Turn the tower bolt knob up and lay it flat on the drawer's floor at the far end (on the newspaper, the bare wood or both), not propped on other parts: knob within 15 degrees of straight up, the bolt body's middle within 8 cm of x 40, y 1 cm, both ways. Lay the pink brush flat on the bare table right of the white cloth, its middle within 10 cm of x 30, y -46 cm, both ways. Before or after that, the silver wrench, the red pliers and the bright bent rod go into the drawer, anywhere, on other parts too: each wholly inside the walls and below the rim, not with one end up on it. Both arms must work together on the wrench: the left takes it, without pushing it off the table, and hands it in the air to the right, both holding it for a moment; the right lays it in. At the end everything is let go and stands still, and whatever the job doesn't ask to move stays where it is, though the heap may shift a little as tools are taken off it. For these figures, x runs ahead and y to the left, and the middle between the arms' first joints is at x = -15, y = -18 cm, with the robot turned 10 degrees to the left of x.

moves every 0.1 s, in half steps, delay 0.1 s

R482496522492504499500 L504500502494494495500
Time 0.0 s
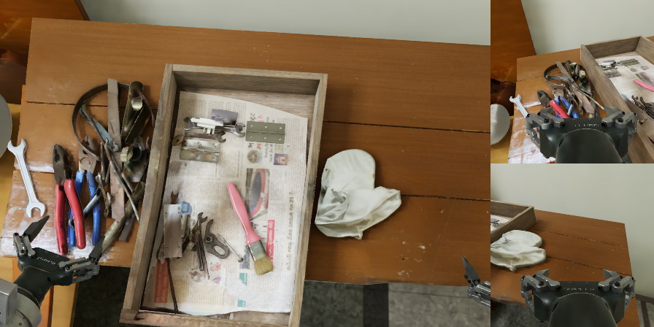C574 R604742286485559579598498520102e589700142 L431744298526561575594502466102e421692152

R461492544486510497500 L506500503489488493500
R442476563488508495500 L511492507489486491500e479502514
R453500526486500495500e695388545 L510492505495492493500e469480507
R446508523480502494500e690400595 L510498501492494495500
R438502534480504496500 L508502501489488493500
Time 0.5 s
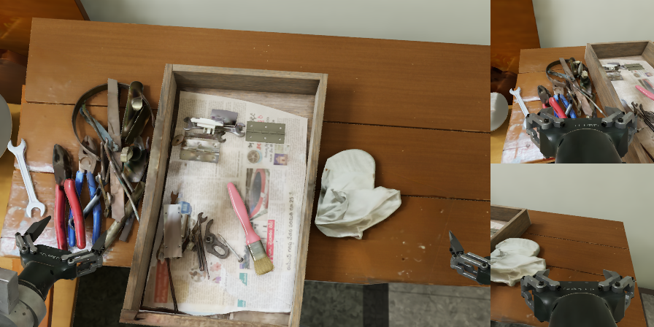C574 R599740296493566575599498511102e618689152 L431744299523565572597493476102e416692155

R431492544482504496500e647468679 L512498505487486493500e413432528
R428490537484502494493e611478684 L512502501485488492500e414432534
R425492525486502497493 L514500501487488493500
R423492523488504499495 L508498503489486493500
R420494516490504501487e478604622 L510496503489488493500e452470538
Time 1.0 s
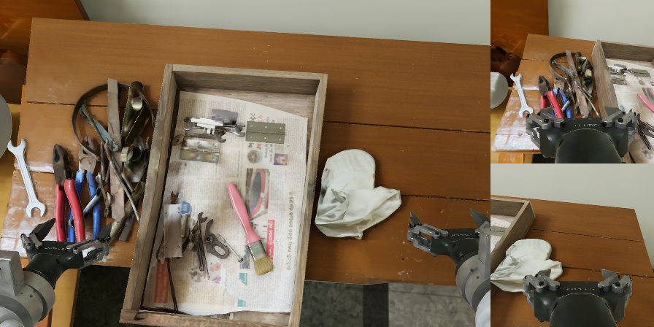C574 R583741302500578563600497504097e646685191 L433744300519572567598483491102e400681161

R412494512492502503488e459608613 L510498503487488493500e452474539
R417498504490502503492 L510498503487486493500
R447498505496500504500 L506496505494492495500
R454498501496500502489 L510494505494494495500e467472531
R441506490490504503489e539374673 L510498503489488493500e453462546
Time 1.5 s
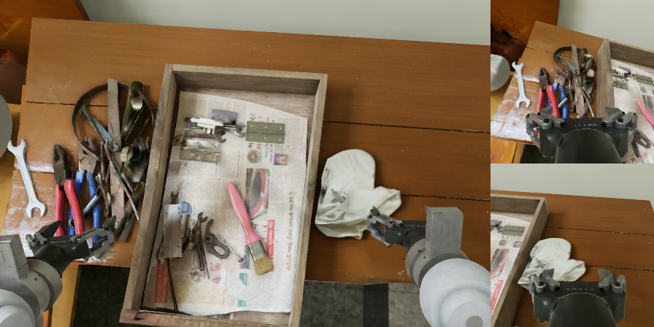C574 R565741303499583556600501501084e640700218 L435743301517577562597476504102e392679169

R437506490490504499493e520344709 L508498505487488493500
R464504496494504495500e506380647 L504498504492492495500
R460504494492504495490e480392643 L501496508494492495500e468464537
R444504495492502499490 L506500505491488493500e459452550
R432502495492502499492 L504502504486486495500
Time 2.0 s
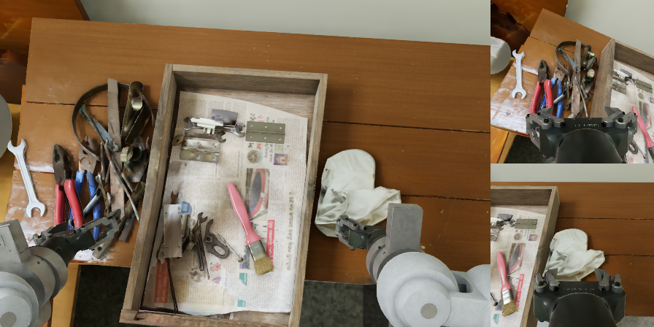C574 R551743300499588548600503496070e641676253 L437743302517581556594469516102e384672179

R462502498e456438584 L502502504492492497500
R461500504498500500489 L503498508494492495500
R445508491492504503490 L507502507489488493500e475474550
R427508489490504503493e422468583 L507502511487486493500e472470562
R458502498e446458555 L501502506492492497500
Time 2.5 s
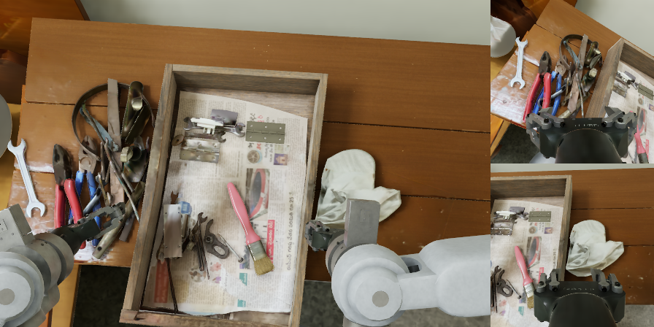C574 R537744297499591541600505493057e628667274 L440744303516586549589466530102e378667190

R458502500496500502489 L503506506492494497478
R442506492492504503489 L509508509487490493478
R433506491492504503493e427490551 L509510511485488492484
R454506494494502501500e446470537 L503508508490492497500
R466502501496502500490 L507516509494500499460
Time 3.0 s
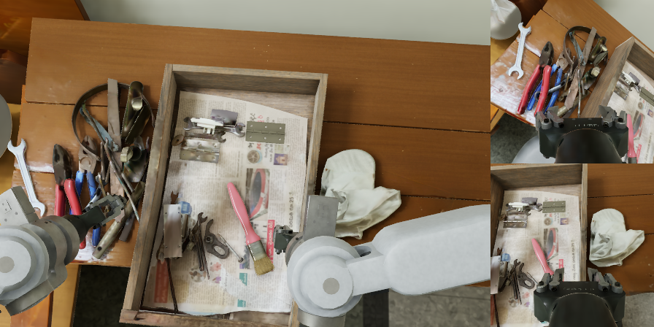C574 R524746294498594535599506490046e613662287 L442745304517589541584465541081e374664202

R468504499496504502490 L511522509492502499460
R466502499496502502492e462476520 L511524509492502501460
R475504493e466468519 L507520511494502501466
R480500504500502500500 L507516507494502499478
R484502498 L503512506496500500489
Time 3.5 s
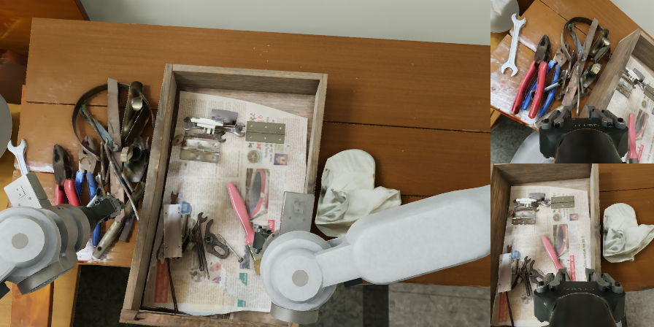C574 R516746293498595532599506488036e603657292 L445750306518592535585467542024e371660214

R486502501 L504510504
R486502497498500502500e487488507 L504508504498502500500
R488502497496502502500e487488505 L504508502
R490500503 L504510502496500502500
R490500501 L504510502
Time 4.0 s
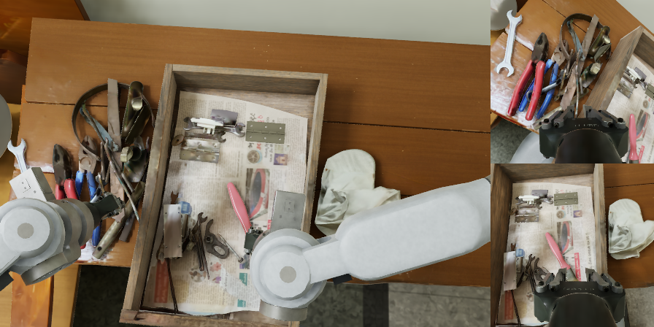C574 R513747292497595530599507487036e600656294 L446752307518592533585468542018e371658218

R492500499 L500506502
hold
hold
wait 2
R491514507498486498500 L504514504500502500500
R485528515498472496500 L505528511
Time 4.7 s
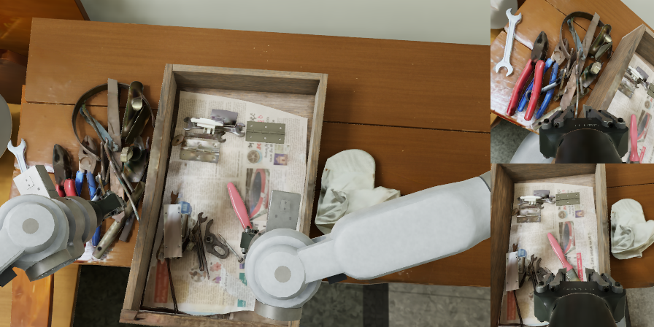C574 R511747293497595530599507489036e598656294 L446753308518593533585469542018e371657222

R482536520498466496500 L503534510498502500500
R482536518498466496500 L501532508
R484536521500468496500 L499524506
R484536519500466496500e496520500 L500518504
R484540519498466496500e498524500 L502514504
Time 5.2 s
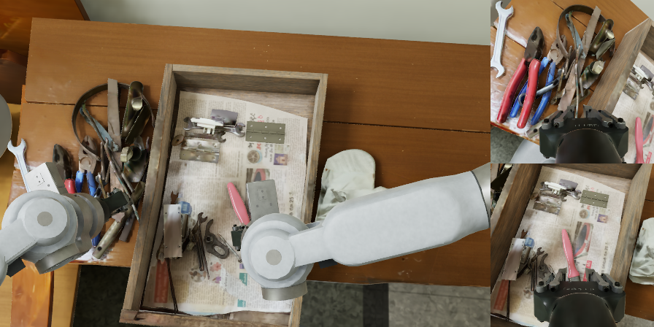C574 R506755297491596527598504519036e597657295 L448760310519593532586468541018e371654230

R482542516496468496500 L502514504
R491542513498482496500 L502514502
R497540508500492498500 L500514502
R500532500e505532494 L500514502
R502520498e507530495 L500514504
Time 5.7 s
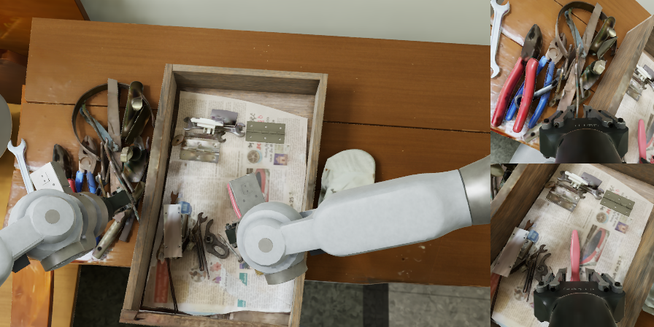C574 R503765301489596525593501537036e595661295 L448763311519593532586468541018e372653234

R500512496 L502510502
R502508500 L500508502
R502506500 L500506500
R502506500 L500504500
R502504500500500500464 L500502500500502500482
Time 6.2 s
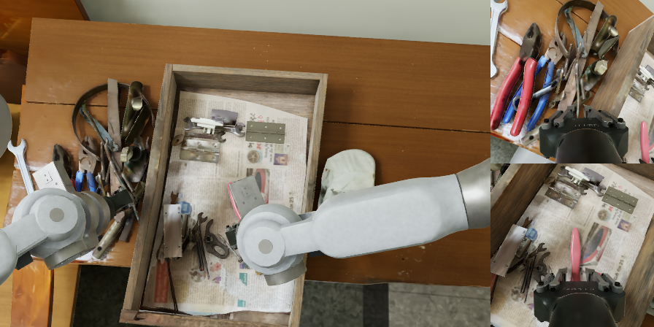C574 R503767300489596524593501538036e596665294 L448765312519593532586469541018e372652236

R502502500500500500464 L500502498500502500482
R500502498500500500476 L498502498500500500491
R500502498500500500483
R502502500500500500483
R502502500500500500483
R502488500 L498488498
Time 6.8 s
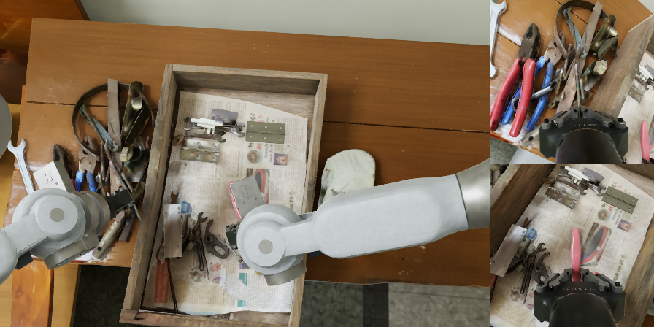C574 R503767300489596525593501538018e596665294 L449765312519593532586468540004e372652236

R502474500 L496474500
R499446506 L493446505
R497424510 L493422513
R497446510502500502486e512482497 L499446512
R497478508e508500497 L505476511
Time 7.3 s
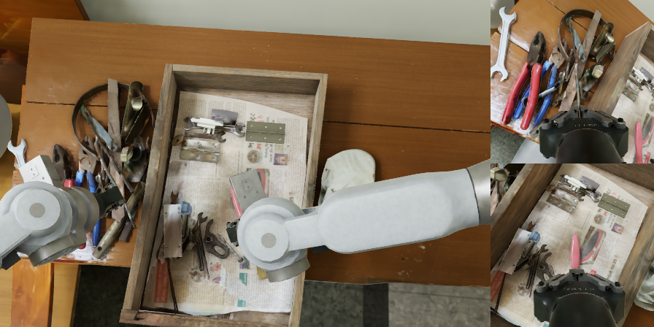C574 R503758300489596524593502537000e597661294 L446756311518593531586469541004e371655228

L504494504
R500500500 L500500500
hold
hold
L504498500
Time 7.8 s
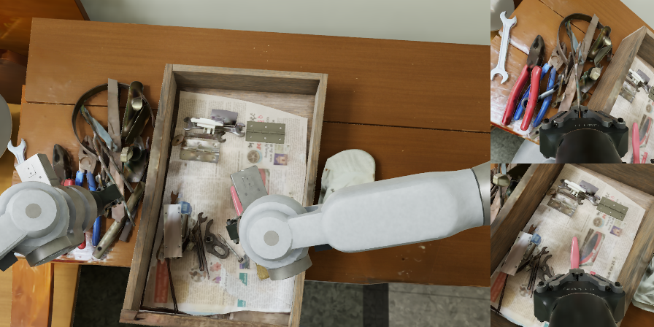C574 R503757301488596524593502537000e598661294 L446755312519593532586469541004e371655227

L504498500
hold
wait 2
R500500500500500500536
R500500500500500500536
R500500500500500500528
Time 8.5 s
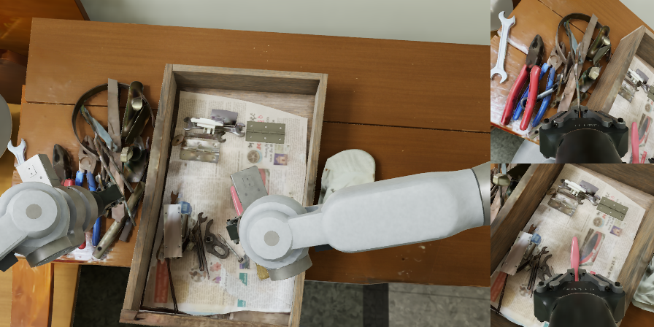C574 R503757301488596524593502537016e598661294 L446755312519593532586469541004e371655227

R500500500500500500510
hold
hold
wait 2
R503516492
R505530486
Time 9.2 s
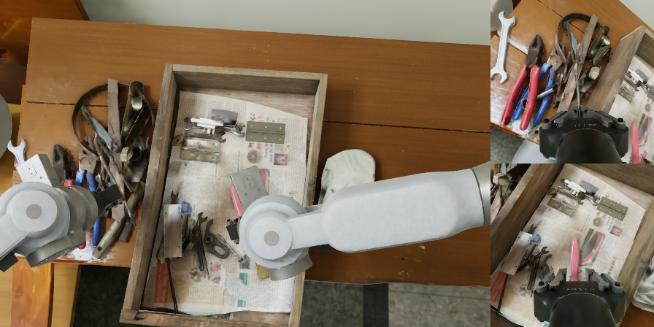C574 R503757301488596524593502537035e598661294 L446755312519593532586469541004e371655227

R508534481
R505524488
R501520494500498500500
R500518498
R500518498
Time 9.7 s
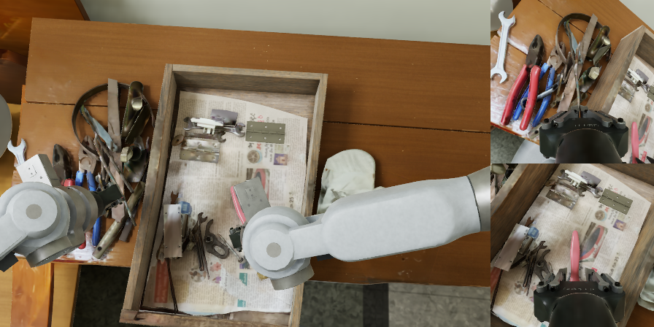C574 R504763299488596525592502538035e598664294 L446755312519593532586469541004e371655227

R500514498
R500514498
R498514500
R498512500
R498510500
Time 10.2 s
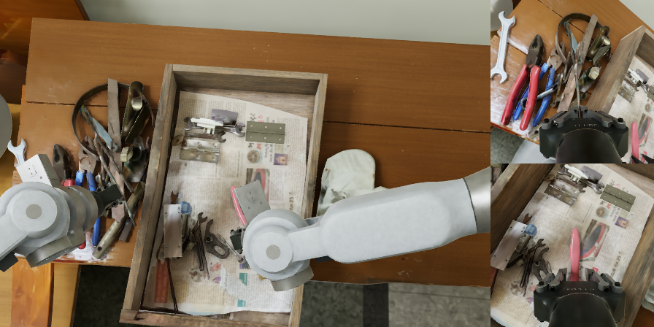C574 R504766298488596524592502538035e598666293 L446755312519593532586469541004e371655227

R500508500
R500506500
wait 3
R498504500
R496504498
R498504498
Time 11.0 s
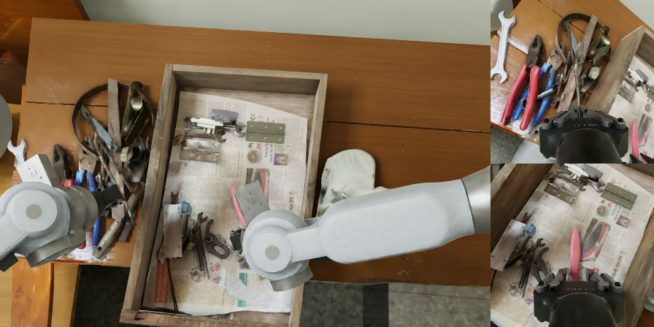C574 R504768298488596524592502538035e598667293 L446755312519593532586469541004e371655227

hold
hold
hold
hold
R500502500
hold
hold
hold
hold
R500502500
R500504502
R500502500
hold
hold
hold
R500502500
R500504500
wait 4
R500500498498502500495
R500500498498502500495
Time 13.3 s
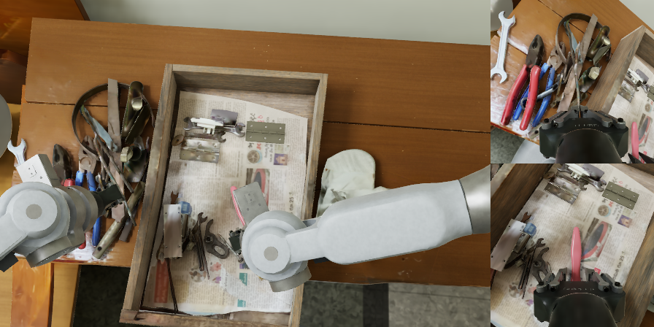C574 R504769298488596525592502538035e597667294 L446755312519593532586469541004e371655227

R500500500498500500466
R500500500500500500468
R500500500500500500480
R500500500500500500483
R500500500500500500483
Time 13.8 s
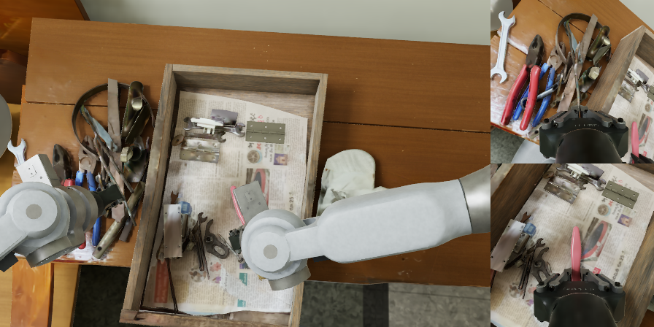C574 R504769298488596524593502538018e597667294 L446755312519593532586469541004e371655227

R500500500500500500483
R500486500
R502472502
R499444508
R501426512
R497448510
R499478508
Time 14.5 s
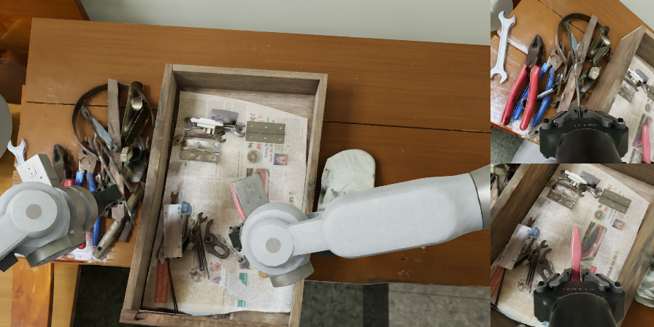C574 R504759298488597523593502537018e599663294 L446755312519593532586469541004e371655227

R502496502
R502498504
R502496504
R502496504
R502498504
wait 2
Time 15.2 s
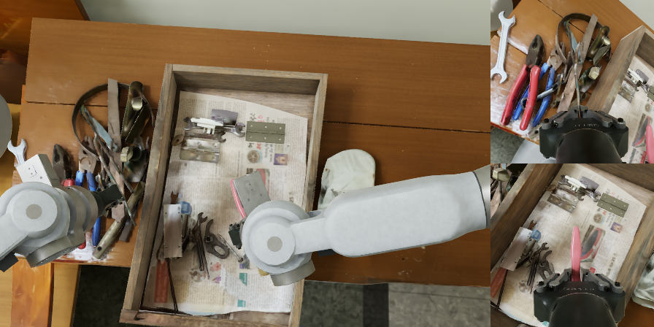C574 R504758299488596524593502538018e600661293 L446755312519593532586469541004e371655227

R513456513500508500490 L502462500
R524412526500516500490 L502422500
R539418532504518500490 L526426505502506500497
R554452523504516500490 L546456501502510500497
R567470511500514500490 L555470493500512500497
R539480508500508500490 L532480497500508500497
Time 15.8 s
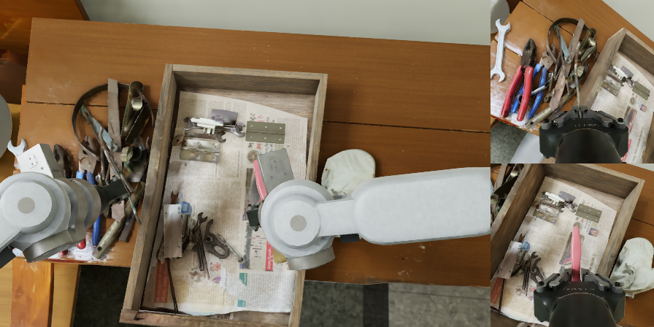C574 R514744304492596525597501526018e608653290 L452743310520593530587469538004e371655227

R542494504500506500490 L534492497502508500497
R558502500500508500490e551482467 L547498493502510500497
R576502503500512500490e565480456 L560500486500514500497
R548500501500508500490 L539502488498508502497
R548502501500506500490 L539502490498508502497
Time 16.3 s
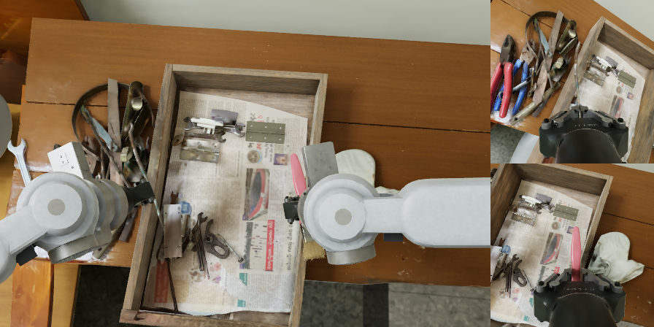C574 R528742305494596526598501518018e621650282 L463740309523593529590468530004e373651237

R560502500500508500490 L549502489500512500497
R576502501500512500490 L560502486500514500497
R548502501500506500490 L537502490500508500497
R548502501500506500490 L539500492500510500497
R560502502500508500490 L549500491500512500497
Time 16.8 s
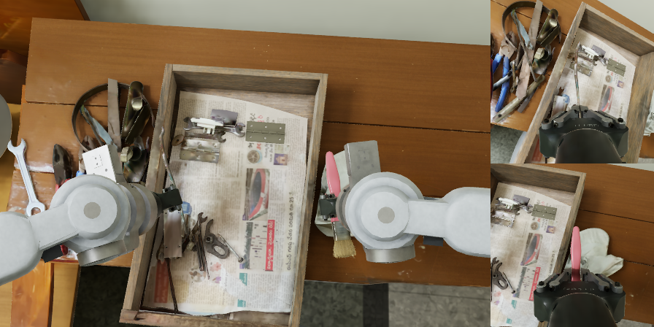C574 R542742306496596526599501511018e632649272 L474741307525593527592469522004e376645249

R576502501500512500490 L559500490500514500497
R548502499500508502490 L539500492500508500497
R548502499500506500490 L539500492500508500497
R560502502500508500490e534494445 L551500491500510500497e529502553
R574502503500512500490 L559500490500514500497e534506560
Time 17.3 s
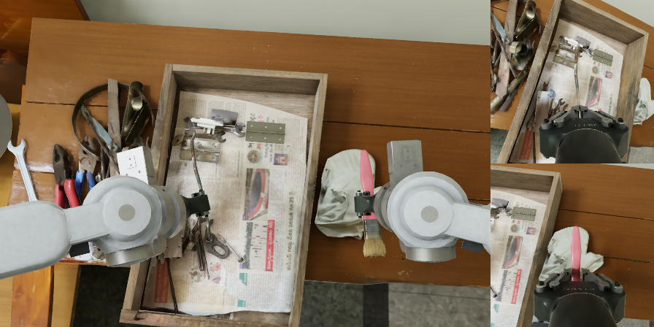C574 R557742306498596527600501504018e641649259 L486741304527593524594469514004e382641262

R550502501500508500490 L539500494500508500497
R548502501498508500490 L539500496500508500497
R560502502500508500490 L549502493500510500497
R574502505500512500490 L559502492500512500497e541514554
R548504501500508502490 L539502496500508500497e525524535
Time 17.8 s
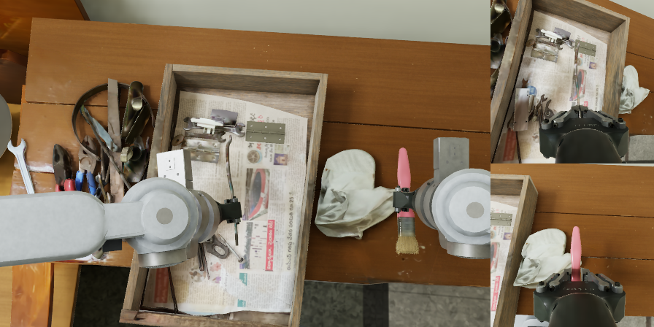C574 R572742307500596527600501496018e649649245 L499741302530593521595469505004e390641274

R550506503500508500490 L538508498500506500497
R562512502500508500490 L547514495500508500497
R574514503500510500490 L555518491500510500497
R550510501498508500490 L534512497502506500497e527528529
R544522502498506500490 L528524499502504500497e522538522
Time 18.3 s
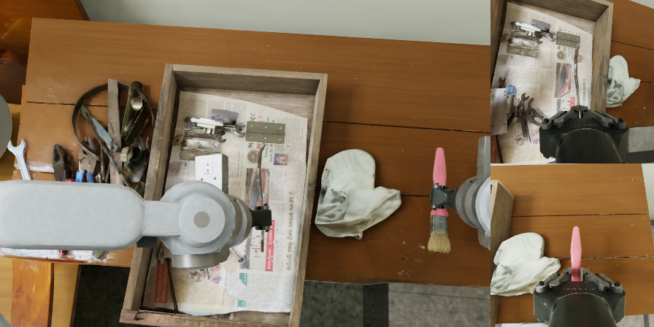C574 R587744308502596527599501489018e653650232 L510744300531593519595469497004e400645285

R550536503500504500490 L529540495
R562550498498508500490 L535550493498504500497
R539534494 L518534496
R530542497 L510536499
R528558501 L512546499
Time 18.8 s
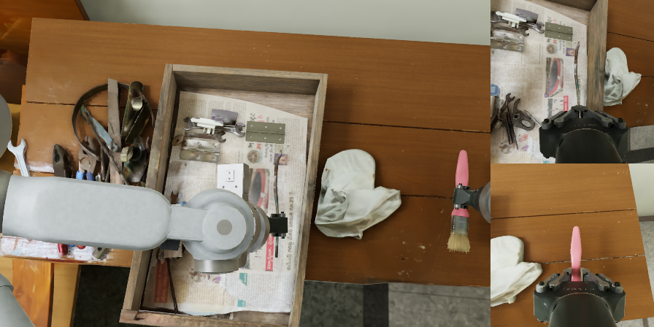C574 R598751310503596527599501486018e654652226 L516752299532593519595468494004e406652291

R535568493 L513554493
R525550494 L508538497e528500519
R515544495 L504532500e525490516
R506542497 L499528506
R503540494 L498528504
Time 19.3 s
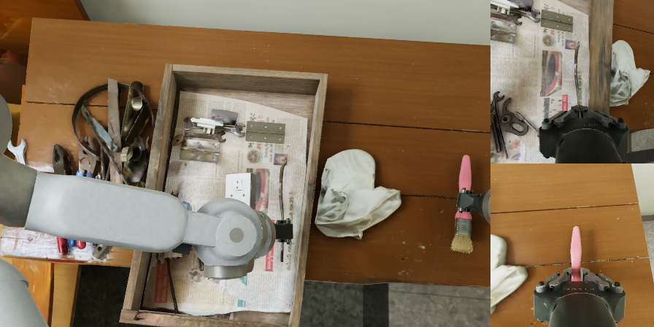C574 R603763310503596527599501486018e654654227 L519762298532593518595468495004e412654294

R502528496 L500520502
R500522496 L500518500e515492510
R500520498 L500516502e517488510
R498514496500500500517 L498510504502500502517
R500508496500500500517 L500504504502500502517
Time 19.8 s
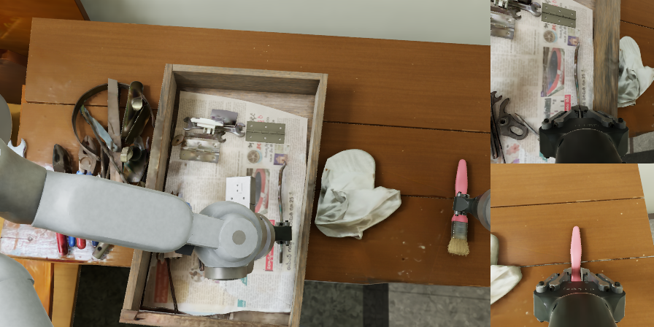C574 R604769310503596527599501485018e654655229 L519766298532593518595468495005e414654296

R498504496500500502514 L500502502500500500513
R498504496
R500504496 L498502504
R498504496
R498504498
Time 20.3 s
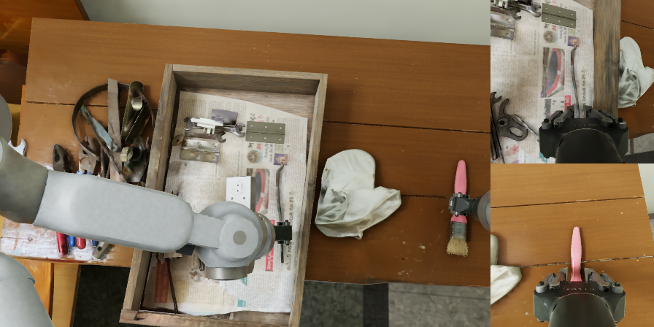C574 R604769310502596527599502485033e654655228 L519767298532593518595468495019e414654296

R500488498 L500484500
R500472500 L500470500
R500474504 L504474500
R497486506 L502490500
R500496502
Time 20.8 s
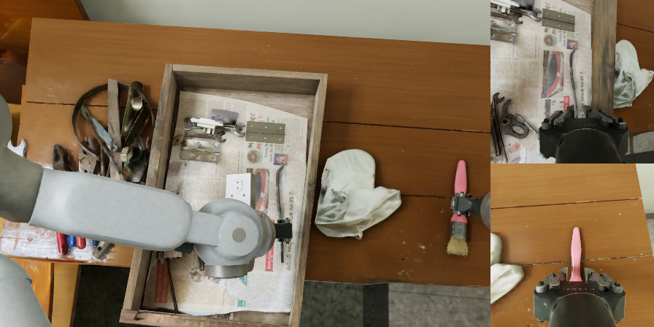C574 R604766309502596526599502485033e654654227 L519763298532593518595469495019e413652295

R502496502
R502496502
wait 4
R494454501 L488454503
R488410503 L471410507
R459396524512490497500 L454396518502498500500
R435412530521484494500 L438410518e418480432
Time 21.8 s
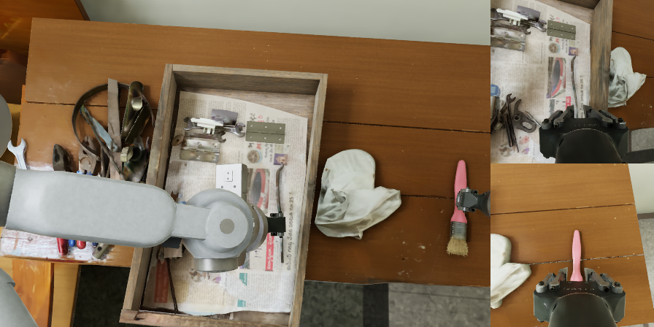C574 R602755310503596527599501486033e654653225 L514752299531593518595469495019e407647290

R425438523520482496500 L434446522502496502500e424506432
R430456519518484496500 L436476522502494504500
R436466518517486496500 L436488520499494506500
R455478512512488497500 L458490516
R457480512512490497500 L454498516500494502500e468518461
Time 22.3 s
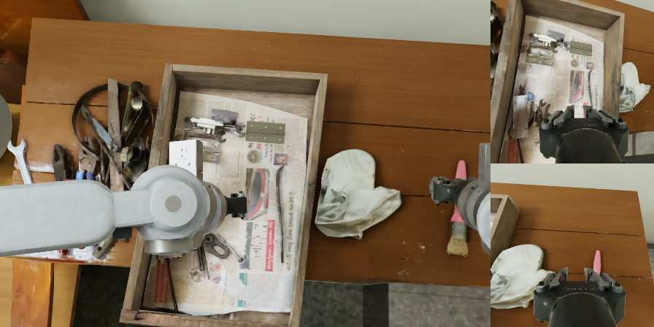C574 R587741315502591542600498499033e653651230 L498741305528594520596472499019e391644275

R444476515514488497500 L438502520500494504500e461522450
R430472513514484497500 L429504523499492506500
R453484505508488497500 L456502518502494504500
R451488505508488497500e491512531 L454502518502494502500
R441486508512486497500e486516541 L440502518500494504500
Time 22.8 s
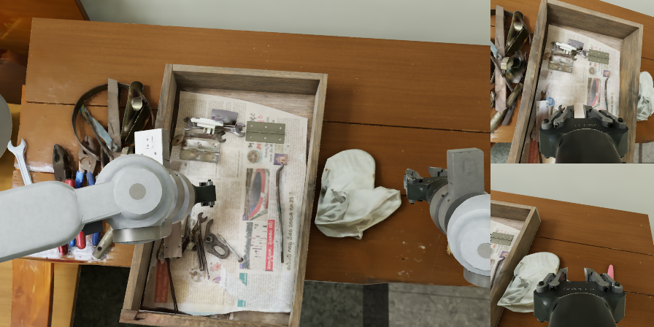C574 R575735319501585552599494508033e651650238 L485741309524595522597475503019e383647265

R425484507514482497500 L427502525499492506500
R449490503508488499500 L452502519500496504500
R448494501506488499500 L452504517500494504500
R439492504510486497500 L440502522500494504500
R424492501512482497500 L425502527500492504500
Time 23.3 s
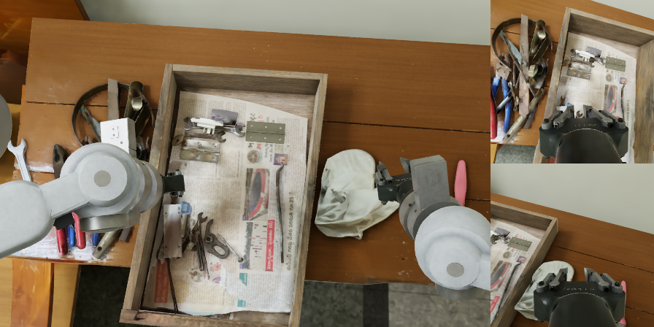C574 R561731321496579561598490519033e647652248 L471741313520595522597478506019e378648255

R450498499506488499500 L450502519500494504500
R450502497504488498500 L450504517500494504500
R440500500508486497500 L440506520500494504500
R424500499508482497500 L425506525499490506500
R448504495504488498500 L450504515500494504500
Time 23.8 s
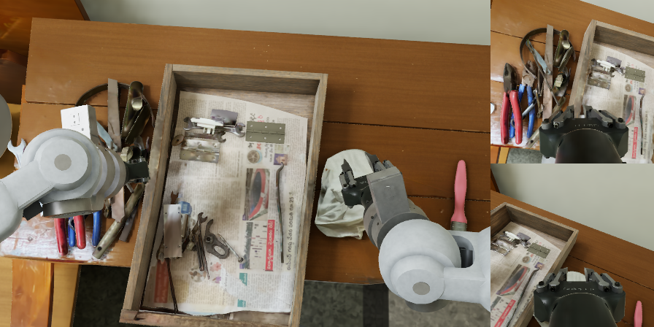C574 R545729322490574567594485530033e640654261 L456741319516596523598481511019e375650246

R452502497506488499500e472516537 L450506515500494504500
R440502500508486497500 L438510516500494504500
R426504499508482497500 L426510521499492506500
R448502499504488498500 L450508513498494504500
R452504497504490496500 L451510511498492504500
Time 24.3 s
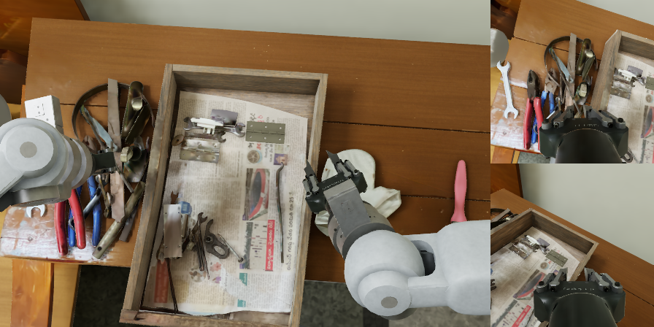C574 R531729322483570570589481541033e631656273 L442742323511597524598485516019e373651240

R440502500508486497500 L437516512498492504500
R426502499508482497500 L422518514497490506500
R454504499504488498500 L449514509498494504500
R450502499506488499500 L449518505496494504500
R438504500508486497500 L437524504495492506500
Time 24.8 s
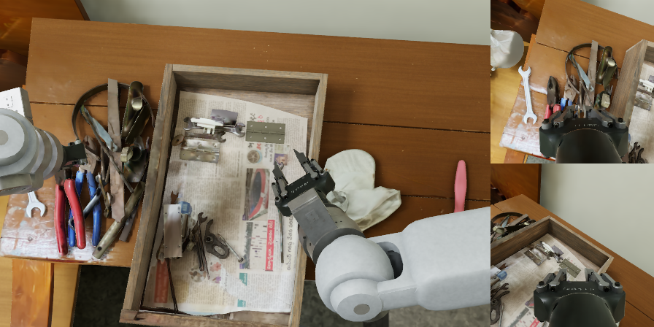C574 R517728322477565572584476549033e621658281 L428744326506597523597489521019e372652236

R426504497509482495500 L423526509495490508500
R454504497504488496500 L451518503496492504500
R452504499504488496500 L449520503498492504500
R438502500508486497500e449498527 L438528502495492506500
R430502499508484497500 L428532501493490505500
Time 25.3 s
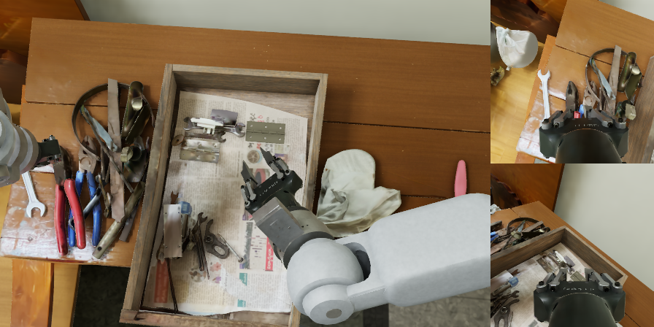C574 R503728322470561573576470557033e611659288 L414749328501598521596493527019e372653235

R452502499506488499500 L450522501496494504500
R462500502506490499500 L458518500498494504505
R462502500504490496500 L462518500498494504505
R462502500504492498500 L462518498496494504500
R470500501504494498500 L470514499
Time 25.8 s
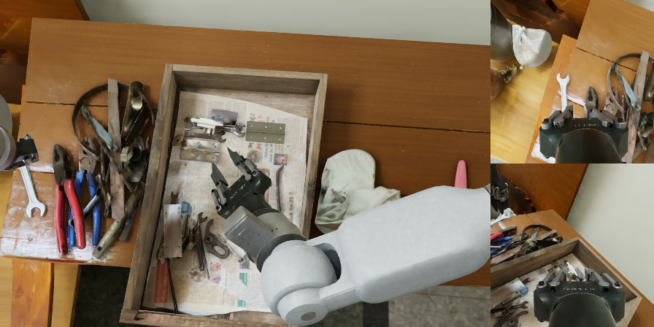C574 R491727322463558573570465563033e601659293 L403753328497598519594497533023e372653234

R478502500502494498500 L476512500
R482504500e494514501 L480508502498498502500
R486502501502496500500e496516500 L482506500
R484502498 L486506501
R486504499500496498500 L486506501
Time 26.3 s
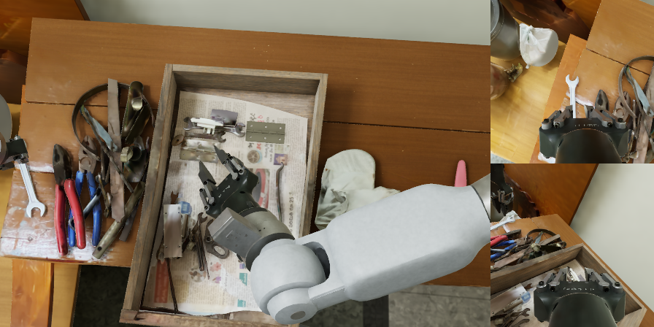C574 R486727323461556573567463564033e598660294 L398755328495598517594499535023e372652235

R486504499 L486506501498498500500
R486502499502496500500 L486506501
R490500499 L490504501
R496504498 L494502499
R498502498
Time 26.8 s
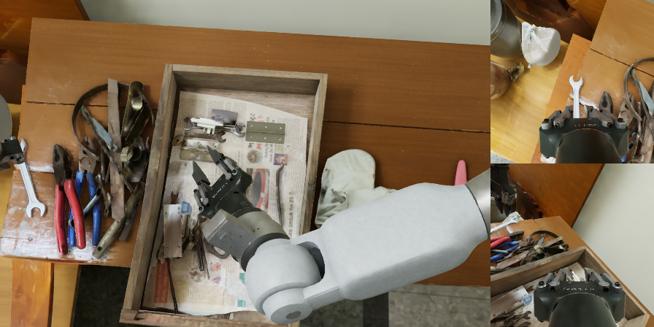C574 R483727322459555573565461566033e596660295 L395756328495598517593499536023e372651235

R498502500
hold
hold
hold
hold
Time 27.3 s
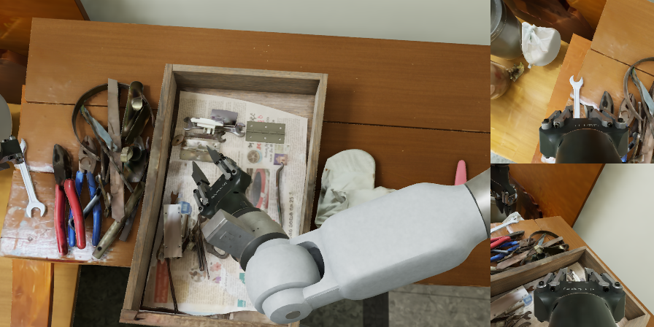C574 R483727322459555573565462566033e596660295 L395756328495598516593499536023e372650236

hold
hold
L495520514
L490538523
L482542518
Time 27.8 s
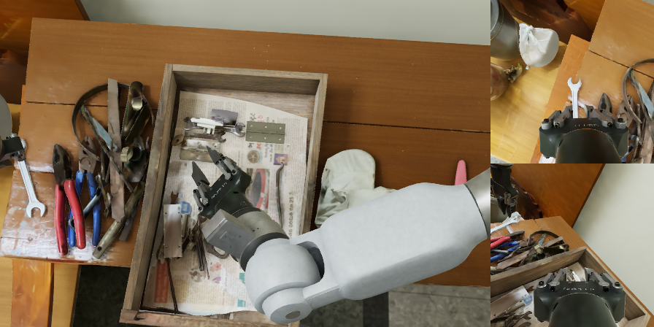C574 R483727322459555573565462566033e596660295 L395759331496598517594498535023e373648239

L483534510
L489520507498498502500
L492518503e510480525
L494520501e510480525
L492518501
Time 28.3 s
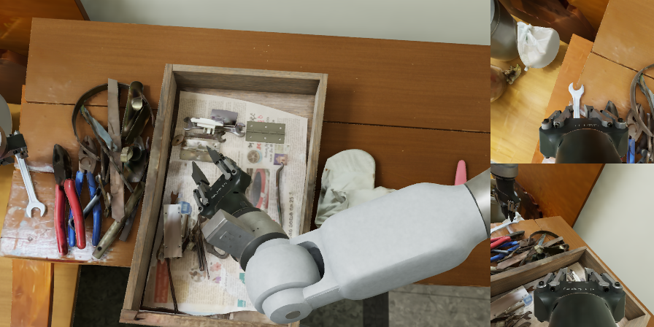C574 R483727322459555573565462566033e596660295 L393766333495599516593499536023e376644247

L494514501
L496510500
L496510500
L498512502e508484519
L496514500e510482521
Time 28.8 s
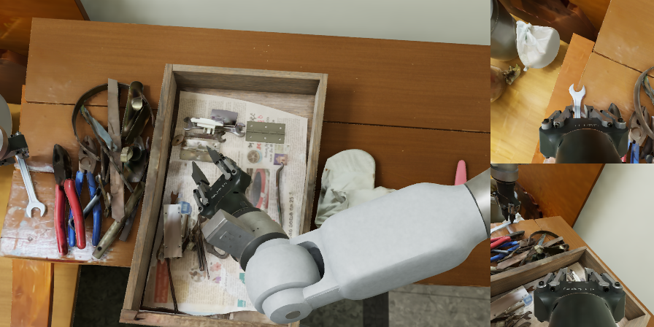C574 R483727322459555573565462566033e596660295 L393768334495599516593499536023e377642250

L494510499
L496504500
hold
hold
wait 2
L498502500500500502477
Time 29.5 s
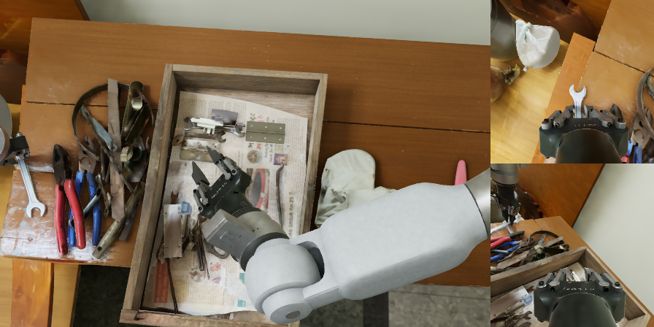C574 R483727322459555573565462566033e596660295 L393770334495599516593499536023e378640253

L498502498500500502477
L500488498500500500486
L500474498500500500487
L502448504502500500487e494484477
L504430504502500500487e493480469
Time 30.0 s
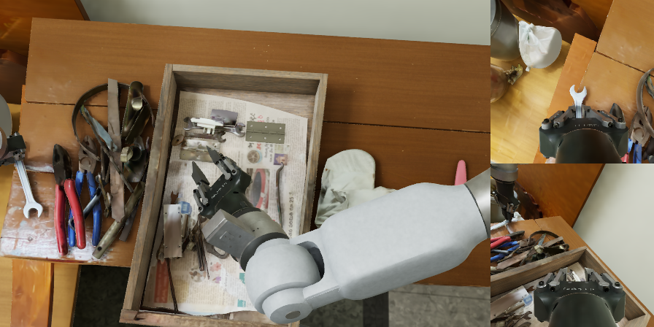C574 R483727322459555573565462566033e596660295 L392766334494599516593500536014e377640251

L504452504
L504486502
L500502496
hold
hold
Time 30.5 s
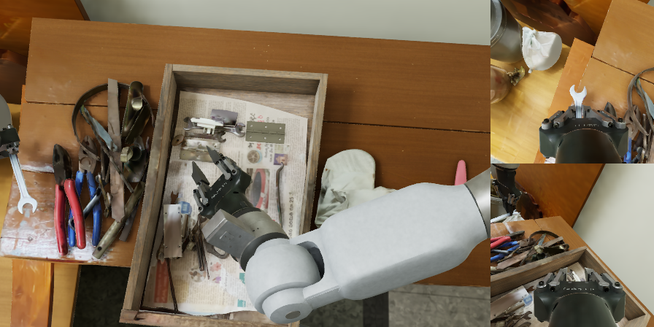C574 R483727322459555573565462566033e596660295 L392759334494598516593500536014e377637247

hold
L528460505503502494490
L555420511503502488490
L582412522509498487490e496486480
L590424521511494489490
L586454508509494491490
L575474509509492493490
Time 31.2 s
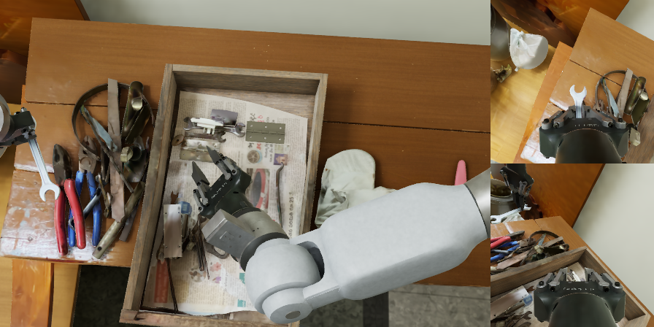C574 R483727322459555573565462566033e596660295 L408743337502598521591490539014e376636243

L573482509509490493490
L550486505506494497490
L550492503506492497490
L563494508509488495490
L578492508509490493490e506504523
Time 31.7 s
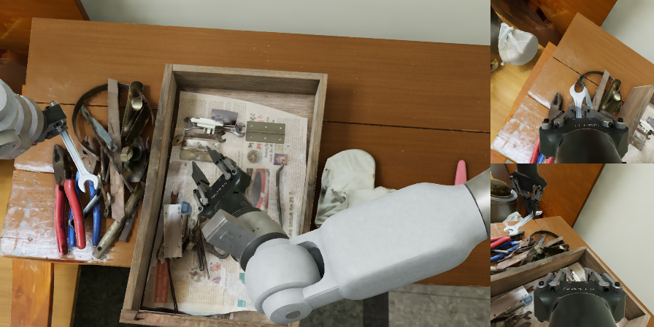C574 R483727322459555573565462566033e596660295 L423739339504596529586482547014e377634245

L552496503504494496490e501516512
L552496503505492494490
L563492508509486495490
L578492506511488493490
L556496501507494495490
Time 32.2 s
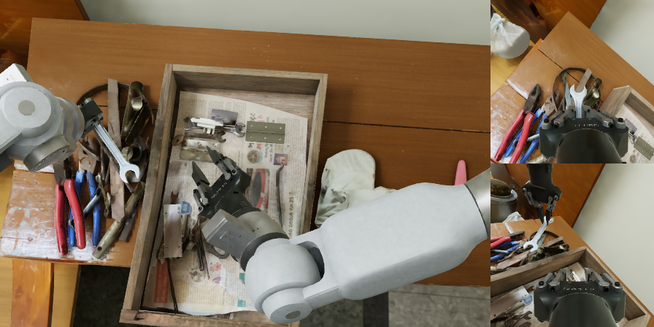C574 R483727322459555573565462566033e596660295 L438738341505593536580475555013e378637250

L554496503505494494490e504526522
L563492508507488495490
L574490507509488495490
L556494503507494495490
L544496500504494496490
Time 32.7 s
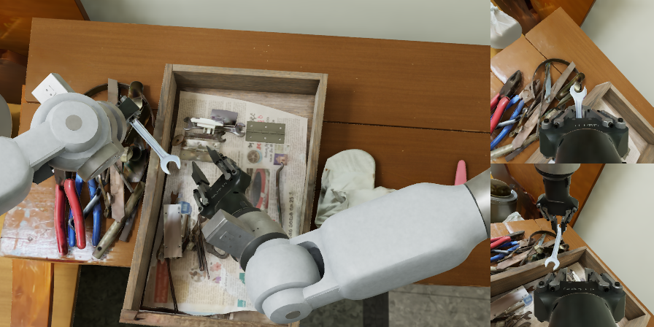C574 R483727322459555573565462566033e596660295 L453736343506591542573468560013e380642257

L540496504504492496490
L544496502504496496490
L532498503504496496490
L526498503504496498490
L522496502e505526513
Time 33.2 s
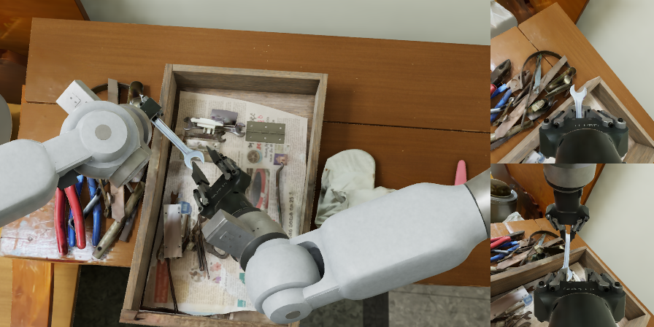C574 R483727322459555573565462566033e596660295 L461736343505589546569463563013e382644263

L520498502502498498490e501534508
L516498502
L514498501
L516498502502498498490
L516498502e503520506
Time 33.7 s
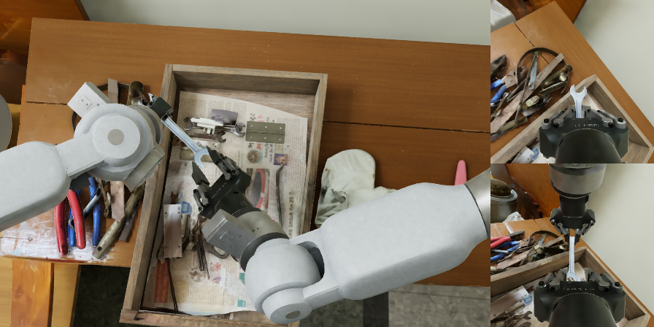C574 R483727322459555573565462566033e596660295 L465735344505588547567462564013e383648265

L512498501e500524502
L508498501
hold
hold
hold
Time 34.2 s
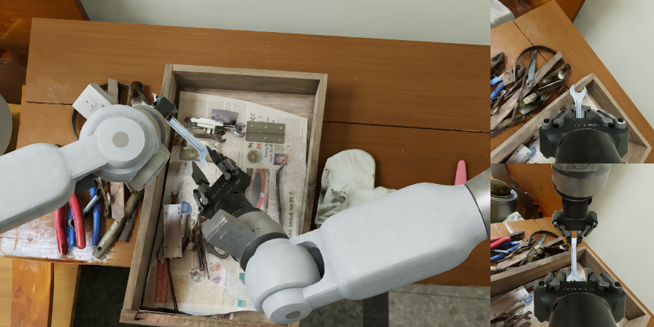C574 R483727322459555573565462566033e596661295 L467735344505588548566461564013e384651266

R488518519
R478532536
R480538540
R485530533e488532499
R490520521e496530498
R492516515
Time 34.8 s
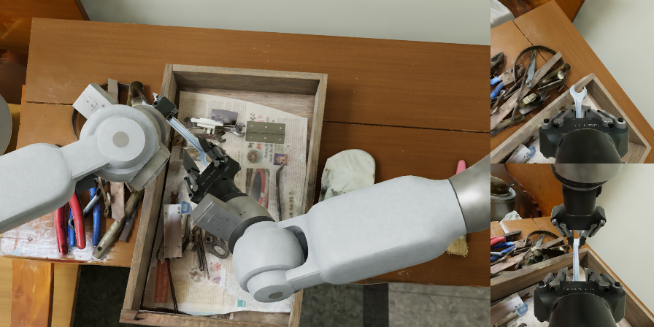C574 R479734329459555573565461566033e593664295 L467735344505588548566461564013e384651266

R492512517
R492512515
R495510514
R495510510
R495508510e500520496
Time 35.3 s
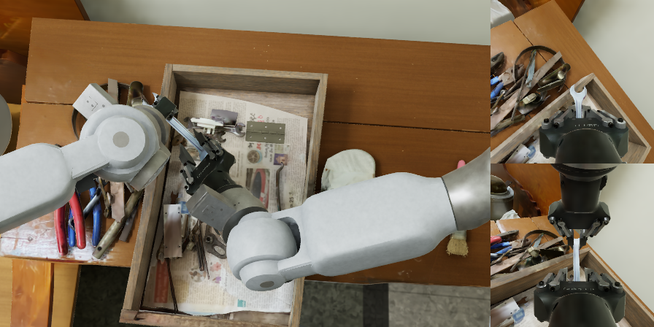C574 R477736333459555573565462566033e592667295 L467735344505588548566461564013e384651266

R495508508e500522496
R497508508
R499506510
R499504506500500500467
R500502502500500500467
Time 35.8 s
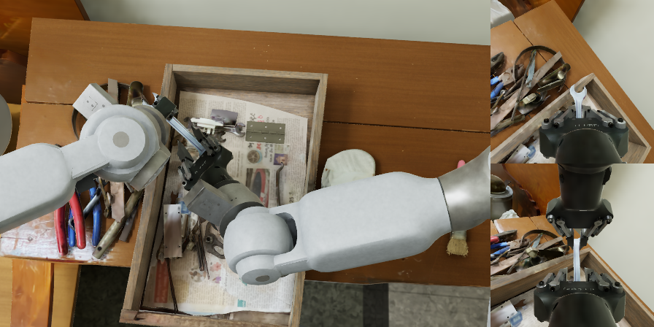C574 R476738335459555573565462566028e591669295 L467735344505588548566461564013e384651266

R500502498500500500478
R500502498498500500488
R500502498498500500488
R500500498500500500488
hold
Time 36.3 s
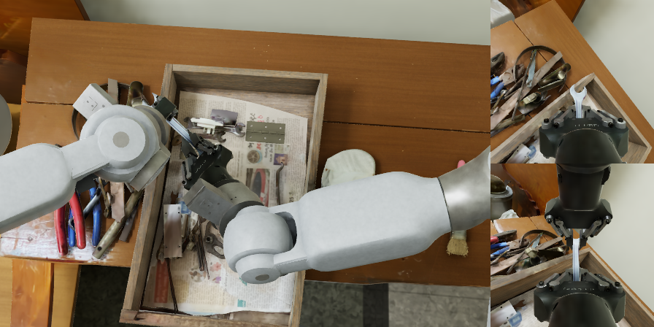C574 R476738335459555573565462566013e591670295 L467735344505588548566461564013e384651266

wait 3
L500500500500500500519
L500500500500498500519
L498500500500498500516
L498502498500500500505
hold
hold
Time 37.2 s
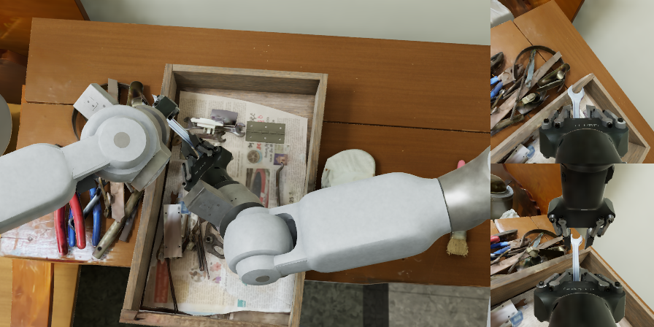C574 R476738335459556572565462566013e592670295 L467735344505587548566461564031e383651265

hold
L491474491
L484446482
L489444489
R511502493492492501490 L474480479504508500506
R520506484486484503490 L453508467504514502506
R531500489488484503490 L444518460502514502500
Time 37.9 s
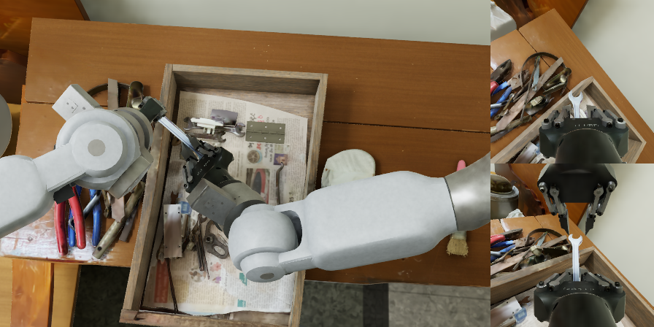C574 R476739333455558568562465570013e595668294 L461727340506587549569460561034e379650256

R530504483486482503490 L450516459504516502507
R530504481484482502490 L446518459504516502506
R531502487486484501490 L448518457502514502500
R529502487486484501490 L448518459502514502506
R530506483486482503490 L446518459504516502505
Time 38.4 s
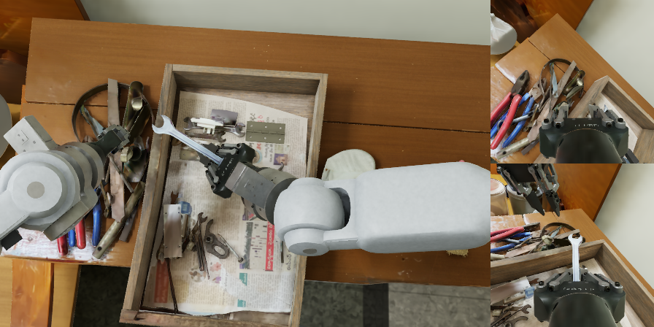C574 R483740328444565551550478584013e609660289 L447731330511585551578460549042e372653231

R529506487488484503490 L446518461504514502500
R531510487486484503490e532464479 L448518459502514502507
R529510487484482502490e528466481 L446518459502514502506
R533512493486484503490 L446518461502512502500
R529526493488486503490 L443520462504512502507e519520411
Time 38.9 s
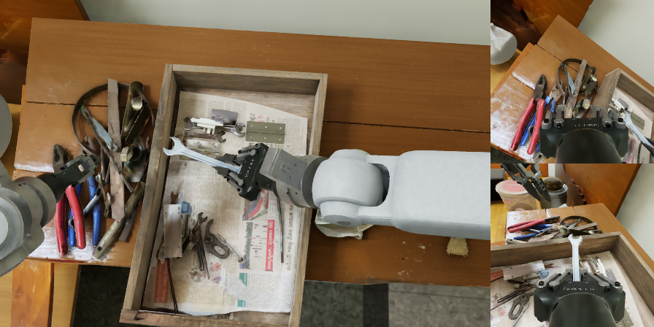C574 R489742322434569530534492594013e618653284 L433735320517584552585461536051e372656206

R529542489488486503490 L441520462504514502506e525518414
R527546487486486503490 L443518464502512500500
R518560496492494499490 L443524470502512502506
R508570503 L442534472504512502506
R501576494e492558503 L445538470502510502500
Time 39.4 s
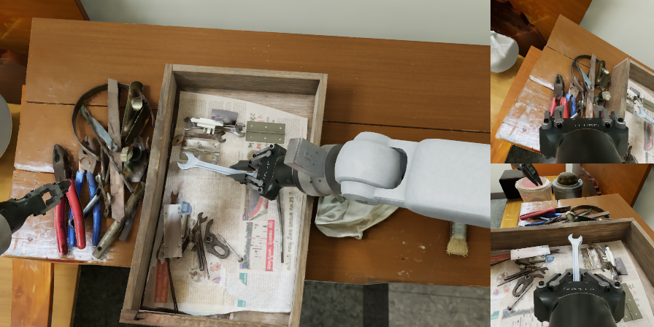C574 R494753321431570518525500597013e620655282 L420740312522582553590462522059e377658188

R502560496e496552498 L461550484e500478498
R500540498 L478554502e488478525
R498524500 L489550505498502500500
R496520498 L489540505
R498518498 L492532503
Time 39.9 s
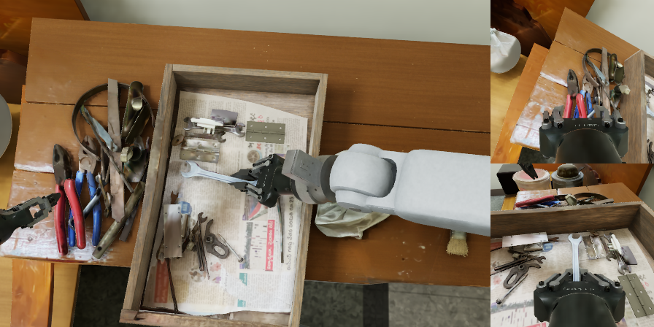C574 R494764320431570517525500597013e619663283 L413751310523582553591463518062e377655188

R500516498 L496518502
R500516498 L498506500
R498512498498500502516
R498506498498500502516
R500502498498500500513
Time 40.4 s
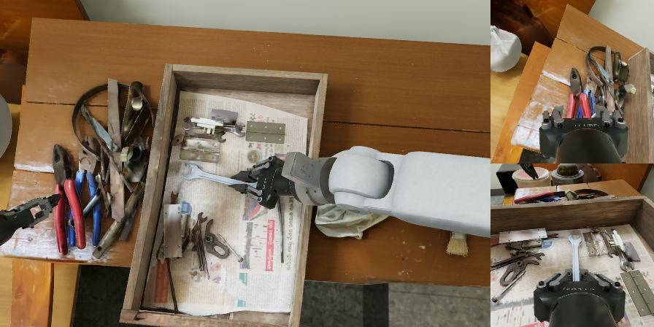C574 R494768320431570517525501597019e618665283 L412754311523582552591463518062e376655190

R498502496
R498502496
hold
hold
R500494498
R500490498
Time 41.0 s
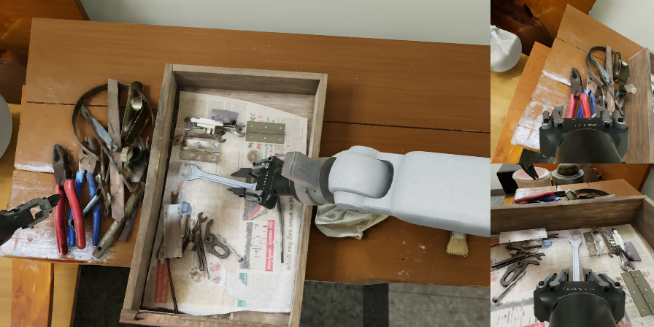C574 R494768320431570517525501597027e618665283 L412754311523582552591463518062e376655190

R500484502
R502484504
R500484502
R500484502
R500488502e507502495
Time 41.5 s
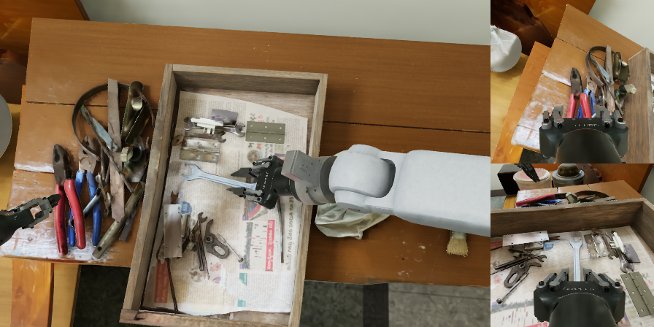C574 R494765320431570516525502597027e619664283 L412754311523582552591463518062e376655190

R502494502e507506495
hold
hold
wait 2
R506472499 L509520513
R514442497 L517542528
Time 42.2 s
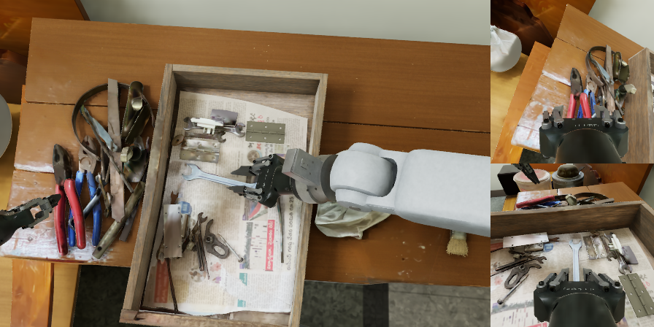C574 R495764320431571516525502597027e620664282 L412754311523582552591463518062e376655191

R514424501 L519548530
R514424499 L510536523
R514424497e533474473 L504526517
R516426500e533476473 L503518514e496512520
R514426499 L503512510e499514512
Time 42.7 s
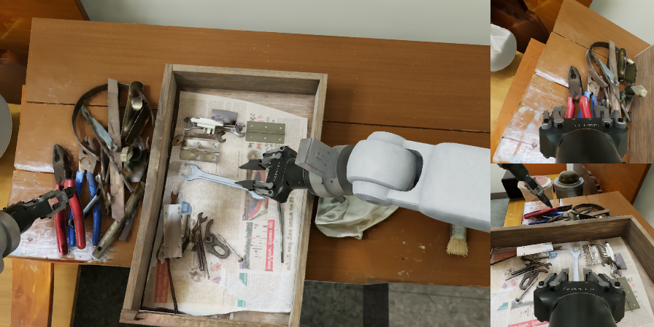C574 R499747319431571516525502597027e627656277 L416764317523582552591463518062e373655203

R514424499 L501510508
R514428501 L501508508
R508454503 L501502506
R504482500 L501500506
L501502506
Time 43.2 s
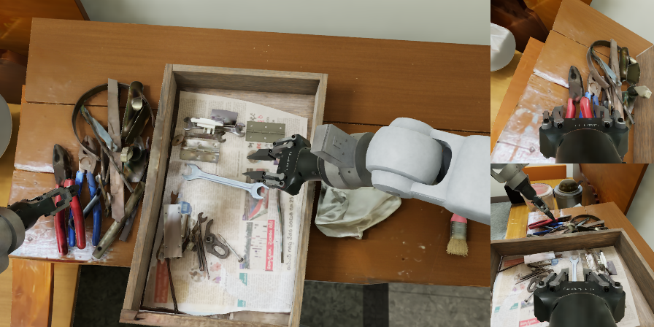C574 R502733318431570516525502597027e632649272 L416766318523582552591463518062e372657205

Re496480504 L500500504500500500460
Re494480503 L500498502500500500460
L500498502502500500460
L500498502502500500460
L500498502500500498460
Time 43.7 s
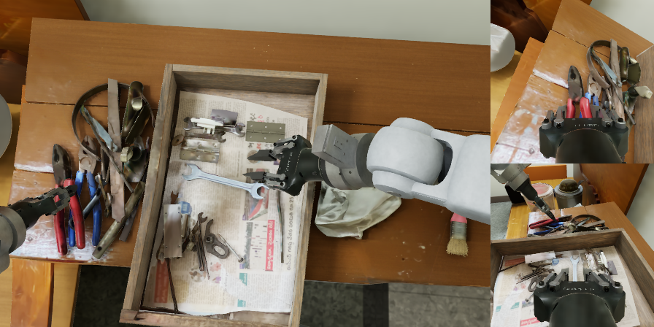C574 R502732318431570516525502597027e631647272 L416767318523582552591463518048e372657206

L500498502500500498460
L500484502
L498472502
L499462506
L503462508
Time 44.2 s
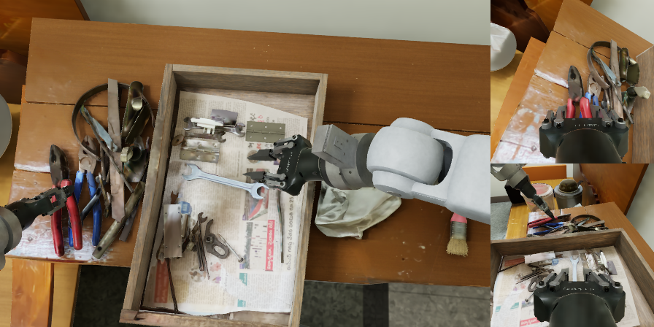C574 R502732318431570516525502597027e631647272 L416764318523583551591463518048e373657204

Re491478505 L503468506
Re491476505 L503474506
L501478506
L501480506
L501482506
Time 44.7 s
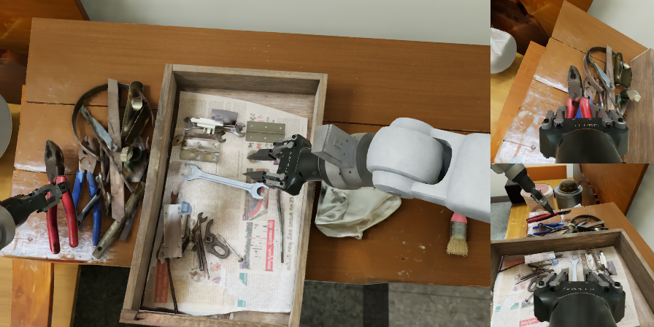C574 R502732318431570517525501597027e630644273 L415758318524582551591463518048e373658200

L501482506
L504482504
Re491480505 L503484506
Re491482505 L504490504e500492504
L502494504e498490504
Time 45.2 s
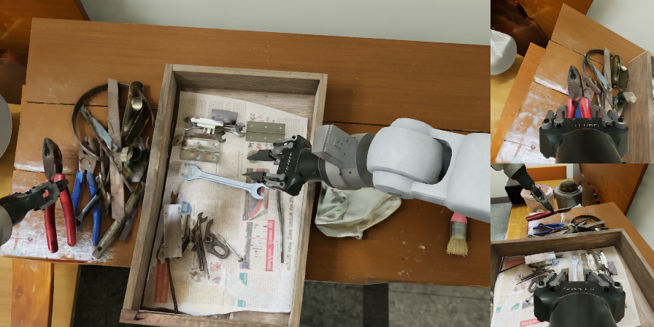C574 R502732318431570516525502597027e630643273 L415756318524582552591463518048e374658199

L504496502
L506496505
L506494505
L504496504
L502498502
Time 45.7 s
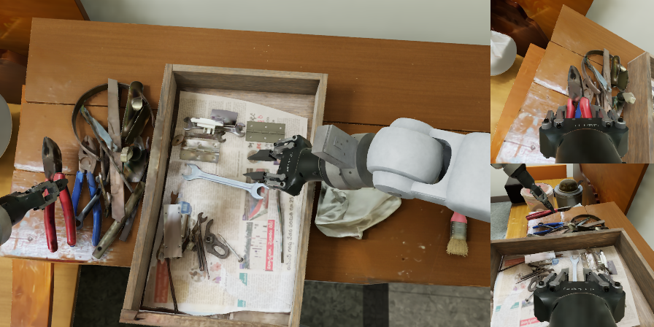C574 R502733318431570516525502597027e630642273 L415755319524582552591462518048e374657199

hold
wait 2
R528490501504506504500 L513476507500502502490
R556480499505512509500 L527450513500504504490
R573478495503516510500 L542434520502506504490
R545484494501510506500 L529456513
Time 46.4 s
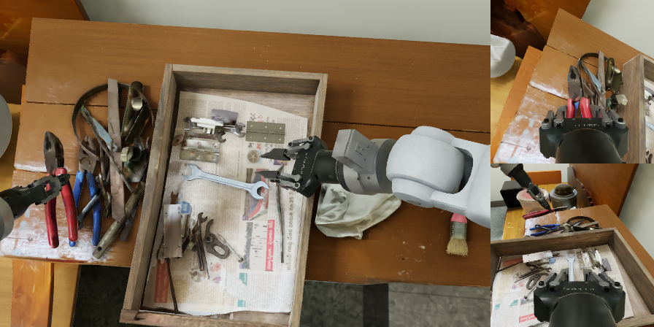C574 R509730318429567522530500595027e636643266 L418749320523583551592464517048e373657201

R543486496501510508500 L541474514501510506490
R555480495501512512500e550526422 L555484515499514512490
R569480495499516514500e554532405 L576474524499518512490
R543488494499512510500 L549482515499510506490
R529490495495510512500 L547484515501514506490
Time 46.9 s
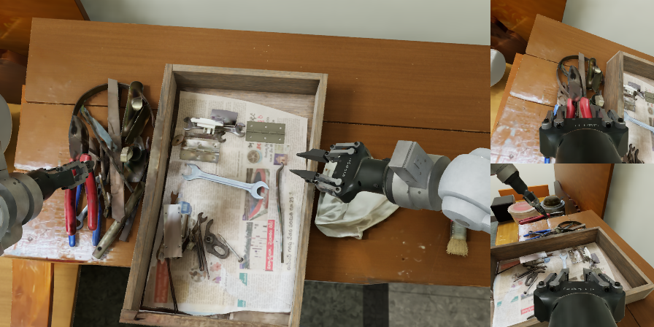C574 R522725318426560530540503592027e647646248 L431743324522585548595471508048e372656211

R529488495490512517500 L555486513501520510490
R536490498488516519500 L571480517503524510490
R536494498486516523500 L567486511503528510490
R535494495483518528500 L570490507503536510490
R536498498481520530500 L568492503503538508490
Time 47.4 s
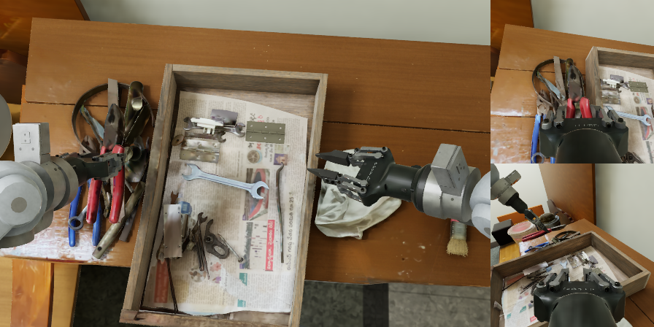C574 R529721317420549535549519585027e652650236 L446740327524586545597479488048e371654225

R531498495479518530500 L560494502505538507490
R526500497479516528500 L552498499506538505490
R524500498479516528500 L548502499504538504490
R522500498479516530500 L547504497501538506490
R522502496479516530500e505520474 L545504494501538506490
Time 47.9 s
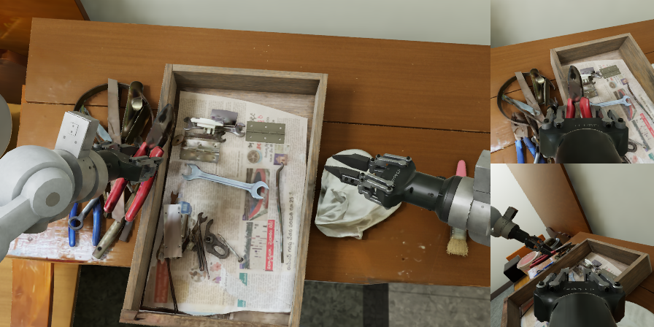C574 R536719317414533540551547572027e654653227 L463739327536585538587484454048e373651237

R520504496479514528500e502520478 L540502500505538507490
R518500498479514528500 L544506498503536506490
R516500500479514530500 L547504497503536506490
R514502497479514530500 L547504497504538504490
R515506495477514528500 L546502501504538504490e542434566
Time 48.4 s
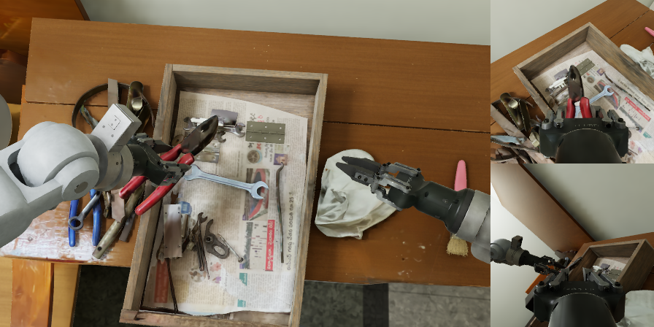C574 R540717317413517546543573554027e655657223 L476739325543586527566490425048e378641252

R515504495477514530500 L546502503504536504490e551422571
R515502495479514530500 L540502502505536507490
R513506495479514528500 L540506500505536507490
R511502495479512530500 L544506500505538507490e560450562
R511502493479512530500 L546506503504538504490e568450561
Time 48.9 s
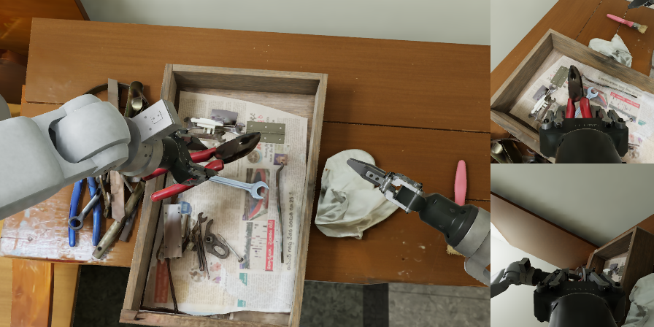C574 R543716317417503556525591534027e655659223 L490740324547587514535495407048e390628268

R511504495479514528500 L538510506504536504490
R509502493479514530500 L533516507506534505490
R507500491479512530500 L530530503504536504490
R509502493477512530500e499518492 L528540505504538502490
R507500493481510526500e499516492 L509560509502528502490
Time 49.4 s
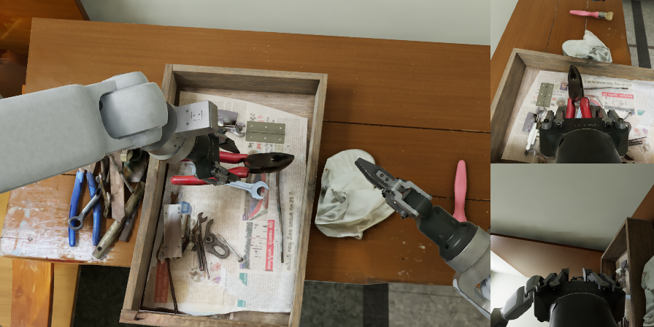C574 R546716316426493567502599513027e654661223 L501744322547588499500499400048e405622282

R507498493486508523500 L499568510500518502490
R506498497486508521500 L493568507500512502490
R500498496491504513500 L493542505502506500490
R497500494 L493536505
L495536508
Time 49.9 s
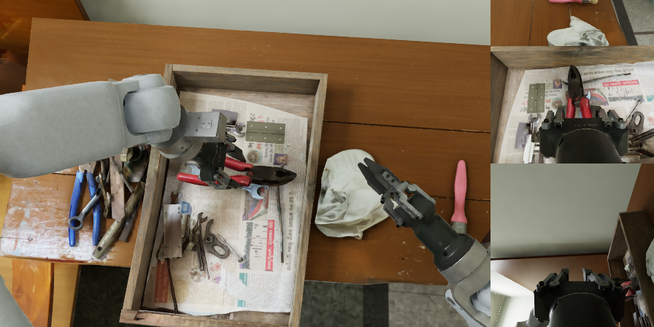C574 R548715316432489572487599503027e654664222 L502757323546588493486500401048e413628291

L494538503
L495526506
L495520506
L495518506
L496510504500500502514
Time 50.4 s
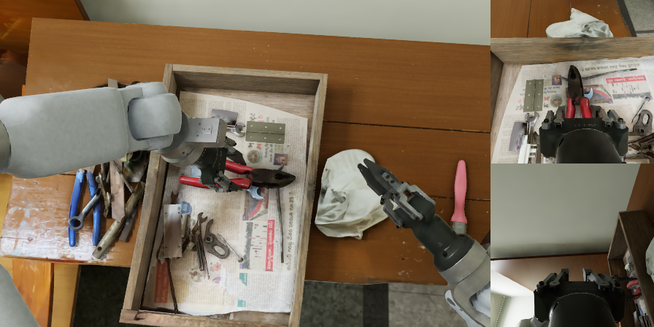C574 R548715316432489572486599503027e654664222 L502764323547588493486500401048e414632293

L494506503500500502514
L494504503500498502513
L494504503500498502505
L494504503
L494504503
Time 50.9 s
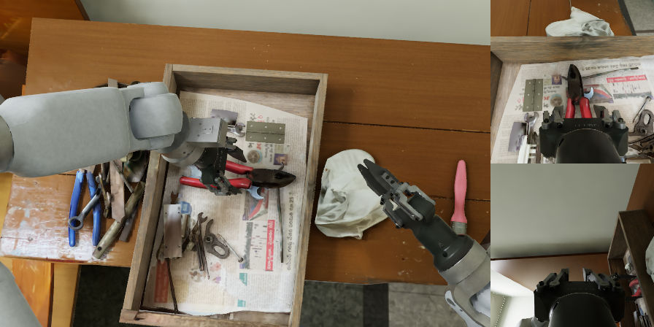C574 R548715316432489572486599502027e654664222 L502764323546588493486499401061e415632293

L496504502
L496502500
L496496500
L498490500
L500486500
L500486500
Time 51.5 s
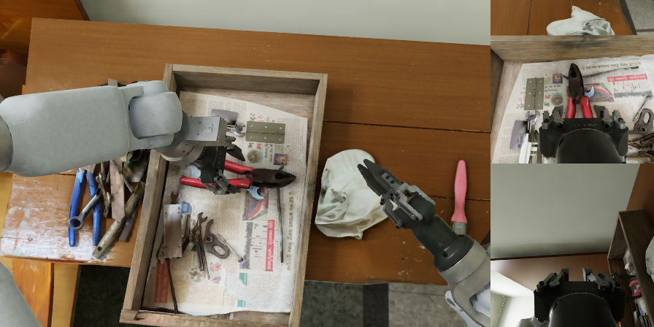C574 R548715316432489572486599502027e654664222 L501764324546589493486499401062e414631293

L500486500
L500486498e487500493
L500490498e489502493
L504494498
L502498498
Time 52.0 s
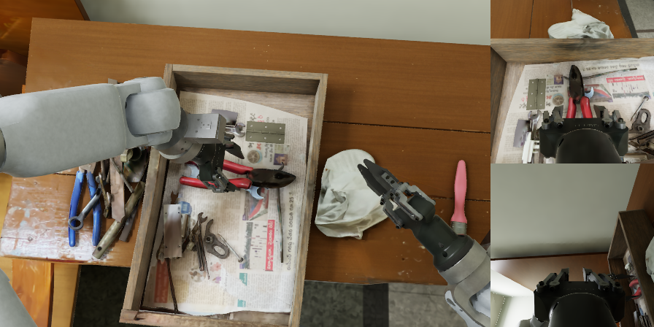C574 R548715316432489572486599502027e654664222 L501761324546589493486500401062e413630292

hold
L502498498
L502498498
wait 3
L495474493502516502500
L487450489505532507500
L481452490507538509500
L476472482505538511500
L470488477505538511500
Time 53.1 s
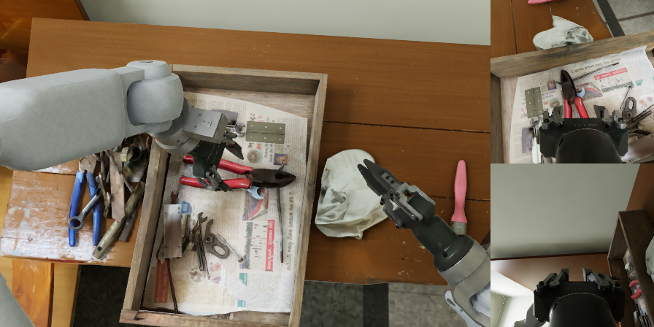C574 R548715316432489572486599502027e654664222 L498754321539591486464501407062e415624290

L470490477507538511500
L469492473505536511500
L470492473505538511500
L470492473505538511500
L470492473505538509500e505486494
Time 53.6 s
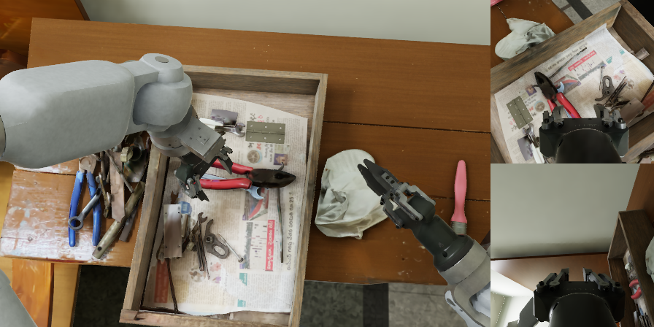C574 R548715316432489572486599502027e654664222 L491751314525595480434501424062e419618290

L469494473505538509500e503488494
L473494471505538509500
L473494471505538511494
L469498469505538511494
L467498471505538511492
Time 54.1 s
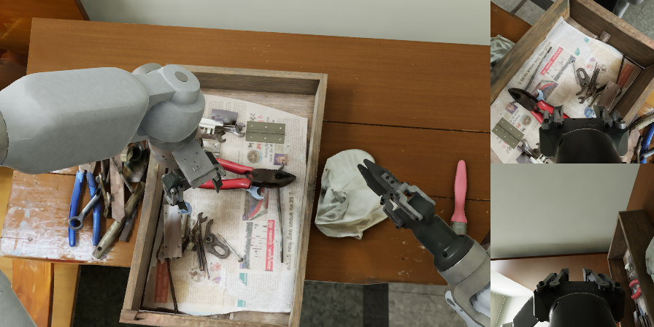C574 R548715316432489572486599502027e654664222 L483750307509597479412498452059e421613289

L467498469503538510495
L471500471503534508493e502490496
L474500475503528508495e498494496
L480500478501524506500
L491498489502514502500
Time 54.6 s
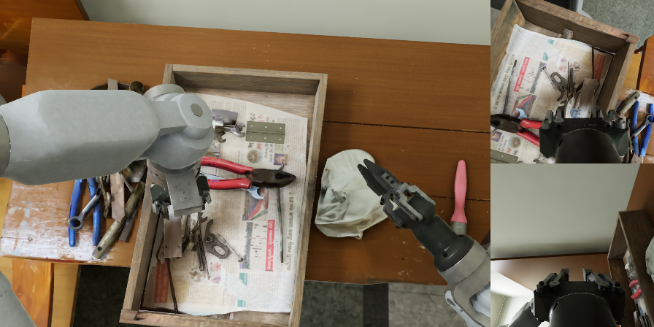C574 R548715316432489572486599502027e654664222 L475750301495598482403491479050e422610288

L493498491502510502495
L491498493502512504495
L489500489502512504500
L487500491502512504500
L489500491502512502500
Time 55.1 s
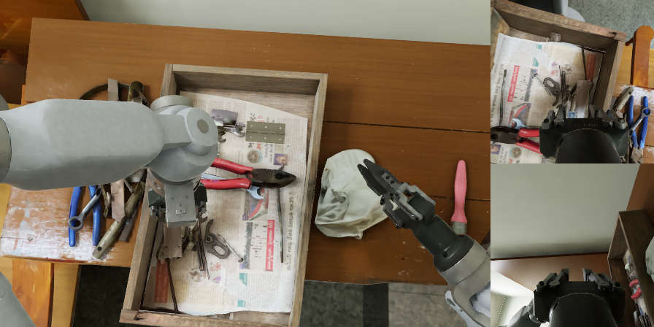C574 R548715316432489572486599502027e654664222 L473750299491598484401489490045e423609287

L489500491502512502500
L491500491500508502500
L494500495
hold
hold
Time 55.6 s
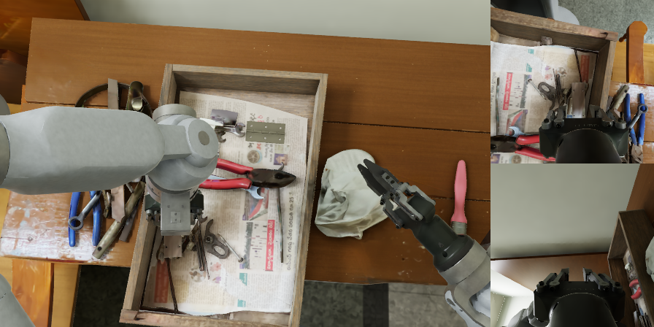C574 R548715316432489572486599502027e654664222 L471750297488598486401488497045e423609287

hold
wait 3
L498522482
L494546463
L491546453
L493538469
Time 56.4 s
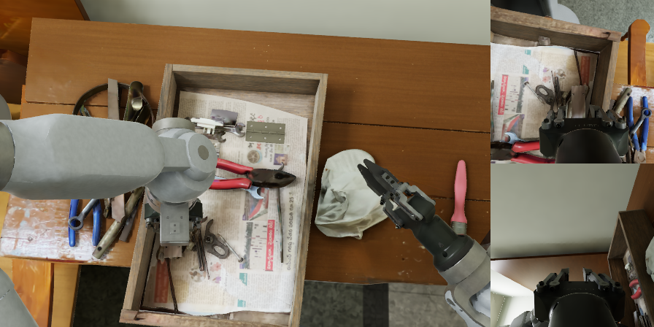C574 R548715316432489572486599502027e654664222 L470755294488598486401488497045e423611289

L495534485
L495530489
L498520496
L500514498
L498510500
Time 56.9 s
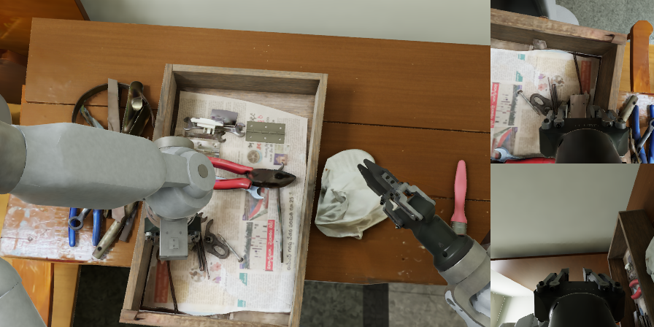C574 R548715316432489572486599502027e654664222 L469762290488598486401488497045e424615292

L498506500500498500460
L500502500500498500460
L500502500500498500467
L500502500500498500469
L500502500500498500469
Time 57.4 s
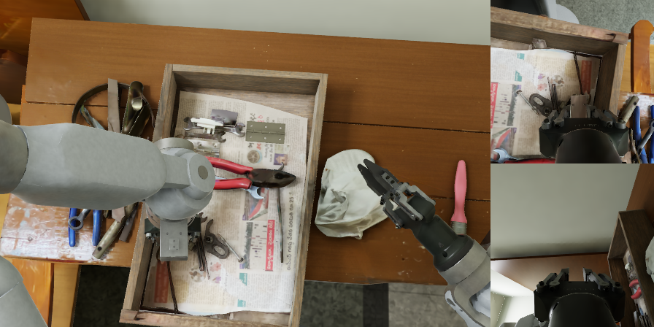C574 R548715316432489572486599502027e654664222 L469763290488598486401488497032e424615291

L500502500500498500469
L500488500
L502474500
L506446501
L510428499
L508452501
L504484500e487498493
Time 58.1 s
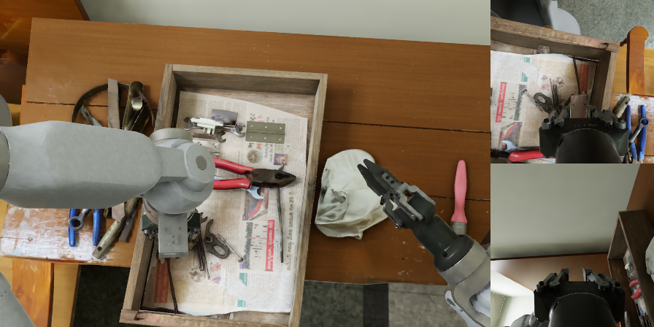C574 R548715316432489572486599502027e654664222 L470753290488598486401487495032e422610287

Le490508499
hold
hold
hold
R494500501 L511478509493490491490
R488498503 L522456520486480483490
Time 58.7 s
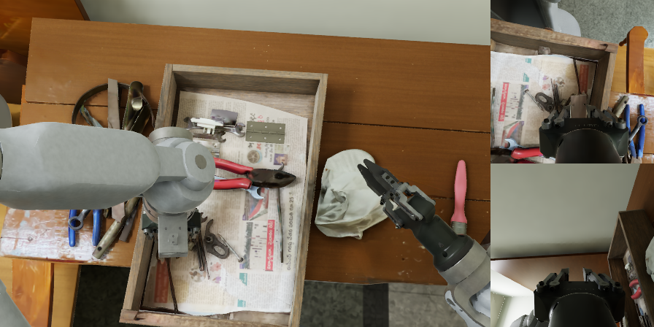C574 R548715316432489572486599502027e654664223 L470751289489598484401488495032e419609286

R483498504 L524446543486474481490
R482498504 L526448543484474480490
R482498502 L526454541484474480490
R482498502 L526460541486474481490
R484498502 L526466539486474481490e467528491
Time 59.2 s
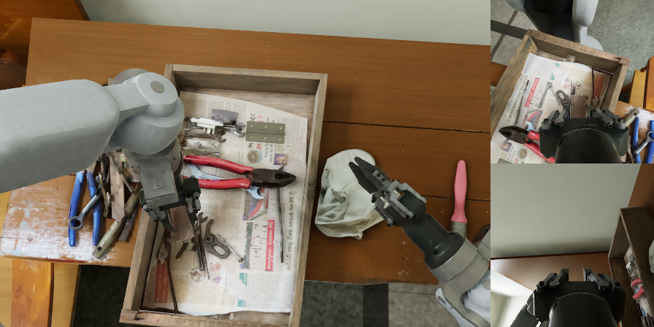C574 R544715317432489572486599503027e654665225 L477739295512594467403503474032e411611280

R483498504 L528470539484474478490e466536495
R482498504 L529474535484474478490
R482498502e498516502 L529476537484474480490
R482498502e498516500 L531478535484474480490
R484498502 L529482535484474480490e474548503
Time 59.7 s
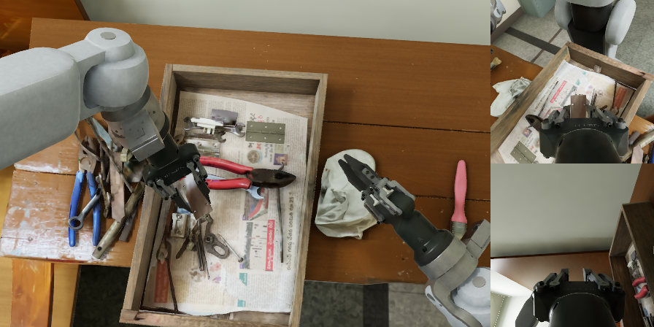C574 R540715317432489572486599502027e653667228 L485731302537583459414514451032e405618280

R482496502 L529484533482474480490e470556503
R483498504 L531484533482474478490
R483498504 L531482533484474480490
R484498502 L529484533482474480490
R482498502 L529484531482474480490e480552500
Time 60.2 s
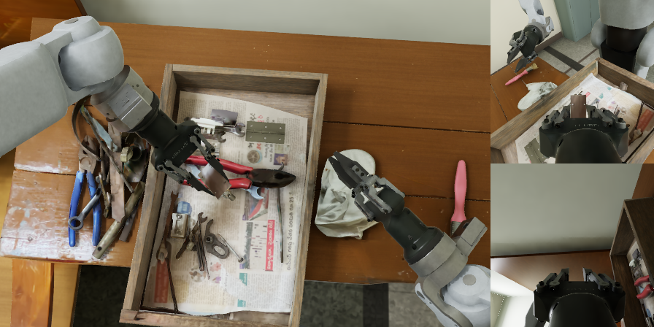C574 R536714318432489572486599503027e652670230 L494727309561567457431519430032e400628281

R482498502 L529486533484474480490e476556496
R482498504e496518500 L533482533482474478490
R483498504e496518498 L533482531482474480490
R484498502 L529484531484474480490
R482498502 L529484531482474480490e483544492
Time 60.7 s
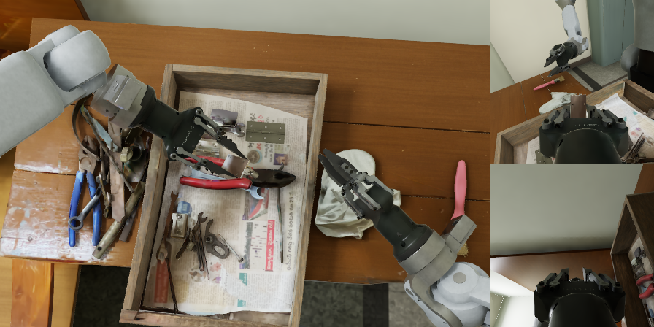C574 R532714319432489572486599502027e651673231 L502722317581547464452516414032e397638281

R482498502 L529484529482474480490e483548492
R484498502 L529482531482474478490
R490498501 L518488518489486487490
R490498501 L515492515491488489490
R490498503e496514496 L520486522491484487490
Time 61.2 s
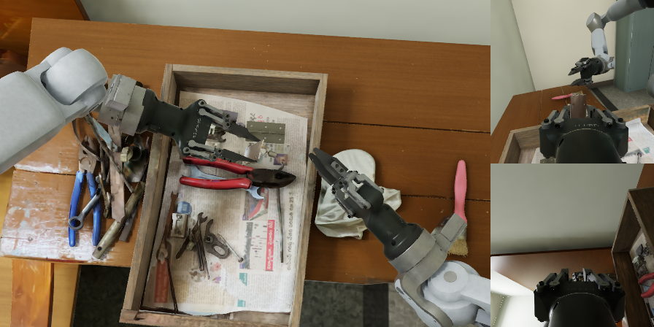C574 R529714320432489572486599503027e650675234 L508719323592529475472509405032e394646280

R490498503e497516494 L518492518489484489490
R494498501 L511492507493492493490
R494500499 L510492505495494493490
R494500499 L511490509495492491490
R494500501 L509494509495492493490
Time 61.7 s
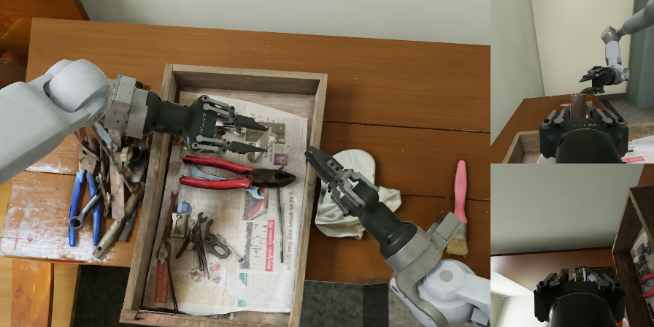C574 R527714320432489572486599502027e649677233 L512717326596520483482504402032e394649280

R494500501 L509494507495492493490
R496498502 L509492509495492493490
R496500502 L509494507495494493490
R496498502e499510492 L509492507497494494490
Re499510492 L506494505
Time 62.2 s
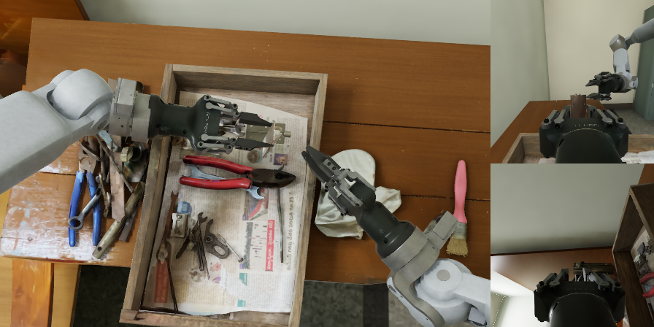C574 R526714321432489572486599502027e649678234 L514716328598515489489500401032e394651279

L504494500
L502496502
hold
hold
L500496502
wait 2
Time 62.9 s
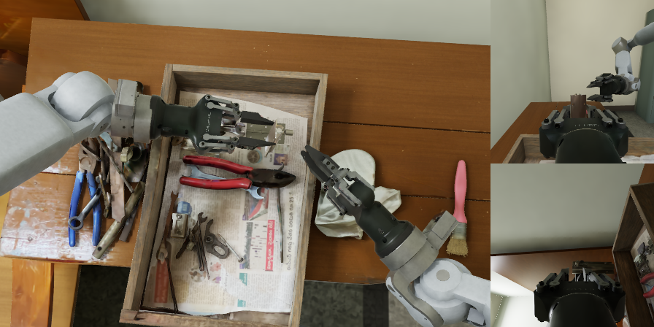C574 R525713321432489572486599502027e649679234 L514715328599513490489500401032e394651279

hold
R486502515
R475504528
R473500531
R479498528
R484500521e489522507
R488500519e492522501
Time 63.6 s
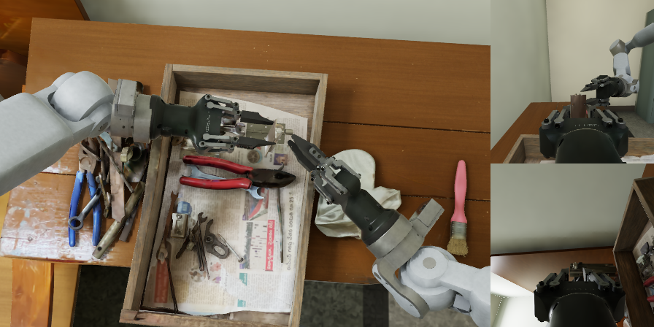C574 R520714326432489572486599502027e646683238 L514715328599513490490500401032e394651279

R491500513
R491498511
R491500511
R493500511
R493498513
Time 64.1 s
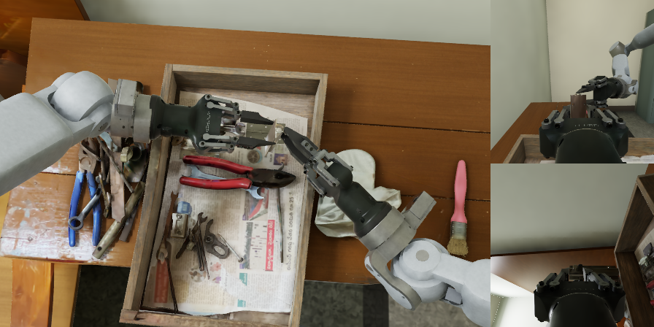C574 R517714328432489572486599502027e644686239 L514715328599513490490500401032e394651279

R495496512e494516497
R495496508502500500473e497514494
R498500502500500500473
R498502500500500500483
R498500500500500500491
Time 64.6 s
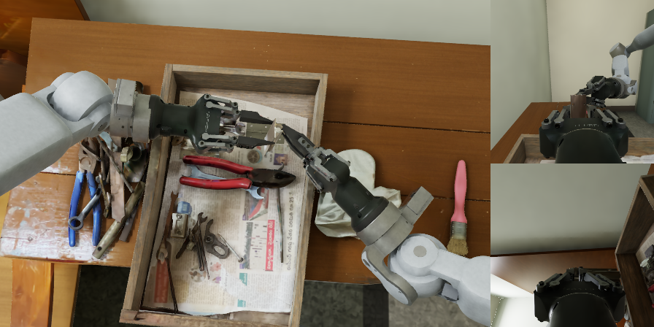C574 R517714330432489572486599503009e643688239 L514715329599513490490500401032e394651279

R498498500500500500491
R498498500500500500491
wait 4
L502500498500500500517
L502500498500500500517
L502500498500500500515
L496502504500500500505
L496502502
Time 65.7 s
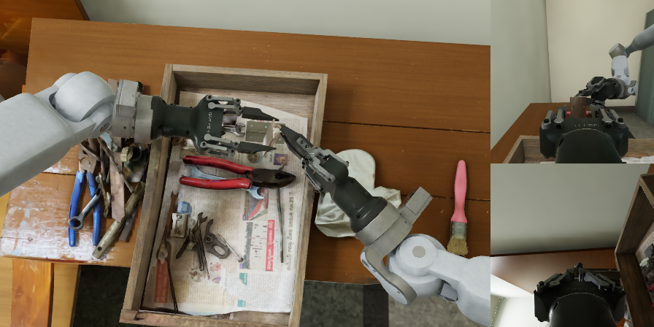C574 R516714330432489572487599502010e643688240 L515715328599513489489500401047e394651279

L498502504
hold
L470498503500500502505
L439494506500500502505
L443492512
R497508510500500484491 L455500510500492504500
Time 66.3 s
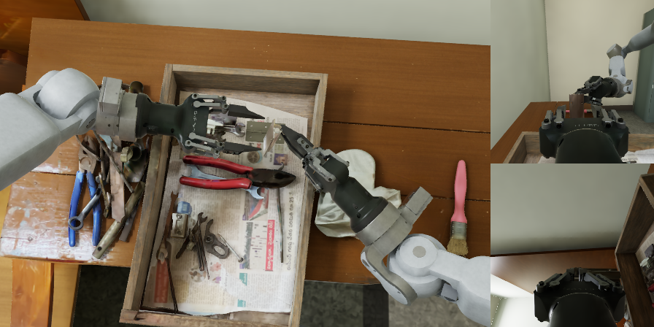C574 R516714330432489572487599502010e643688240 L508714328598513489489500401051e391651276

R492518519497500468491 L457502504499486506500
R490512523498500462491e503482510 L452504501499484508500
R488510519500498462491e501486514 L456502496499486508500
R490506521500500464491 L456500498499486506500
R490508525500500464491 L456502498499486506500
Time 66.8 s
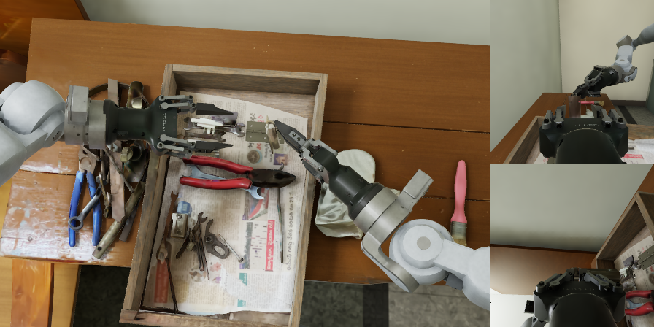C574 R515719334432512572517599499010e644684243 L496715330598520501501500400051e383649265

R484508521500498464491 L456504498499486508500
R486512521498498462491 L458500498499486508500
R486510521498498462491 L458500498497484508500
R486508523500498462491e473492552 L458502498497484506500
R486510523500498464491e468494555 L460504496499486506500
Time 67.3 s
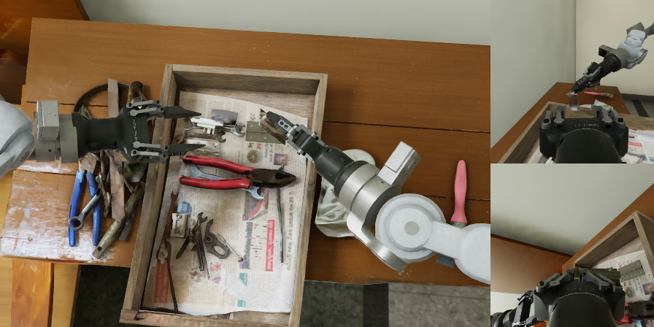C574 R512724340440538570550586497010e640678255 L484716331595527515515499401051e376649251

R486510523498498464491 L460506496497486508500
R487510527500500462491 L460504496497486508500
R486512525500498462491 L460504494497486506500
R486514523498498462491 L462504494497486506511
R489514527498500462491e439486564 L464504496497486508511
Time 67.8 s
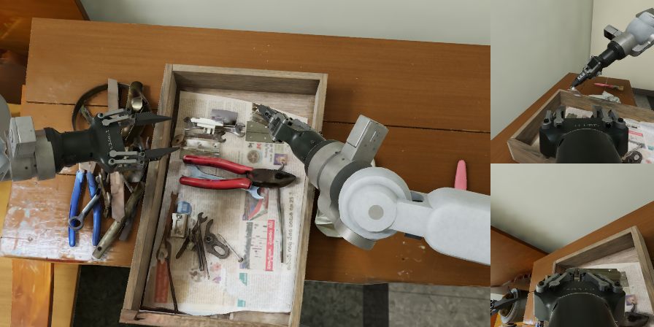C574 R509729345456558568577564495010e629674270 L473719330590534526528498404053e372652236

R487514527500500462491e434490562 L464502496499486508515
R487516527498500462491 L464502496499486506509
R489518529498498462491 L466504495497486506512
R491520531498498462491 L466504495497486506508
R493530531498500462491 L466504495497486506512
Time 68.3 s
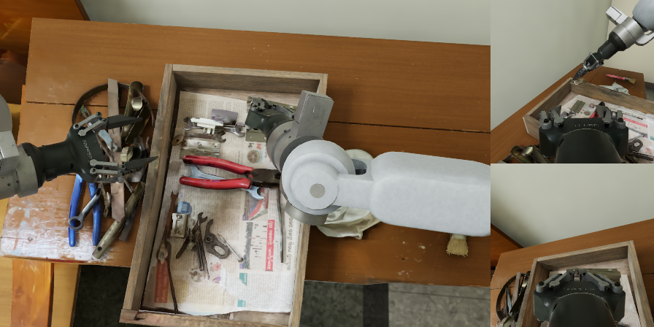C574 R507734351478572566594534495010e612669286 L463722329583541537541499409072e371657222

R491534533498500460491 L464506494497486508508
R494548536500500464491 L470504495497486508512
R496556542499500470491 L472504495497488506508
R503552532498502478491 L480502494498492504505
R505556529499504490491 L480504496498492504508
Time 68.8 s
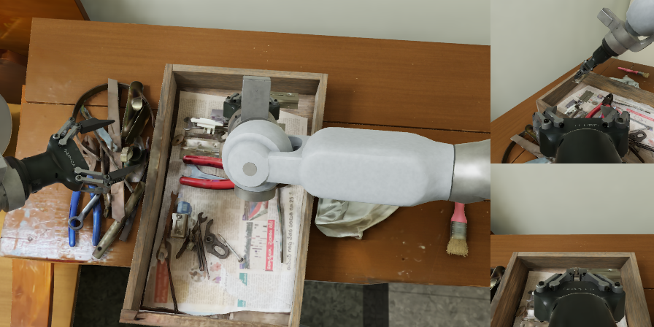C574 R504745359499576565600504497010e593667295 L454724328575548545552499414087e372660211

R507566527 L480506496498492504507
R512570525 L480506496498492504506
R508550517 L486504497500494502500
R505542509 L484504494500492502507
R502540502 L478506494498490504507
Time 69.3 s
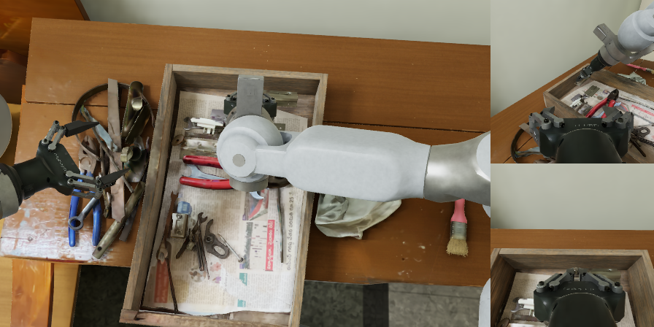C574 R505758365502576565600502495010e587673295 L449725327570551550558500418096e373662206

R504540500e497536492 L480506494498492504505
R504528500e499532492 L488502497498496504500
R502520498 L496502498
R504516500
R502510502500500500517
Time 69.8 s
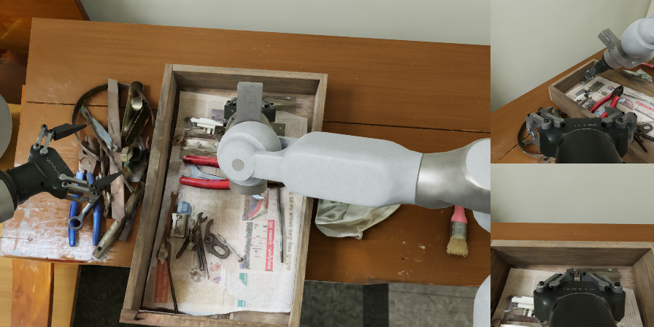C574 R505765365502576564600501495010e587678294 L446726327566554552562500421101e373662203

R502506500500500500517
R502502500500500498514
R502502498
R502502498
R504504498
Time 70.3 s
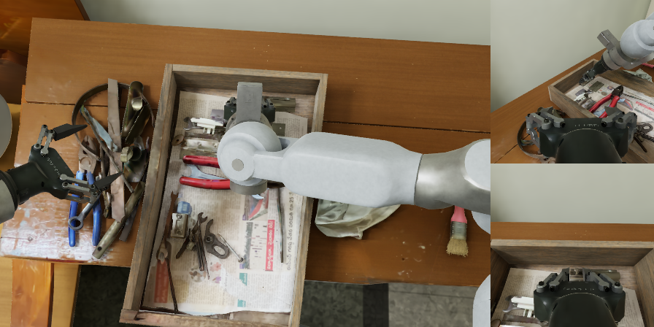C574 R505765365502576564600501496025e586679294 L446726327566554552562500421101e373662203

R502502500
R502496500
R500490500
R500486500
R500484500e506506497
R500486500e508508497
R498490498
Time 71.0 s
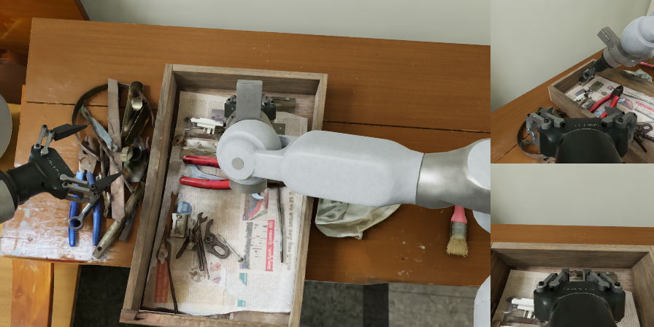C574 R506763365503576565600500496025e587678294 L446726327566554552562500421101e373662203

R500496498
hold
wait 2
R500460484
R497420470498500502500
R496398459494500503519
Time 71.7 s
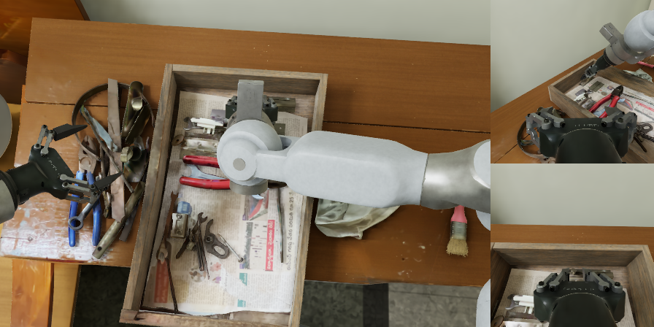C574 R506758362503577564600500495025e589677294 L446726327566554552562500421101e373662203

R505404452490502503519
R509408451488502503529
R511408449486502503519
R507440473494500501512e512454503
R498476498e502472504
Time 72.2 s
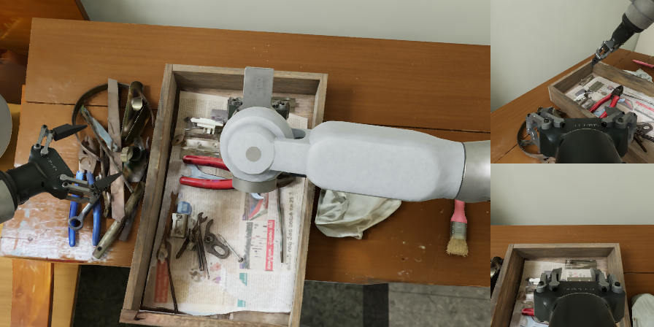C574 R508736350503584555600501493057e594667295 L446726327566554552562500421101e373662203

hold
hold
hold
hold
hold
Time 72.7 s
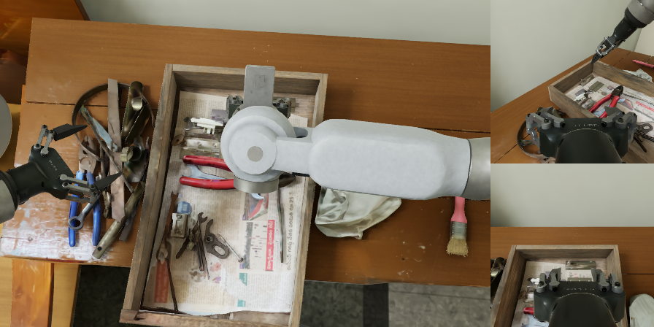C574 R508735350503584555600501493059e595664295 L446726327566554552562500421101e373662203

hold
hold
hold
hold
hold
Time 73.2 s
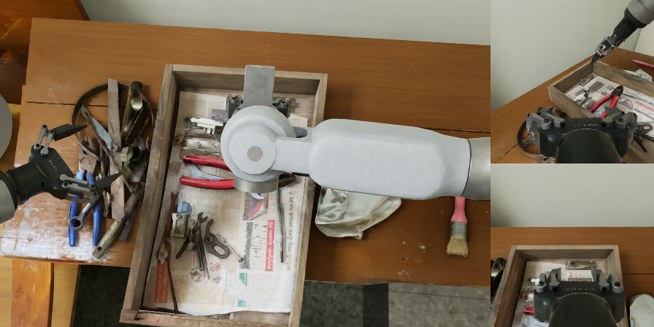C574 R508735350503583555600501493059e595664295 L446726327566554552562500421101e373662203

hold
hold
hold
hold
hold
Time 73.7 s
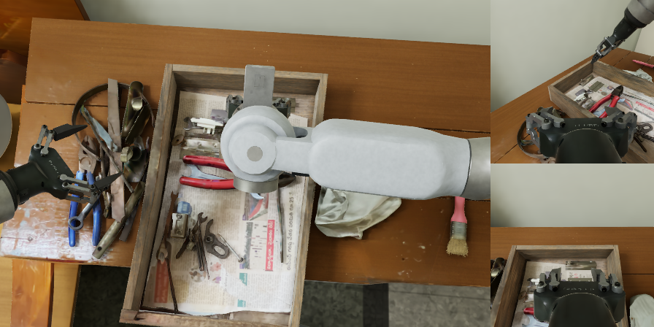C574 R508735350503583555600501493059e595664295 L446726327566554552562500421101e373662203

done
